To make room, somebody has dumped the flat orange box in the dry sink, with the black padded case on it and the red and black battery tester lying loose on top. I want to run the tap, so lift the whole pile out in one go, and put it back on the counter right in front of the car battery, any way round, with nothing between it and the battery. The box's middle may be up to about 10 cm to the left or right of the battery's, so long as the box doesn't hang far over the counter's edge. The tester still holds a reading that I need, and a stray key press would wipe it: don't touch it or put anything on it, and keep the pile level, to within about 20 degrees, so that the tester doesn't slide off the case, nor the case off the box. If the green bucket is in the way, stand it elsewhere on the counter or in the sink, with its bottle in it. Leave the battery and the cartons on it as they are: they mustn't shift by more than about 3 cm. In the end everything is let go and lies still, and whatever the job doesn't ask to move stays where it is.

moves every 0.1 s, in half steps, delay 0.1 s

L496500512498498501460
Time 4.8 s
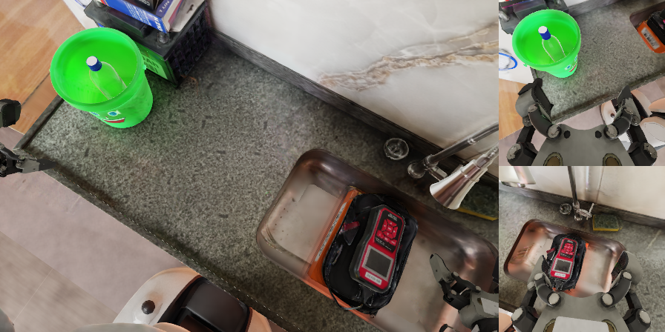C574 R593650250518557580597502476121e553662144 L402644306567557547558498419121e358648210

L493500523496498505460
L486498552492496510460e447446543
L479496575489494512460e432422565
L475502592485494517471
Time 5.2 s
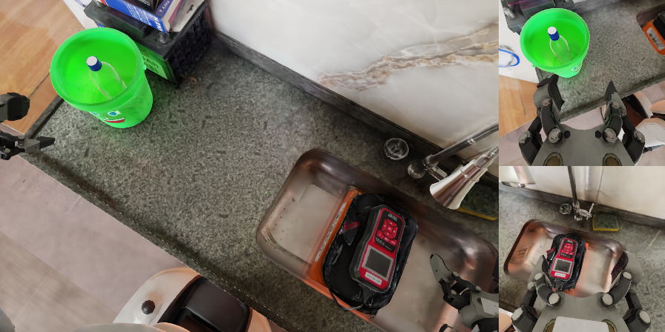C574 R593650250518557580597502476121e553662144 L400644314564561547561497421071e353642217

L477502602483492518485
L488500607483492518500e465406612
L493502609483492518500e476394612
L504508607481492519500
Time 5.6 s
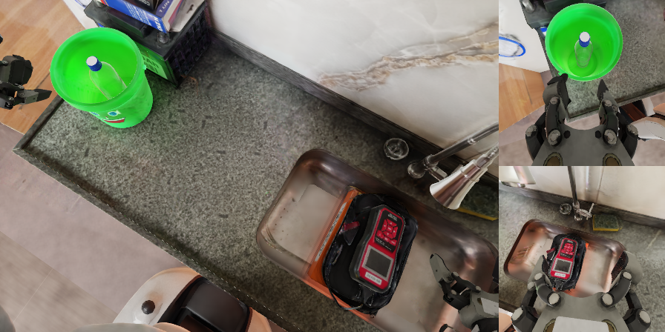C574 R593650250518557580597502476121e553662144 L396643335553573543566496425050e344625237

L511510607481492519500
L517510598485494517500
L519512590486494516500
L513512561490494511500
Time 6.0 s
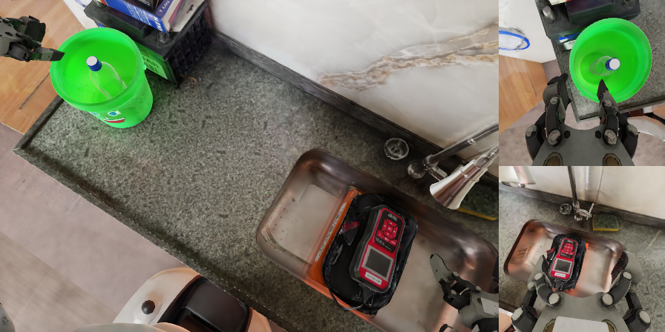C574 R593650250518557580597502476121e553662144 L399645355542583536571495429050e347606259

L507508538494496509500
L502506518
L502502506
hold
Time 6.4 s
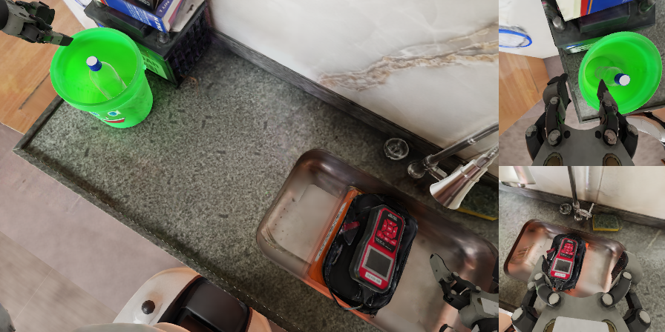C574 R593650250518557580597502476121e553662144 L401646362537586534572496431050e352597267

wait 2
L500512500
L501520502
L501536502
L502544503
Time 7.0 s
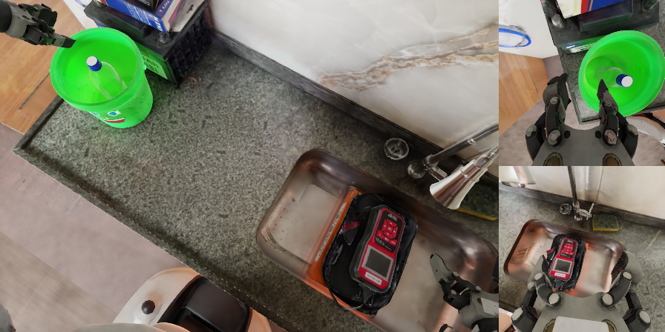C574 R593650250518557580597502476121e553662144 L401648363538586534573495431050e352597267

L501548502
L501544502
L501532502
L500520500
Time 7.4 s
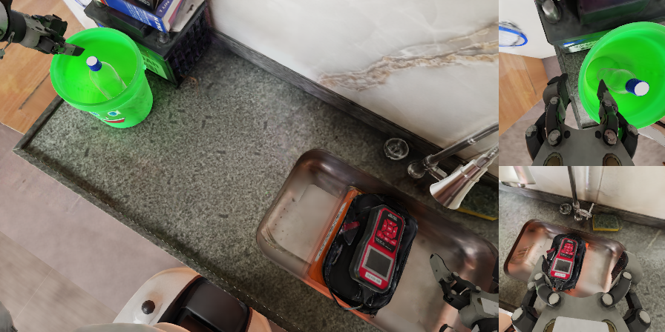C574 R593650250518557580597502476121e553662144 L401657363537586534573495431050e352597268

L500508500500500500480
L498504501500500500480
L501500502500500500487
L500500500
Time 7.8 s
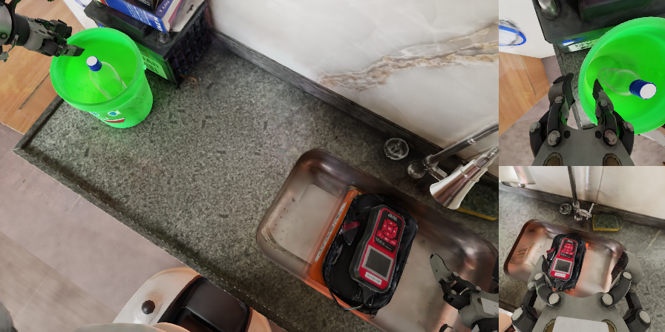C574 R593650250518557580597502476121e553662144 L401658364537586534573495432032e352597268

hold
hold
hold
L500500500500500500469
L500500500500500500469
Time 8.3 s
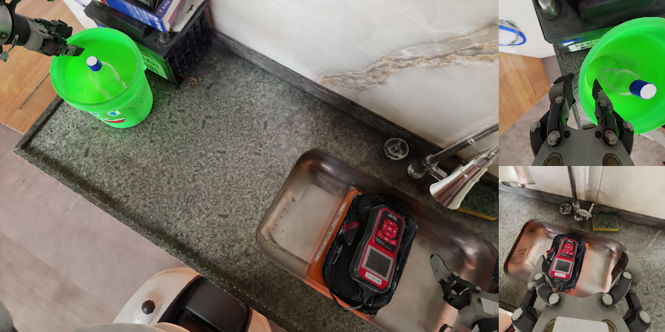C574 R593650250518557580597502476121e553662144 L401658364537586534573495431025e353597268

L500500500500500500481
L500500500500500500490
L500500500500500500490
L500500500500500500490
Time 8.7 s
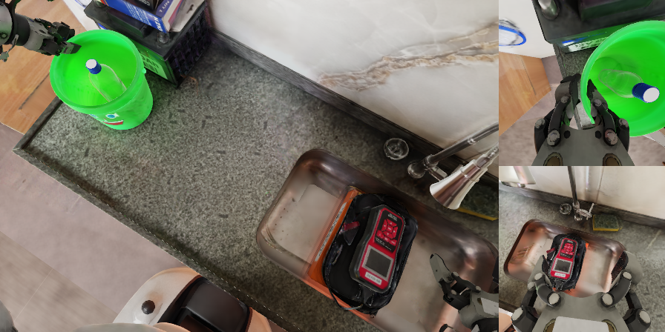C574 R593650250518557580597502476121e553662144 L401658364537586534573495431010e352597268

L501494497
L500488496
L499472491
L500460486
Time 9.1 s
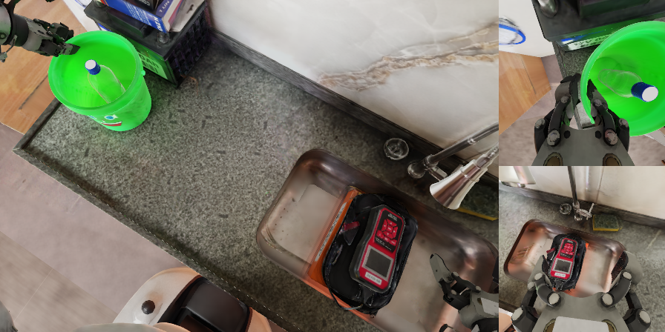C574 R593650250518557580597502476121e553662144 L401658362537587533573495432010e352597268

L504462491
L504472495
L503484498
L503492501
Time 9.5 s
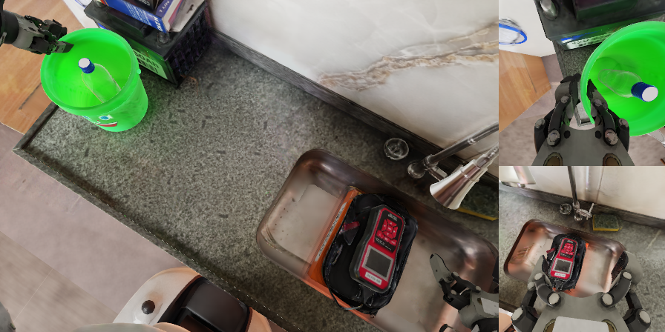C574 R593650250518557580597502476121e553662144 L401652360537587533573495431010e350599266

L501496502
L501496502
L502496503
L504494502
L504494502
L503496501
hold
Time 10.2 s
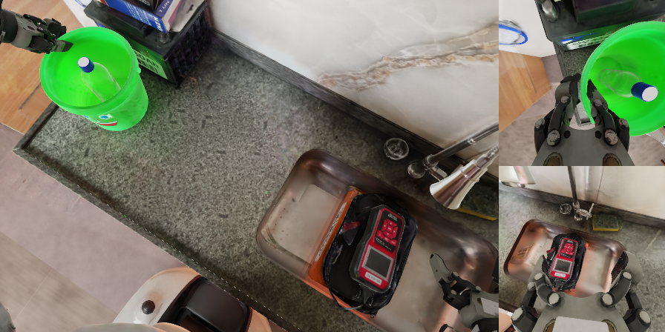C574 R593650250518557580597502476121e553662144 L401652360537587534573495432010e350599266

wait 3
L507500496
L514500491
L528500480
L541502472
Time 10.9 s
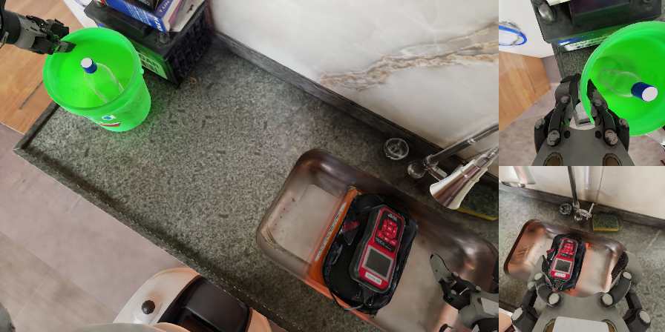C574 R593650250518557580597502476121e553662144 L403651359537586534573495432010e350599265

L561502459
L574500448
L586500441
L591500438
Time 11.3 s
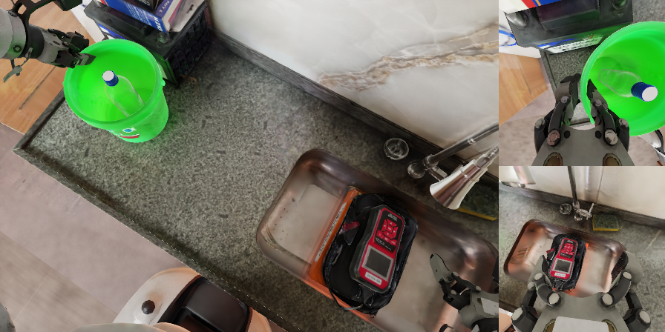C574 R593650250518557580597502476121e553662144 L416651351537586534574495432010e350600264

L597502443
L603504449
L606506466
L609506481
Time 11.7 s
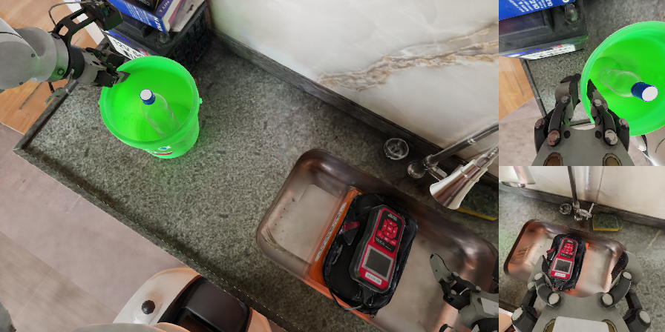C574 R593650250518557580597502476121e553662144 L436651341538586534574495433010e353596269

L606506503
L604506519
L598504539
L594504551
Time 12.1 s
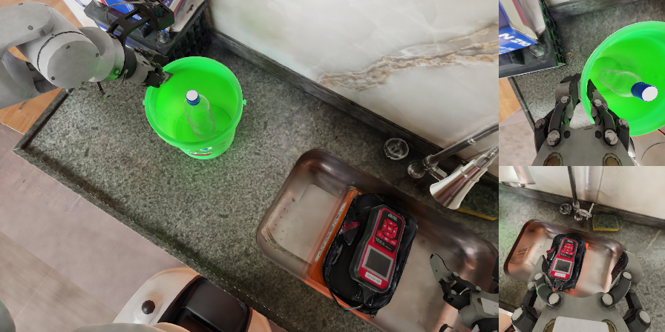C574 R593650250518557580597502476121e553662144 L458651342538586534573495432010e368585281

L587504559
L584504561
L572504554
L562504546
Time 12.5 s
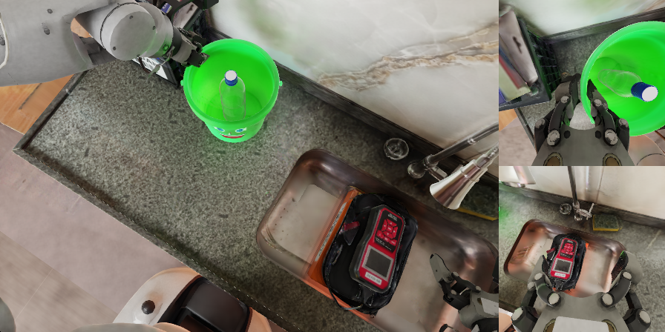C574 R593650250518557580597502476121e553662144 L477651355538586534573495431010e388580291

L546506535
L536508527
L525514520
L519518514
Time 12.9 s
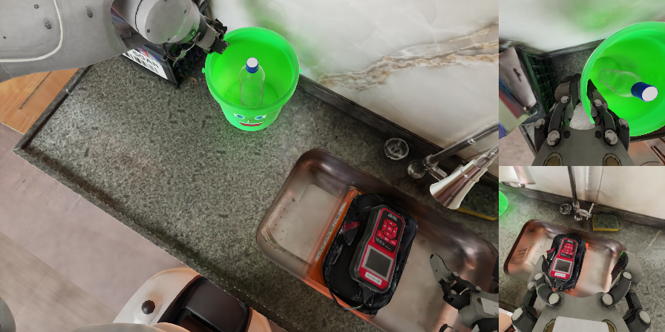C574 R593650250518557580597502476121e553662144 L485652360538586534573495431010e399581294

L511524510
L507528507
L502526503
L499520503
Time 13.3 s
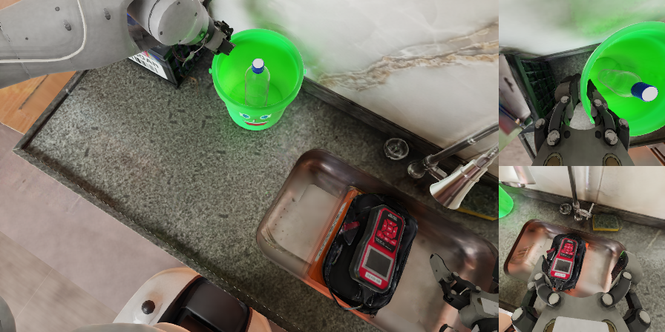C574 R593650250518557580597502476121e553662144 L487657361537586534573495432010e402583295

L498510501
L498506501
L498502501500500500528
L498502501500500500528
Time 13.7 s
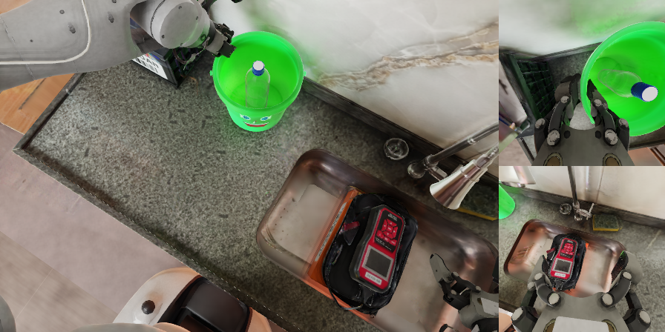C574 R593650250518557580597502476121e553662144 L487658361538586534573495432012e403584295

L497502502500500500522
L497504502501500502506
L497504502
L496504500
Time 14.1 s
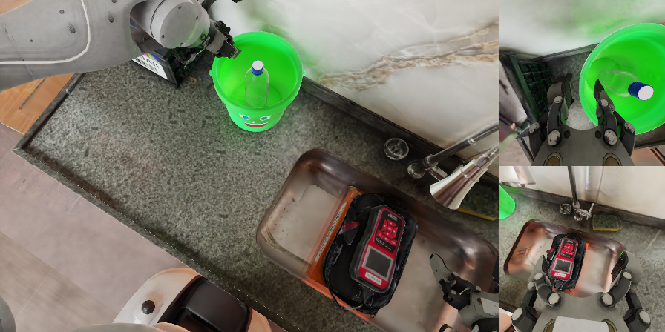C574 R593650250518557580597502476121e553662144 L487658362538586534573495431037e403584295

L499502498
hold
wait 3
R500502500502496499479 L498488497
R501504502502492496479 L497474495
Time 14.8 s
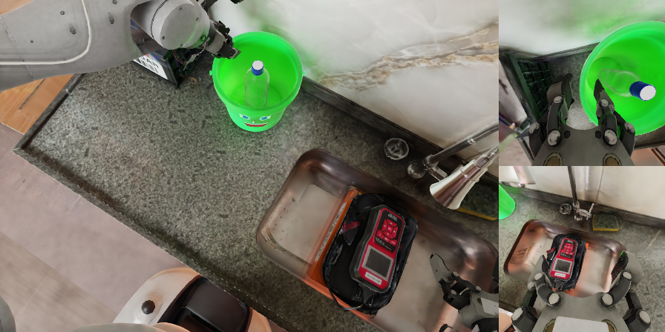C574 R593650250518556581597501478115e553661143 L487658361537586534573496431037e402583294

R506512501506484494486e508480464 L491442482
R507516503509476492500e508478457 L489418471499500498500
R513530499506468487500 L494430428492502491463
R514530503509462485500 L499456387486502485463
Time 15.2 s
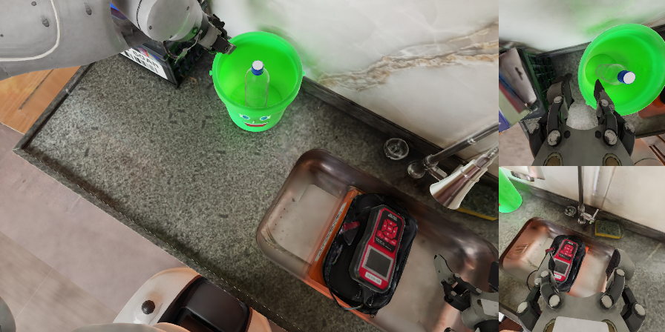C574 R593651252509551586600497491101e554660139 L485647356538587533573494432031e397580293

R515530502514460484500 L500482362482504483475
R515530502514458484500 L505490359482504483495
R517532504512458485500 L515506360482504483500
R516528506514458484500 L529516363482504483500
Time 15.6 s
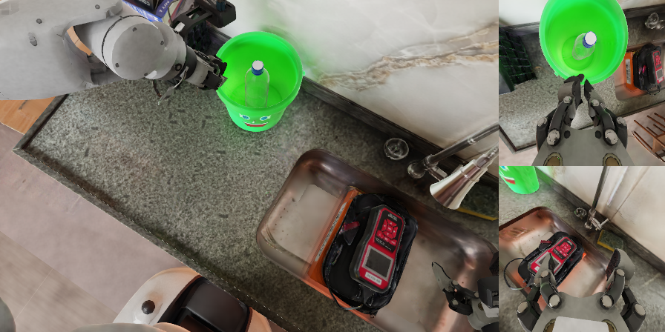C574 R595658253484542589595482525101e558655137 L486644327549585521570476433000e383580289

R515528505512458485500e594374457 L544536372484504486500
R516540495506454484500e613330466 L558550383485504488500
R516552485498446482500e614318508 L575566398487504491500
R521562473494440480500e603330551 L585574410490504495500
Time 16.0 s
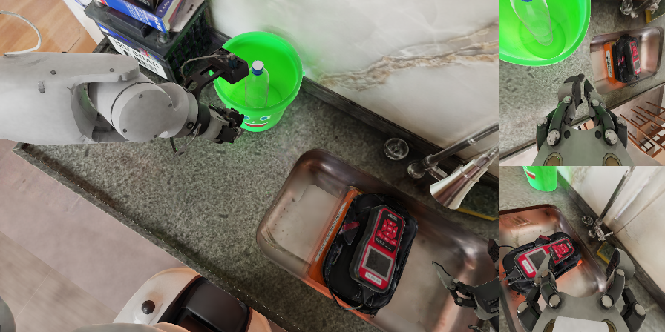C574 R595660257468535588586473542101e568643137 L496651307557581514567464435000e384584290

R532572446478442481500e588334575 L591578416490504495500e599516532
R541578427467444481500e573342593 L592580420491504494500e606518525
R547580406449452483500e561328596 L589582427493502497500
R554584387432460482500e550310605 L589582424491502496500
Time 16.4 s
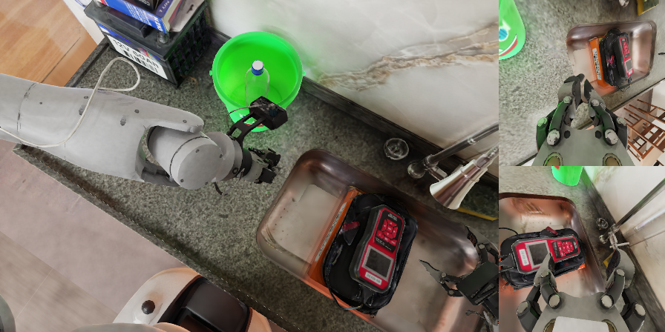C574 R590669259450540577572470563101e579627145 L514666292561579508564457436000e402589295

R563580372420470482500e539290613 L589578424492502495500
R575574360410480481500e524274627 L589578427492502495500e613534492
R590560355409492480500e511276626 L575566436492502495500e602518485
R609544350410500474500e498278624 L560556452496502498500
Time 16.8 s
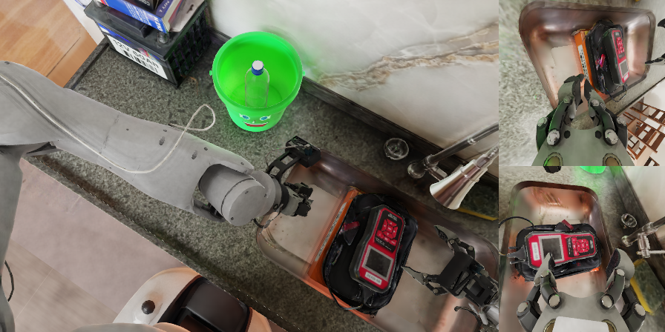C574 R582680257437550560561483577101e584616156 L532681277564577504562451438000e423598296

R626524356420508470500e490296608 L538536471
R640506366429512467500e483318589 L524524478
R642488384445516466500e480352562 L514508491e525484491
R625474413463514471500e481390538 L506502494e517478494
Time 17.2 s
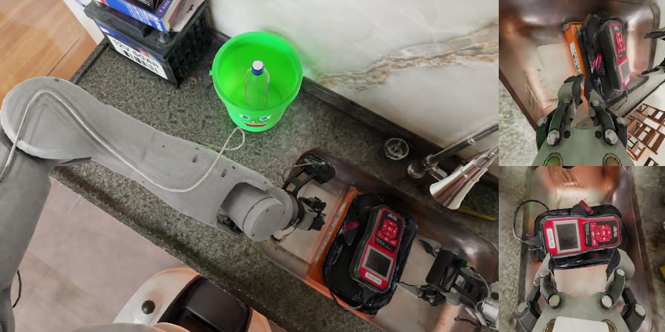C574 R584688247436565541557504582101e585601168 L539688272565576502561450439000e433601293

R585472448480510480500e486434519
R533484484495504492500
R498496501
hold
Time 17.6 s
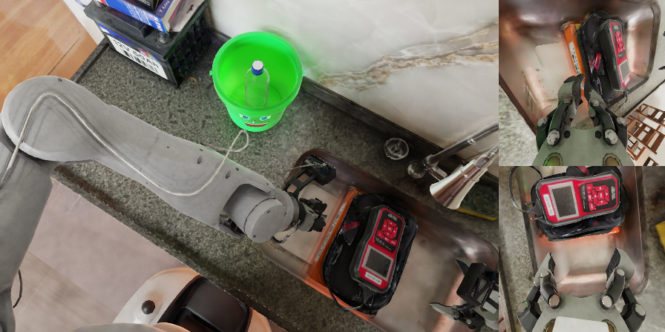C574 R597685238447577536562507578101e583589172 L539688272565576502561450439000e435599293

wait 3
R497508499 L502508499
R496518500 L505518497
R493546504 L507542493
R491566508e497528547 L511558491e543506482
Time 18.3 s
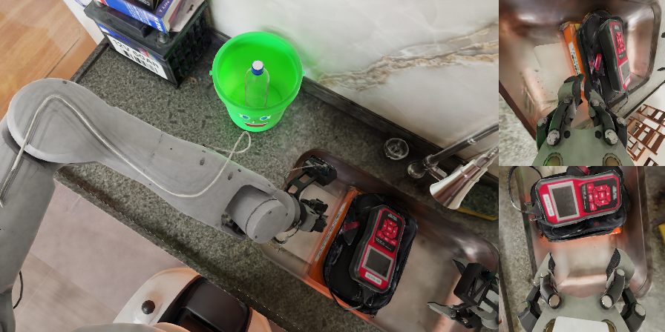C574 R596687239446576536562507578101e583591174 L540690271565576502561450439000e437600292

R486582504e496540553 L511572488e553510476
R486590500 L512576492
R487586501 L512568492
R486578504 L510558489e539522475
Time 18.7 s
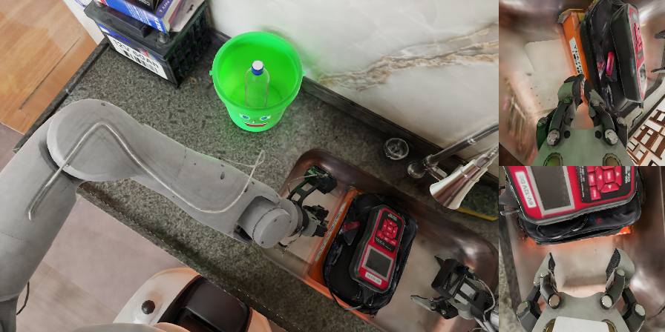C574 R594704240446576536562507578101e582600182 L544705269565576502561450439000e446605287

R489566505 L512548490e542510473
R489556505 L512544492
R490550504 L514540491
R490548504 L514542489
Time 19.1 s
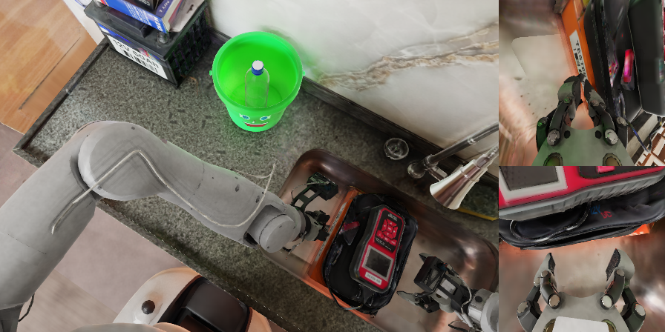C574 R592715241446576536562507578101e581609186 L547713267565576502561450439000e453609282

R490542504 L512532490
R489536505 L512522492
R485520510 L514508489499502498500
R480506513502500503500 L516500485498502497500
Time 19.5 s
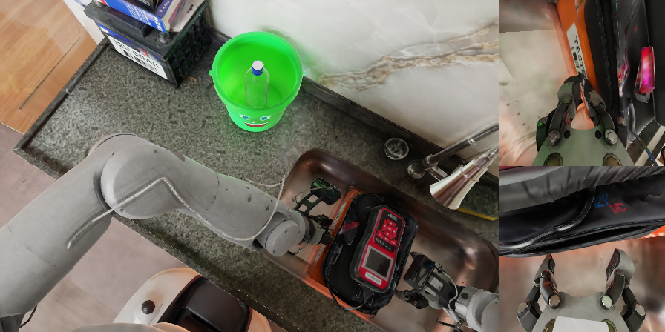C574 R591722242446576536562507578101e580615188 L549717266565576502561449439000e458610278

R479494518504500507500 L516492485495502496500e520486483
R470490524506500510500e494500516 L521486477496504493500e521482482
R471484525508500509500e494494516 L523480476498506494500
R469480527505500508500 L523474476496504493500
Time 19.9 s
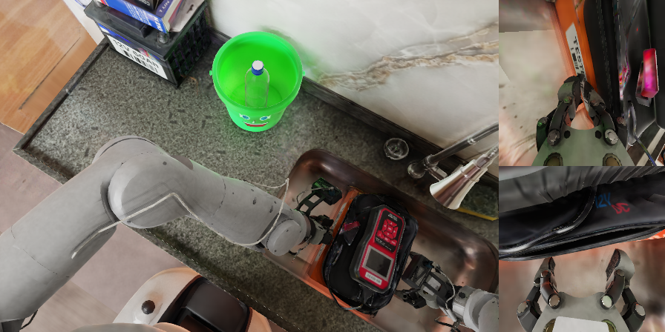C574 R590722242446576536562507578101e579615189 L550718266565576502561449439000e460608276

R469480527505500508500 L522476474496504493500
R473484529507500507500 L520482471496504493500
R476484529507500507500 L521484470494504494500
R476486529507500507500 L520484468494504494500
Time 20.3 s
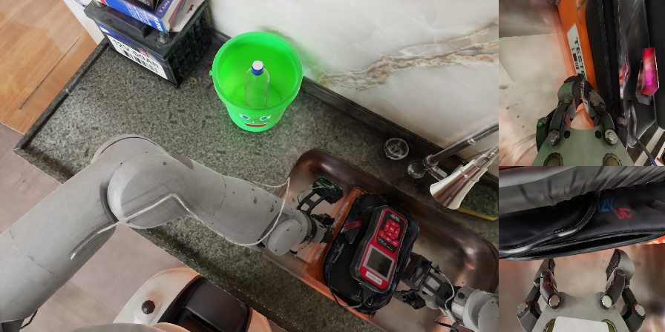C574 R589722242446576536562508578101e579614189 L550717267565576502561449439000e461607276

R476486529507500507500 L520484468494504494500
R476486529507500507500 L520484468494504494500
R476486529507500507500 L520484468494504494500
R476486529507500507500 L520484468494504494500
R474484526507500507500 L522482472496504493500
R469482527507500507500 L525482472496504493500
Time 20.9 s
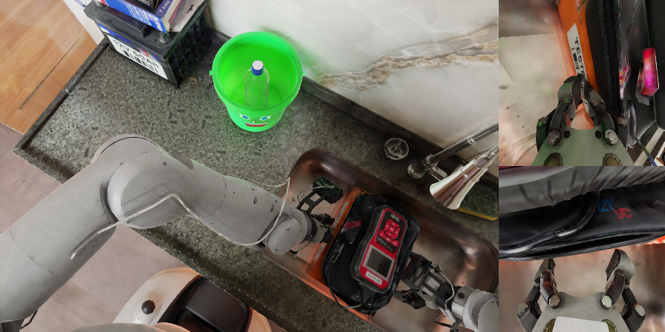C574 R589722242446576536562507578101e579613189 L550717267565576502561449439000e461607276

R467482526508500509500 L528480473494504494500
R468484525506500510500 L529480472495504492500
R469484527506500510500 L529478472495504492500e513492487
R469484527506500510500 L528478473495504492500e513492487
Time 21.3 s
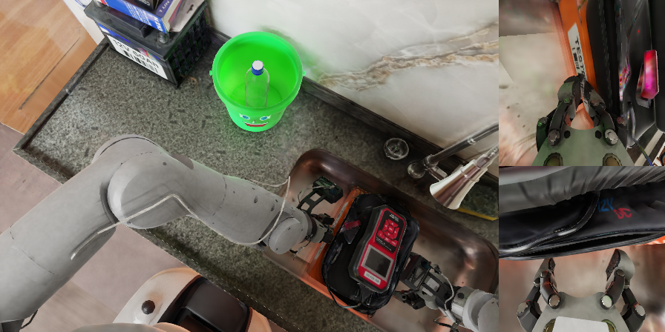C574 R589721242447577536562507578101e579612189 L550717267564576502561449439000e461607276

R469484527506500510500 L528476473496506490500
R469486527506500510500 L527478471496504490500
R469486527506500510500 L527478471496504490500
R469486527506500510500 L527478471495504492500
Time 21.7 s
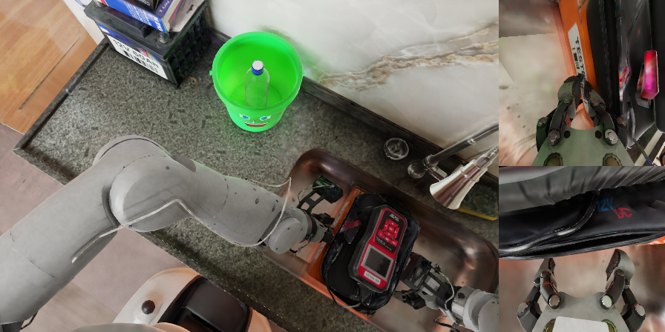C574 R589721242446576536562507578101e579612189 L550717267565576502561449439000e462606275

R469486527506500510500 L527478471495504492500
R469486527506500510500 L527478471495504492500
R469486527506500510500 L527478471495504492500
R469486527506500510500 L527478471495504492500
R469486527506500510500 L527478471495504492500
R469480527506500510500 L528472473495504492500
R471474528506500510500 L528466473495504492500
R471466528506500510500 L529458475495504492500
R472462527505500508500 L529452472495504492500
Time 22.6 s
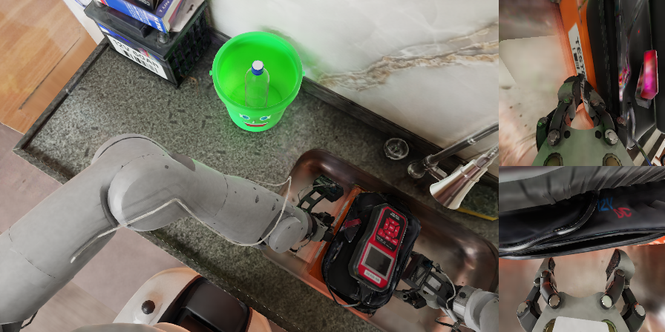C574 R589719243446576536562507578101e580611189 L550716268565576502561450439000e461605275

R471452528507500507500 L528438473495504492500
R466442529507500507500 L523430473495504492500
R459422533505500508500 L519412478494504490500
R456410535506500510500 L516400480494504490500
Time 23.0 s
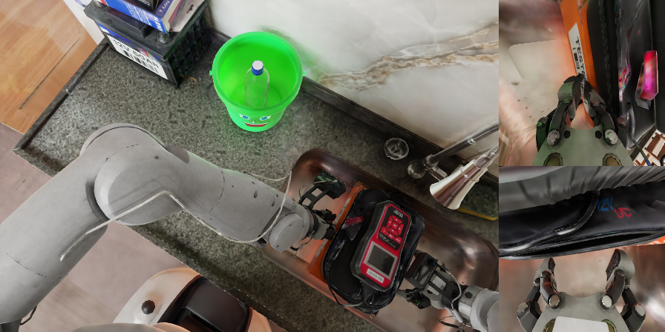C574 R588712243447577536562507578101e580603187 L549708269564577502562450439000e460598277

R444402543508500509500 L505392490495504492500e474420512
R434402545508500509500 L496392490495506492500
R427404549508498509500 L490400495495506489500
R427410549506498510500e479432504 L488404496495506489500
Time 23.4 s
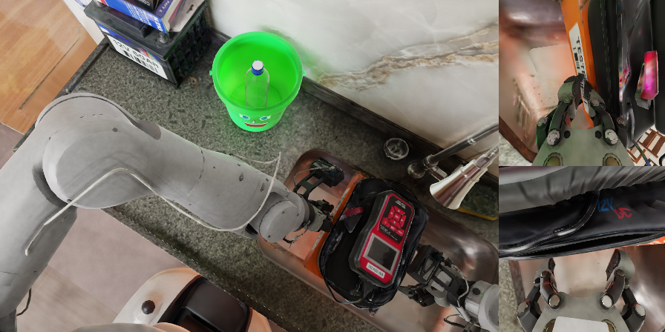C574 R582697247447576537563507577101e580590184 L544693273564577502562450439000e454584280

R434426545505498508500e479444511 L494418490494506490500
R440436540507496507500 L500428486494506490500
R449452532507496507500 L509446477494506490500
R456462528505498508500 L517454475496506490500
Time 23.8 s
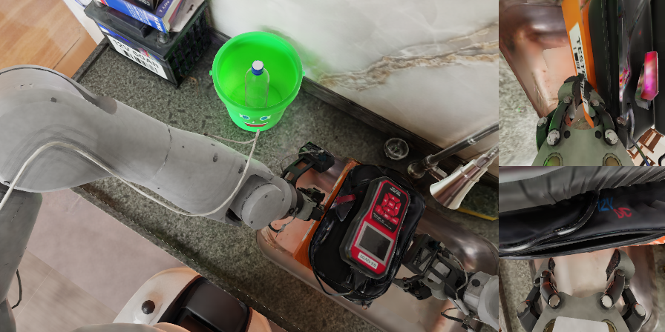C574 R575686252447576537563506578101e577580184 L537682277564577503562450440000e446574282

R462474522505498508500 L521466470496508490500
R465480523505498508500 L526472469495508492500
R468482520505498508500e492494514 L526476469494506490500
R468482520506498510500 L528474470495506489500
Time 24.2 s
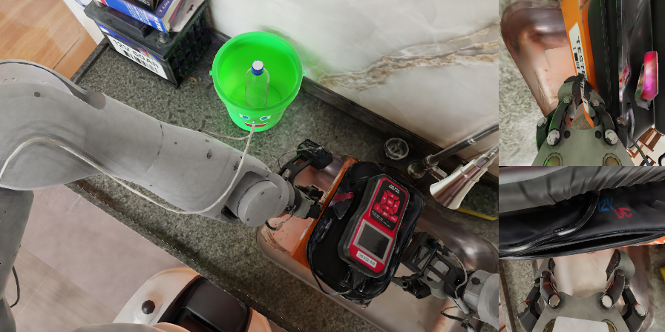C574 R575685252447576537563507577101e576578184 L536681277564577502562450439000e444573282

R468482520506498510500 L527476468495506489500
R468482520505498508500 L527476468496506490500
R468484520505498508500 L527476468495506492500
R468484520505498508500 L528476470495506492500
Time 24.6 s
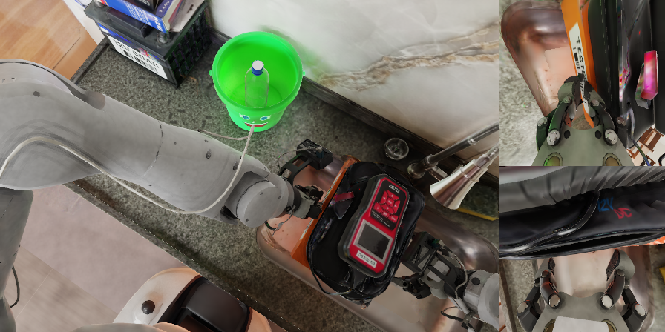C574 R575685252447576537563507578101e576578185 L536681277564577503562450440000e444573282

R468484520506498510500 L528476470495506492500
R468484520506498510500 L528476470496506490500
R468484520506498510500 L528476470496506490500
R471482521505498508500 L528476470495506489500
R471482521505498508500 L528476470495506489500
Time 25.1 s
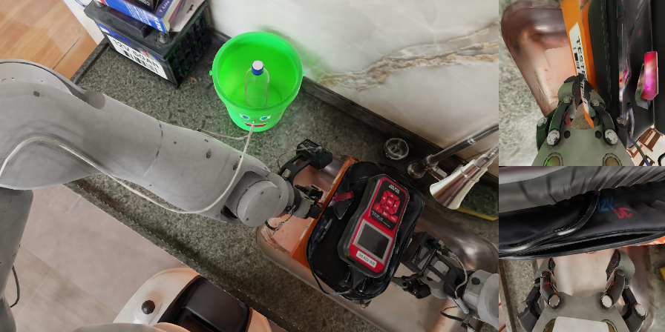C574 R575685252447576537563507578101e576578185 L536681277564577502562450440000e444573282

R457482522505498508500 L517476470496506490500
R446482523505498508500 L503476472496506490500
R438482523506498510500 L496476472495506492500
R438482523506498510500 L496476472494508490500
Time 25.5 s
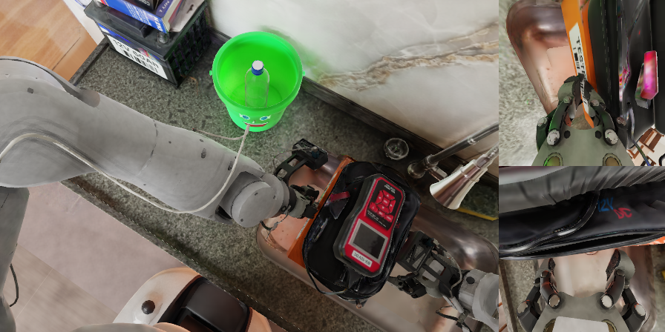C574 R571685252446576537563507578101e575576185 L532681278564577503563450440000e442572283

R440482521505498508500 L497476473495508489500
R438480523505498508500 L497476473496506490500
R440480521505498508500 L496476472495506492500
R440482521505498508500 L496476472495506492500
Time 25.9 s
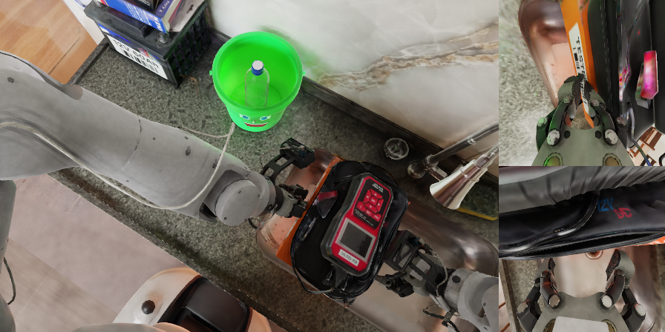C574 R566685252446576536563507578101e574575186 L527681278564577503562450440000e438570284

R440482521505498508500 L497478473494506490500
R440480521505498508500 L496478474495506489500
R438480523508498509500 L496478474496506490500
R437480521507498507500 L496478474495508492500
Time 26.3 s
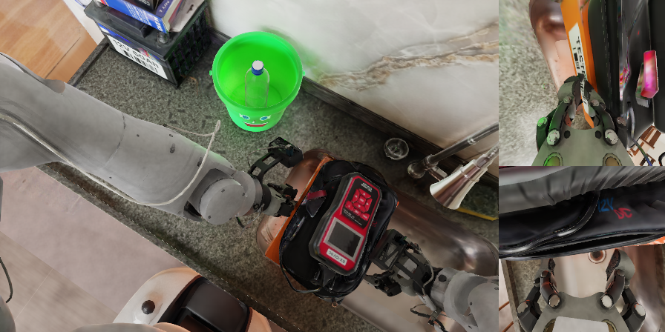C574 R560685253446576537563507578101e572572187 L521680278565576503562450440000e434569285

R437478521505498508500 L496480474495508492500e475498509
R437478524505498508500 L494480475495506492500
R437480524506498510500 L494480475496504493500
R436478522508496509500 L494480475497506492500
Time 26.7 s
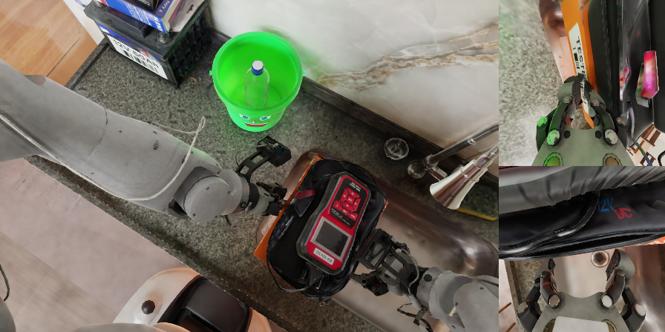C574 R554685253447576537563507577101e571571187 L515680279564576502562449440000e430568286

R447478522507496507500 L503480475496508490500
R447478522505498508500 L503480475495506492500
R443480522505498508500 L499478477495506492500
R438478523507498507500 L494480475496506490500
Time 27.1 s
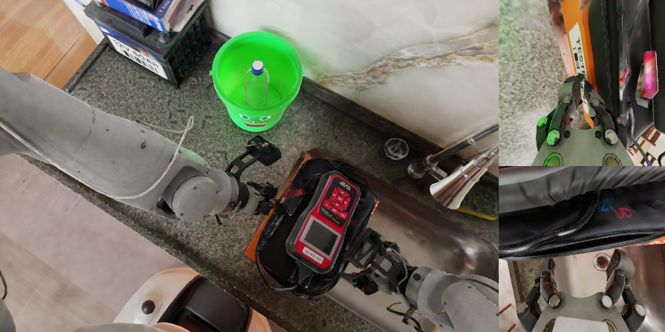C574 R550685253447576537563507577101e570570188 L511680279564576502562450440000e427567286

R437478524507498507500 L494480475496506490500
R437478521505496508500 L494480475495508492500
R437478521505496508500 L494480475495508492500
R437478521505498508500 L494480475495506492500
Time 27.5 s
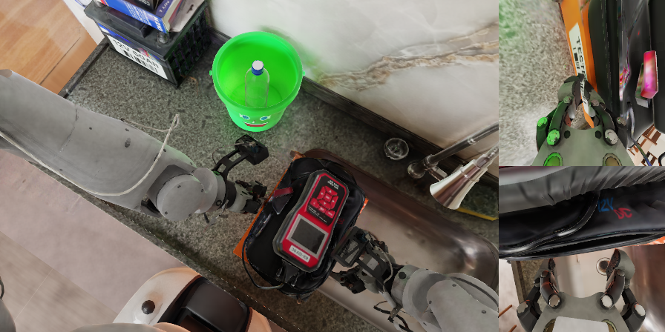C574 R544685254447576537563507577101e569569189 L505681280565576502562450440000e423566287

R437478521505498508500e498500501 L494480475495506492500
R449478521508496509500e502502499 L504480473496506490500
R448478523508496509500 L505480478496506490500e479502504
R443480522506498510500 L499480479495508492500e472502504
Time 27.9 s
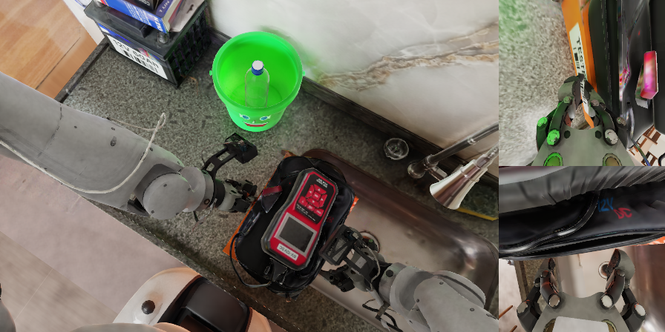C574 R539685255447576537563507577101e568568190 L500680281565576503562450440000e419565287

R437480524505498508500 L493482481495508492500
R438480523505496508500 L493482478495506492500
R438480523505496508500 L493482478495506492500
R438480523505498508500 L494480480495508492500
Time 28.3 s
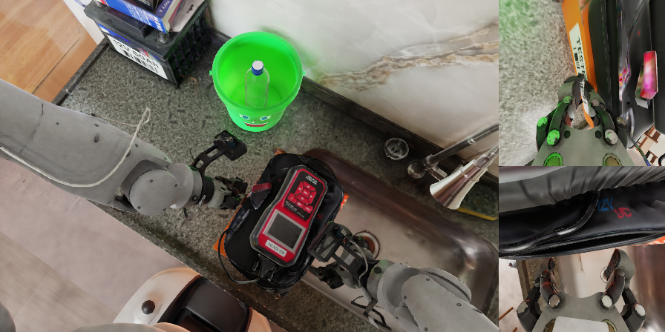C574 R533685256446576537563507577101e567568192 L495681282565576503562450440000e414565287

R438480523505498508500e500504504 L493480478495508492500
R440482521507496507500e500506504 L493482478495506492500
R449480521505496508500 L504482476495506492500
R450480522505498508500 L505482478496508490500
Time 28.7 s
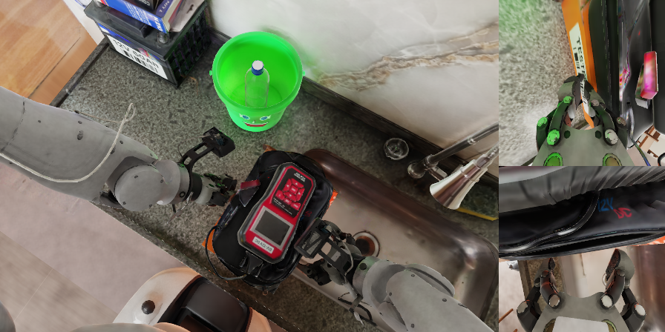C574 R528685258447576537563507577101e566568193 L489681284564576503562450440000e409564287

R447480524505498508500 L500480481496508490500
R442480525505496508500 L494482483495506492500
R443480526507496507500 L494482483493506493500
R443482526507496507500 L494484483495508492500e468502499
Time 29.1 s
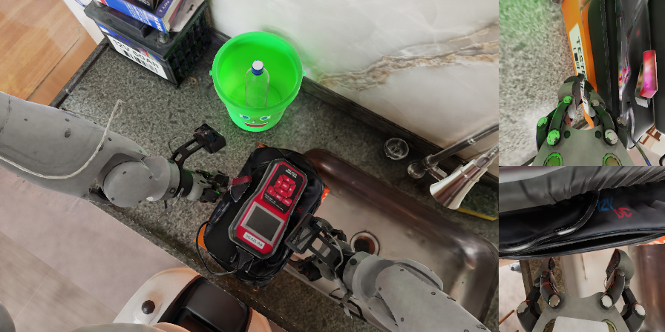C574 R523685260446576537563507577101e565568196 L485681286565576503562449440000e406563287

R442482525505498508500 L495484484495508492500e467504500
R442480525504498507500 L495484484495506492500
R443480526504496507500e499508510 L495484484495506492500
R451480524507496507500e503510505 L503484479496506493500
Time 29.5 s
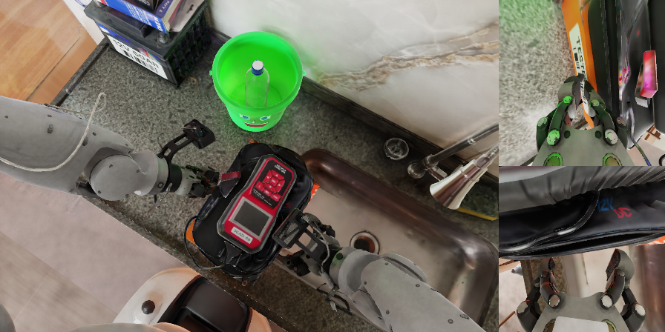C574 R518685262447576537563507577101e564569198 L479681288565576502561449440000e400563286

R452480526507498507500 L505482482496506493500
R451478527505498508500 L502482485495508492500
R444478528505496508500 L496484486495508492500
R447478532507496507500 L497484488495506492500
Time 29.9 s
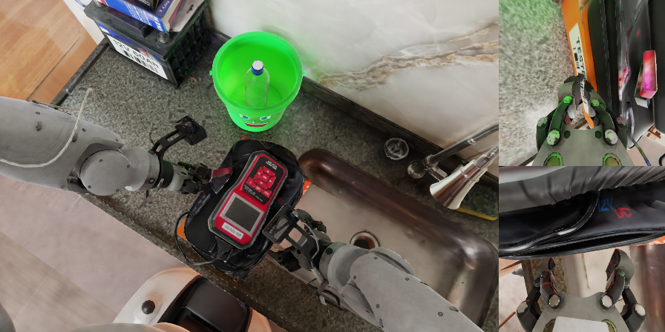C574 R513685264446576537563507577101e563570200 L475681290565576502562450439000e397563285

R447480532507498507500 L498484489495506492500
R447480532507498507500 L496484490495506492500
R447478532506496506500 L496484490495506492500e470504493
R447478532506496506500 L498484489495506492500e468506494
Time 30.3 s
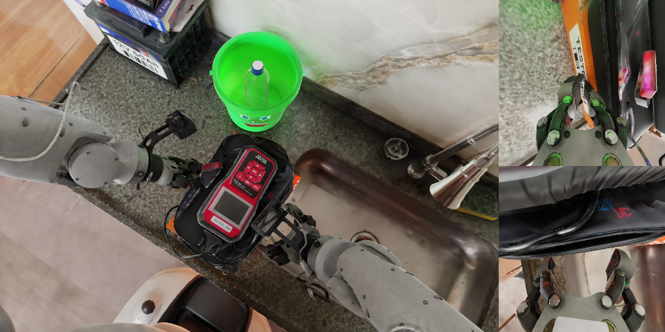C574 R508685267446576537563507577101e561571203 L470681293565576502561449440000e394563284

R455480526507498507500e501512509 L506484484495506492500
R454480525505498508500e503514508 L506484484496506490500
R450478529505498508500 L501484487496506490500
R445476533507498507500 L497484492496506493500
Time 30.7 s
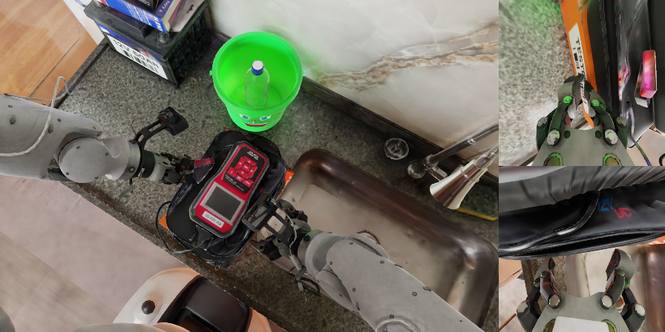C574 R503685270446576537563508577101e560572206 L465681296565576502561449440000e389563283

R447478532507496507500 L498484489496506493500
R447478532507496507500 L498484489495506492500
R447478532506498506500 L498486489495506492500
R446478530506498506500 L498486489495506492500
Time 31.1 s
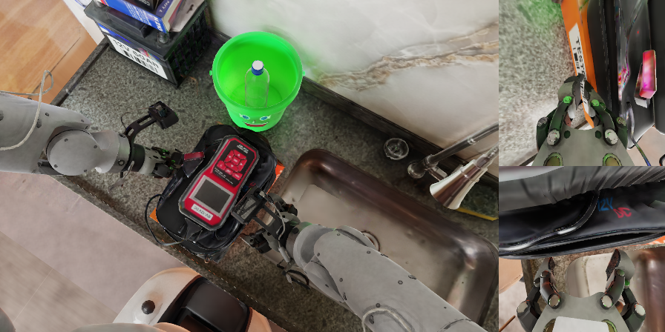C574 R498685273446576537563507577101e558574209 L460681300565576502562450439000e386563282

R446478530507498507500e495514515 L498486489495506492500
R455478526507498507500e501514509 L506486484495506492500e481506496
R455478526505498508500 L508486486495506492500e480506494
R453476530505498508500 L505486490496506490500
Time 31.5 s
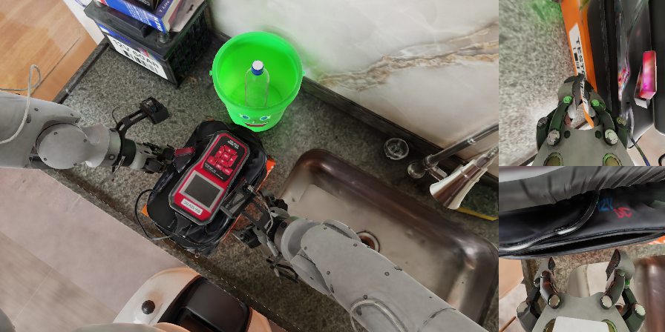C574 R494685276446576537563507577101e556575211 L456681302565576502561449440000e384563281

R447476532507498507500 L499486491495506492500
R447478532507496507500 L498486489495506492500
R447478532507496507500 L501486490496506493500
R446478530507498507500 L501488490496504493500
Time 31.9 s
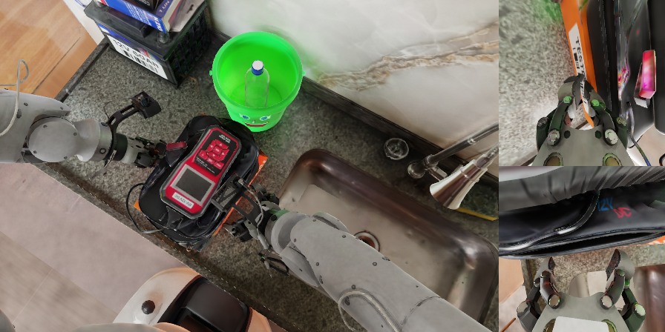C574 R490685279446576537563507577101e554576214 L451682305565576502561449439000e381564280

R444478531506498506500 L501488490495506492500
R444478531504498507500 L500488488495506492500
R453476527505498508500e496514509 L509486485495506492500e482508495
R455476526507498507500e498516508 L509488485495506492500e481508496
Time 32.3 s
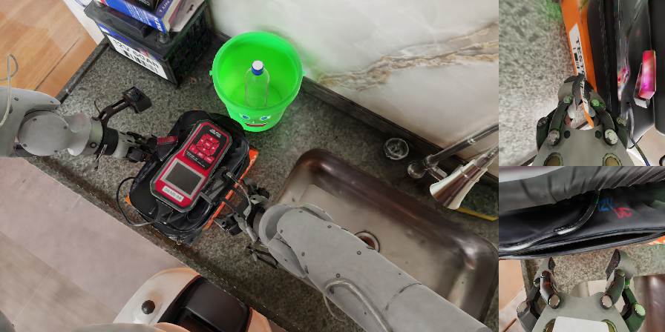C574 R485686281446576536563507577101e552578217 L446682308564577502562450439000e380564279

R450476529508498509500 L508488490495506489500
R445476533508498509500 L503488493496506490500
R445478533505498508500 L502490492495504492500
R447476532504498507500 L504488491495506492500
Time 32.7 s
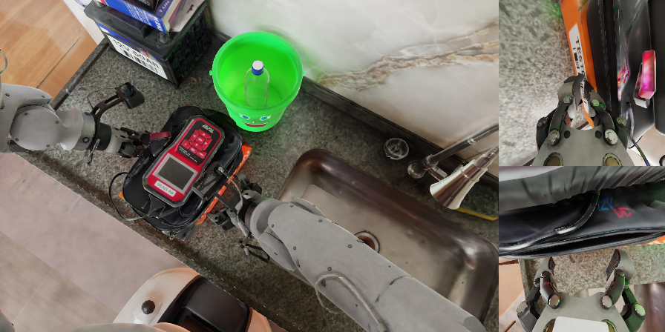C574 R481686284446576537563507577101e550580219 L442682311564576502562450439000e377565279

R447476532507498507500 L504488491495506492500
R445476533507498507500 L502490492495506492500
R444478531505498508500 L502490492495506492500
R452476526505498508500e492516510 L510490486495506492500
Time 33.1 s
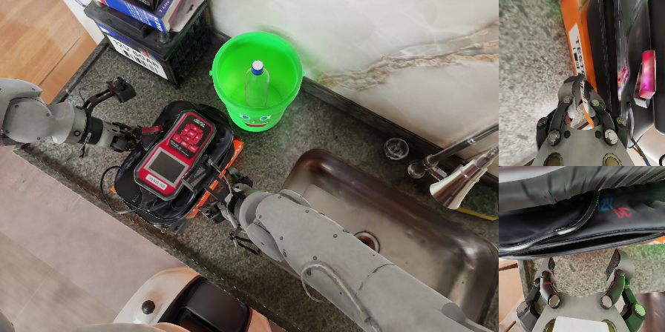C574 R476686288446576537563507577101e547582221 L438682314564577502562450439000e376566279

R452476526505498508500e494518509 L512492485495506492500
R450478529506498510500 L510492489494506490500
R445478533508498509500 L505494492494504490500e483516499
R444478531507498507500 L505496492495506492500e482516497
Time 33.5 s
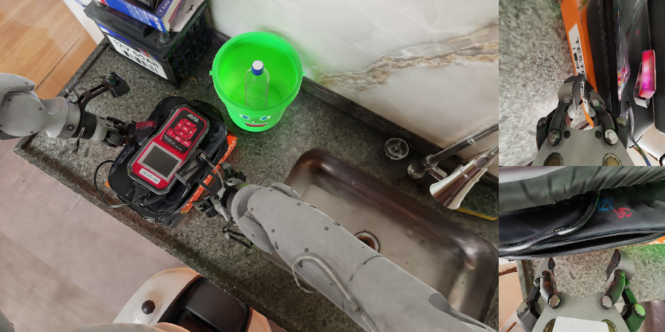C574 R473687291446576537563507578101e545585223 L434683317564576502562450439000e375567279

R444478531505498508500 L505494492495506492500
R445478533505498508500 L506492494496506490500
R446480530505500508500 L507492493496506490500
R444478528505500508500 L507494493495506492500
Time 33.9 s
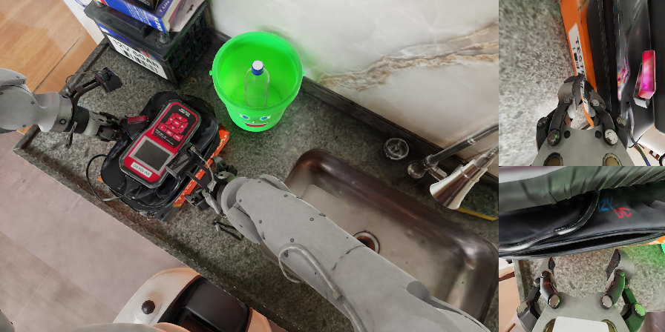C574 R468688295446576537563507578101e542588226 L429684321564577503562450439000e373570279

R451476524505498508500e491520508 L513494487494506490500
R454476525505498508500e495522508 L516494488494506490500e481518496
R454478525506500510500 L517492489495506489500e480518494
R455478526506500510500 L516490492496504490500
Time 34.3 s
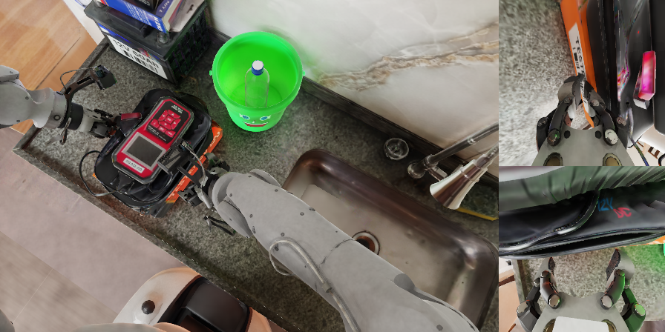C574 R464689297446576536563507578101e540591227 L425685323564577502562450440000e371572279

R455478526505498508500 L517490489496506490500
R456478523505498508500 L517492487496506490500
R456478521505500508500 L519492485495506492500e482518495
R458478520505500508500e496522505 L521492484494506490500e480520494
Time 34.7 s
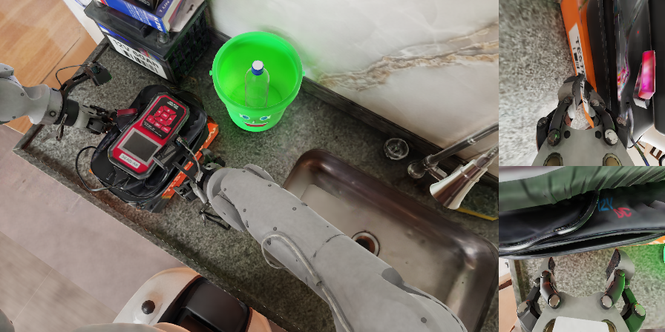C574 R461690299446576536562507578101e538594229 L423686325564577502562450440000e369574278

R459476521505500508500e499524503 L523490488495506489500
R461474520505500511500 L525488487498506489500
R464474518506500510500 L526488486496506490500
R464474518506498510500 L525490484495506489500
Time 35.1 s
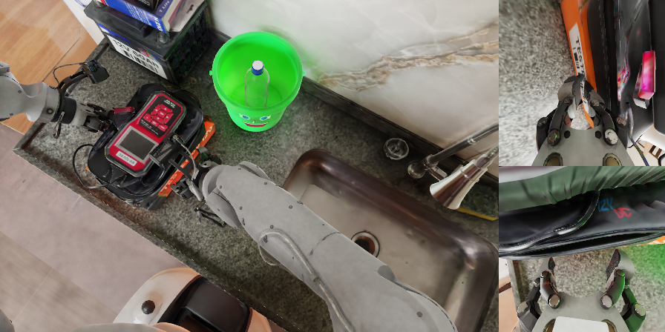C574 R460690301447576536563507578101e537597229 L421686327564577502562450440000e367577278

R463474516505498508500 L524490482496506490500e481518493
R462474515505500508500 L524490482496506490500e479518490
R463474516505500508500e497518502 L526488486496506490500
R464476518505500508500e499522503 L526488486496506490500
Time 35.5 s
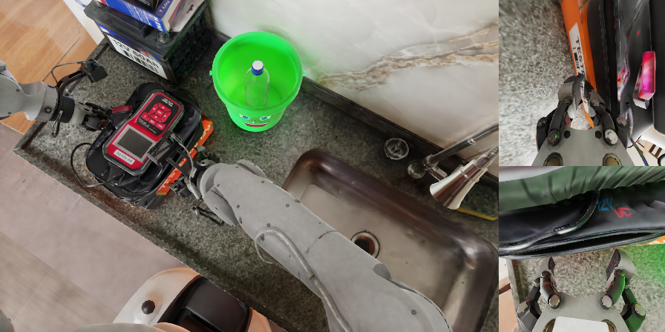C574 R458691302447576536562506578101e536598230 L420687328564577502562450440000e365579277

R463476516505500511500 L525490484495506489500
R465474515506500510500 L527488483495506489500
R465474515505498508500 L527490483496506490500e486516492
R463474516505498508500 L525490484496506490500e482518490
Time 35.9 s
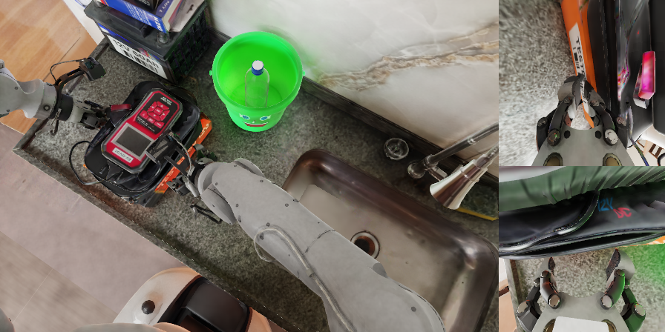C574 R457691303447576537563506578101e537601230 L418687329564577502562450440000e364580277

R463474516505500508500 L524490485496506490500
R463474512505500508500e498516501 L524490482496506490500
R466474510505498508500e500516500 L527490478496506490500
R469474508505498511500 L528490477496506490500
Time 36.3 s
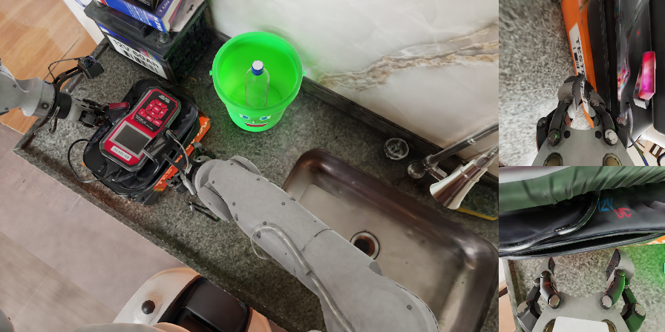C574 R457691304447576537563505578101e536602230 L418687330564577502562450440000e363582276

R471476507505500511500 L528490477496506490500
R471474507504500510500 L528490477496508490500
R471474507504498510500 L528490477496508490500
R471474507504498510500 L528490477496506490500
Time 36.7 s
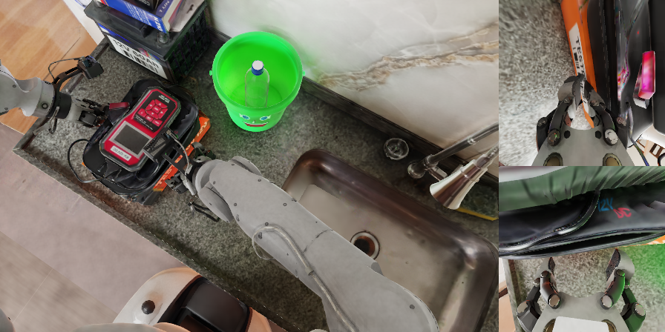C574 R456691304447576537563506578101e537603230 L418687330565576502562450440000e362582276

R471474507504498510500 L528490477495506492500
R471476507504500510500 L528490477495506492500
R471476507504500510500 L528490477496506490500
R471476507504500510500 L528490477496506490500
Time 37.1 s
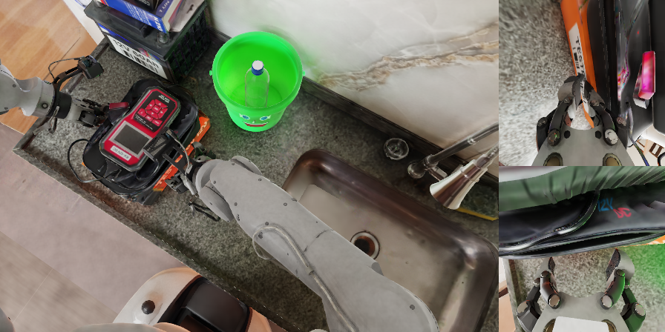C574 R456691304446576537563506578101e537603230 L418687330565576502562449440000e363582276

R471474507504498510500 L528490477496506490500
R471474507505498508500 L528490477495506492500
R471476507505500508500 L528490477495506492500
R475484506504500510500 L517494487497506492500
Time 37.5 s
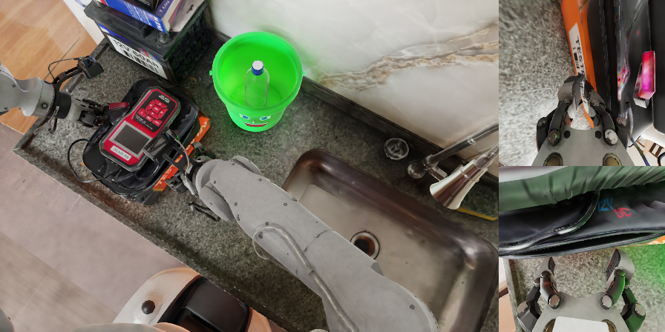C574 R456691304447576537563506578101e537603230 L418687330565576502562449440000e362583276

R479492508504498510500 L506498494497506492500
R479498511503498508500 L478498514497506492500
R480504513503500505500 L449498532497504495500e488540500
R481502512 L447494532500498500500e474534486
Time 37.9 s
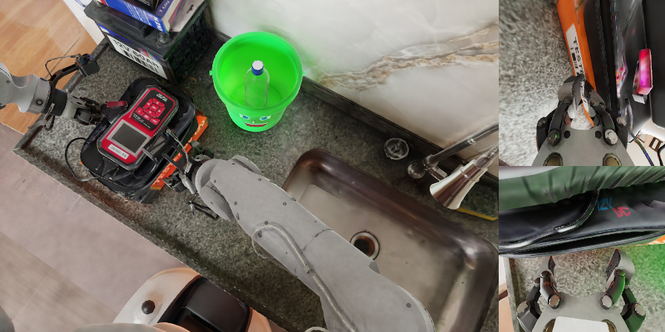C574 R454691306444573538562507578101e536605230 L413686333568574497557446438000e361585276

R486502509e496524500 L459488521504494502500
R479500516e489530502 L454466520509494506500
R472498523 L435450525511494510500
R463498531502502503500 L426436521515492512500e485446465
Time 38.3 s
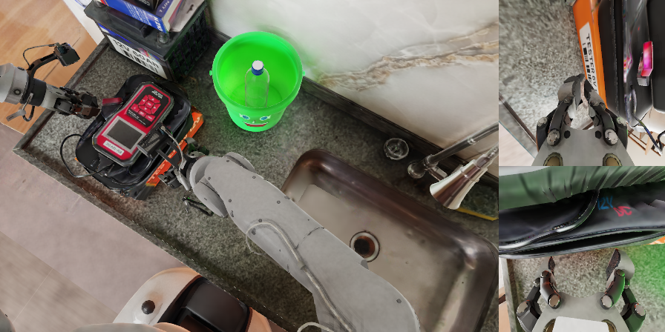C574 R451692308444573538562507578101e532609231 L402681337564576504562451439000e358584271

R455498533 L420428515519490514500e501418464
R457498530 L423428502520490516500
R462498526500500504500e463536502 L425432491519490519500
R474498519e478534500 L440444484515490516500
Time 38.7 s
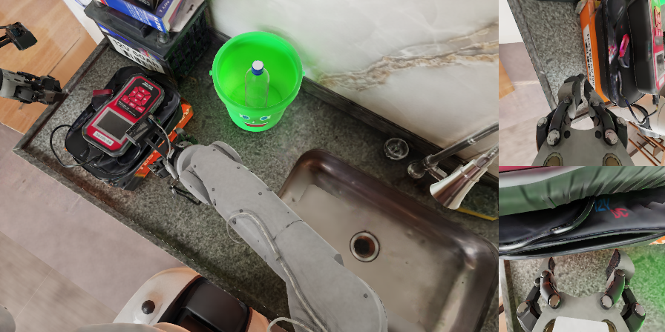C574 R445691314444573539562506578101e526612232 L389669339556581517570465437000e358572265

R480500510 L453456485513492513500
R489500505 L469472489508496509500e494474464
R492500503 L481482493504498507500e489492471
R496498500 L495492496
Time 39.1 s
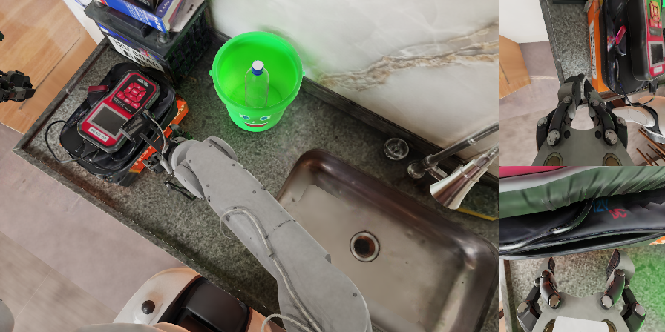C574 R442691316443572539563507578101e523616232 L380660337548583527575476439000e359561258

Re503510498
Re503510498
hold
hold
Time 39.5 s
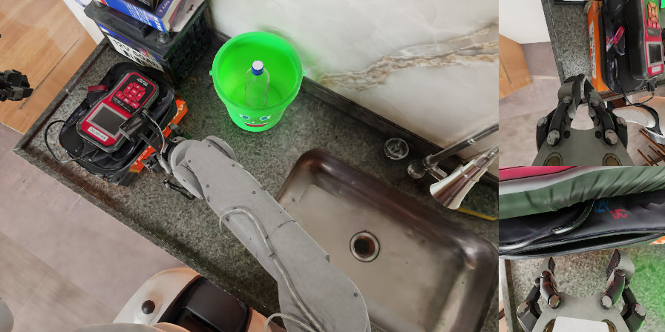C574 R441691316442572539562508578101e523617232 L380660337548583527575477438000e359561256

hold
hold
hold
R508500495
R515500490
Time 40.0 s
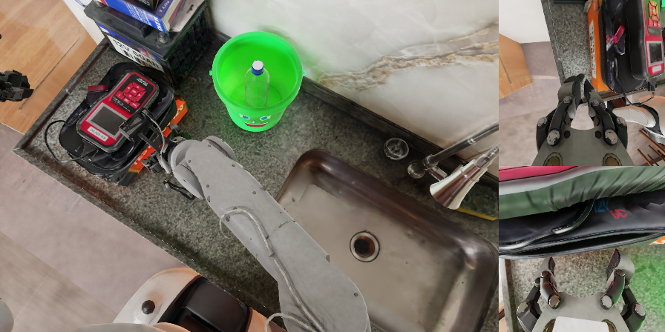C574 R441691315442571539562508578101e524617232 L380660336548584527575477438000e359561256

R529496486
R535492485
R541474479e561492487
R543456475e569484482
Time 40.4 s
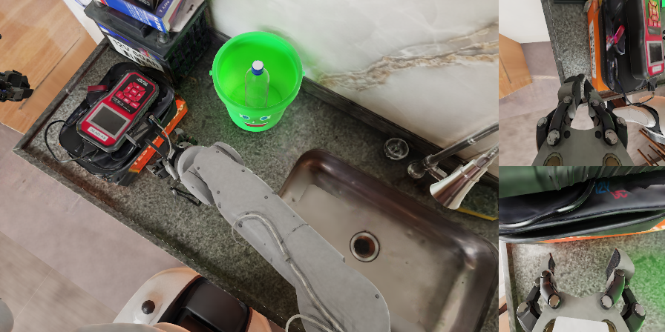C574 R447690311443572539562507578101e532614230 L380660336548584527575477438000e359561256

R546432471
R548420467
R542422473
R537430476
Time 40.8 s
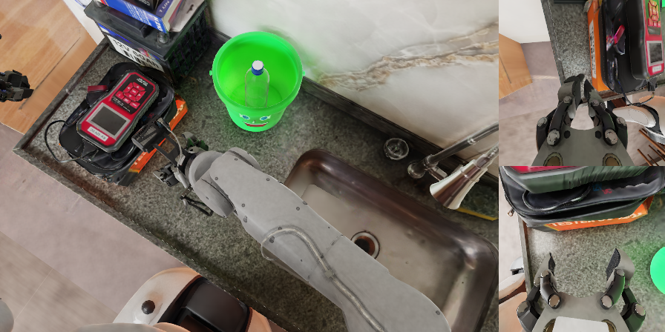C574 R453678305442572539562508578101e543610227 L380660336548584527575477438000e359561256

R525452484e536484482
R518468491e523496488
R508488497
R504498500
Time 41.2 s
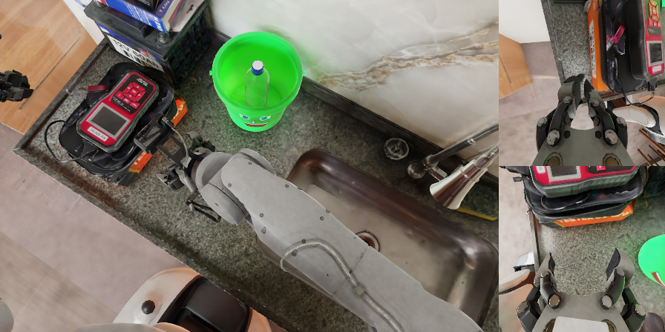C574 R457669302442571539562508578101e550606224 L380660336548584527575477438000e359561256

hold
hold
hold
R504500502
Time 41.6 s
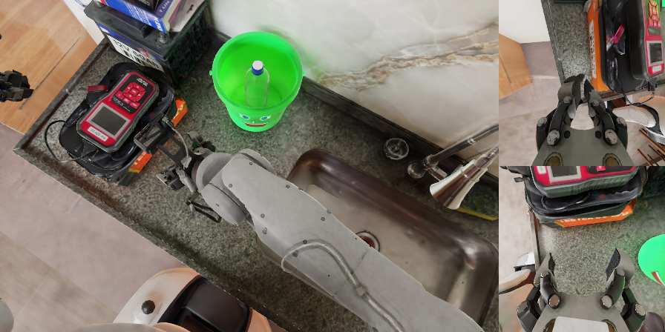C574 R457669302442571539562508578101e550606224 L380660336548584527575477438000e359561256

hold
hold
hold
hold
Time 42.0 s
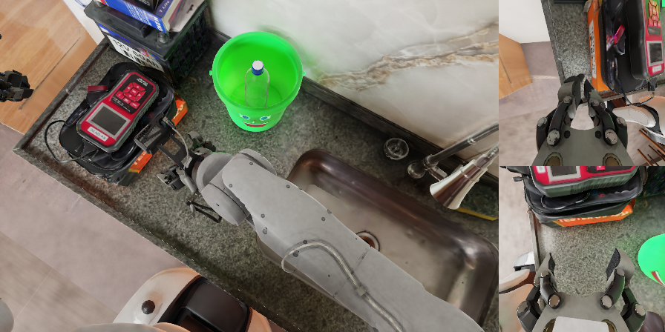C574 R458669302442572539562508578101e550606224 L380660336548584527575477438000e359561256

hold
hold
hold
hold
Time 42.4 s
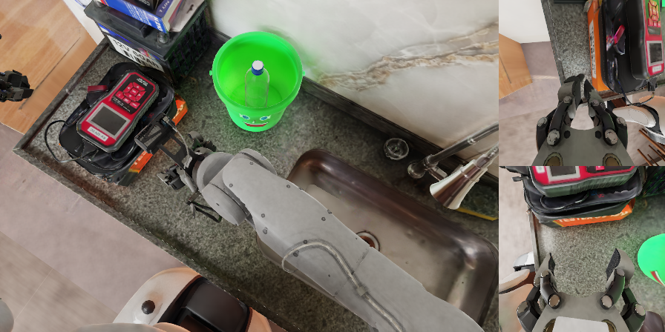C574 R458669302442572539562508578101e550606224 L380660336548584527575477438000e359561256

done
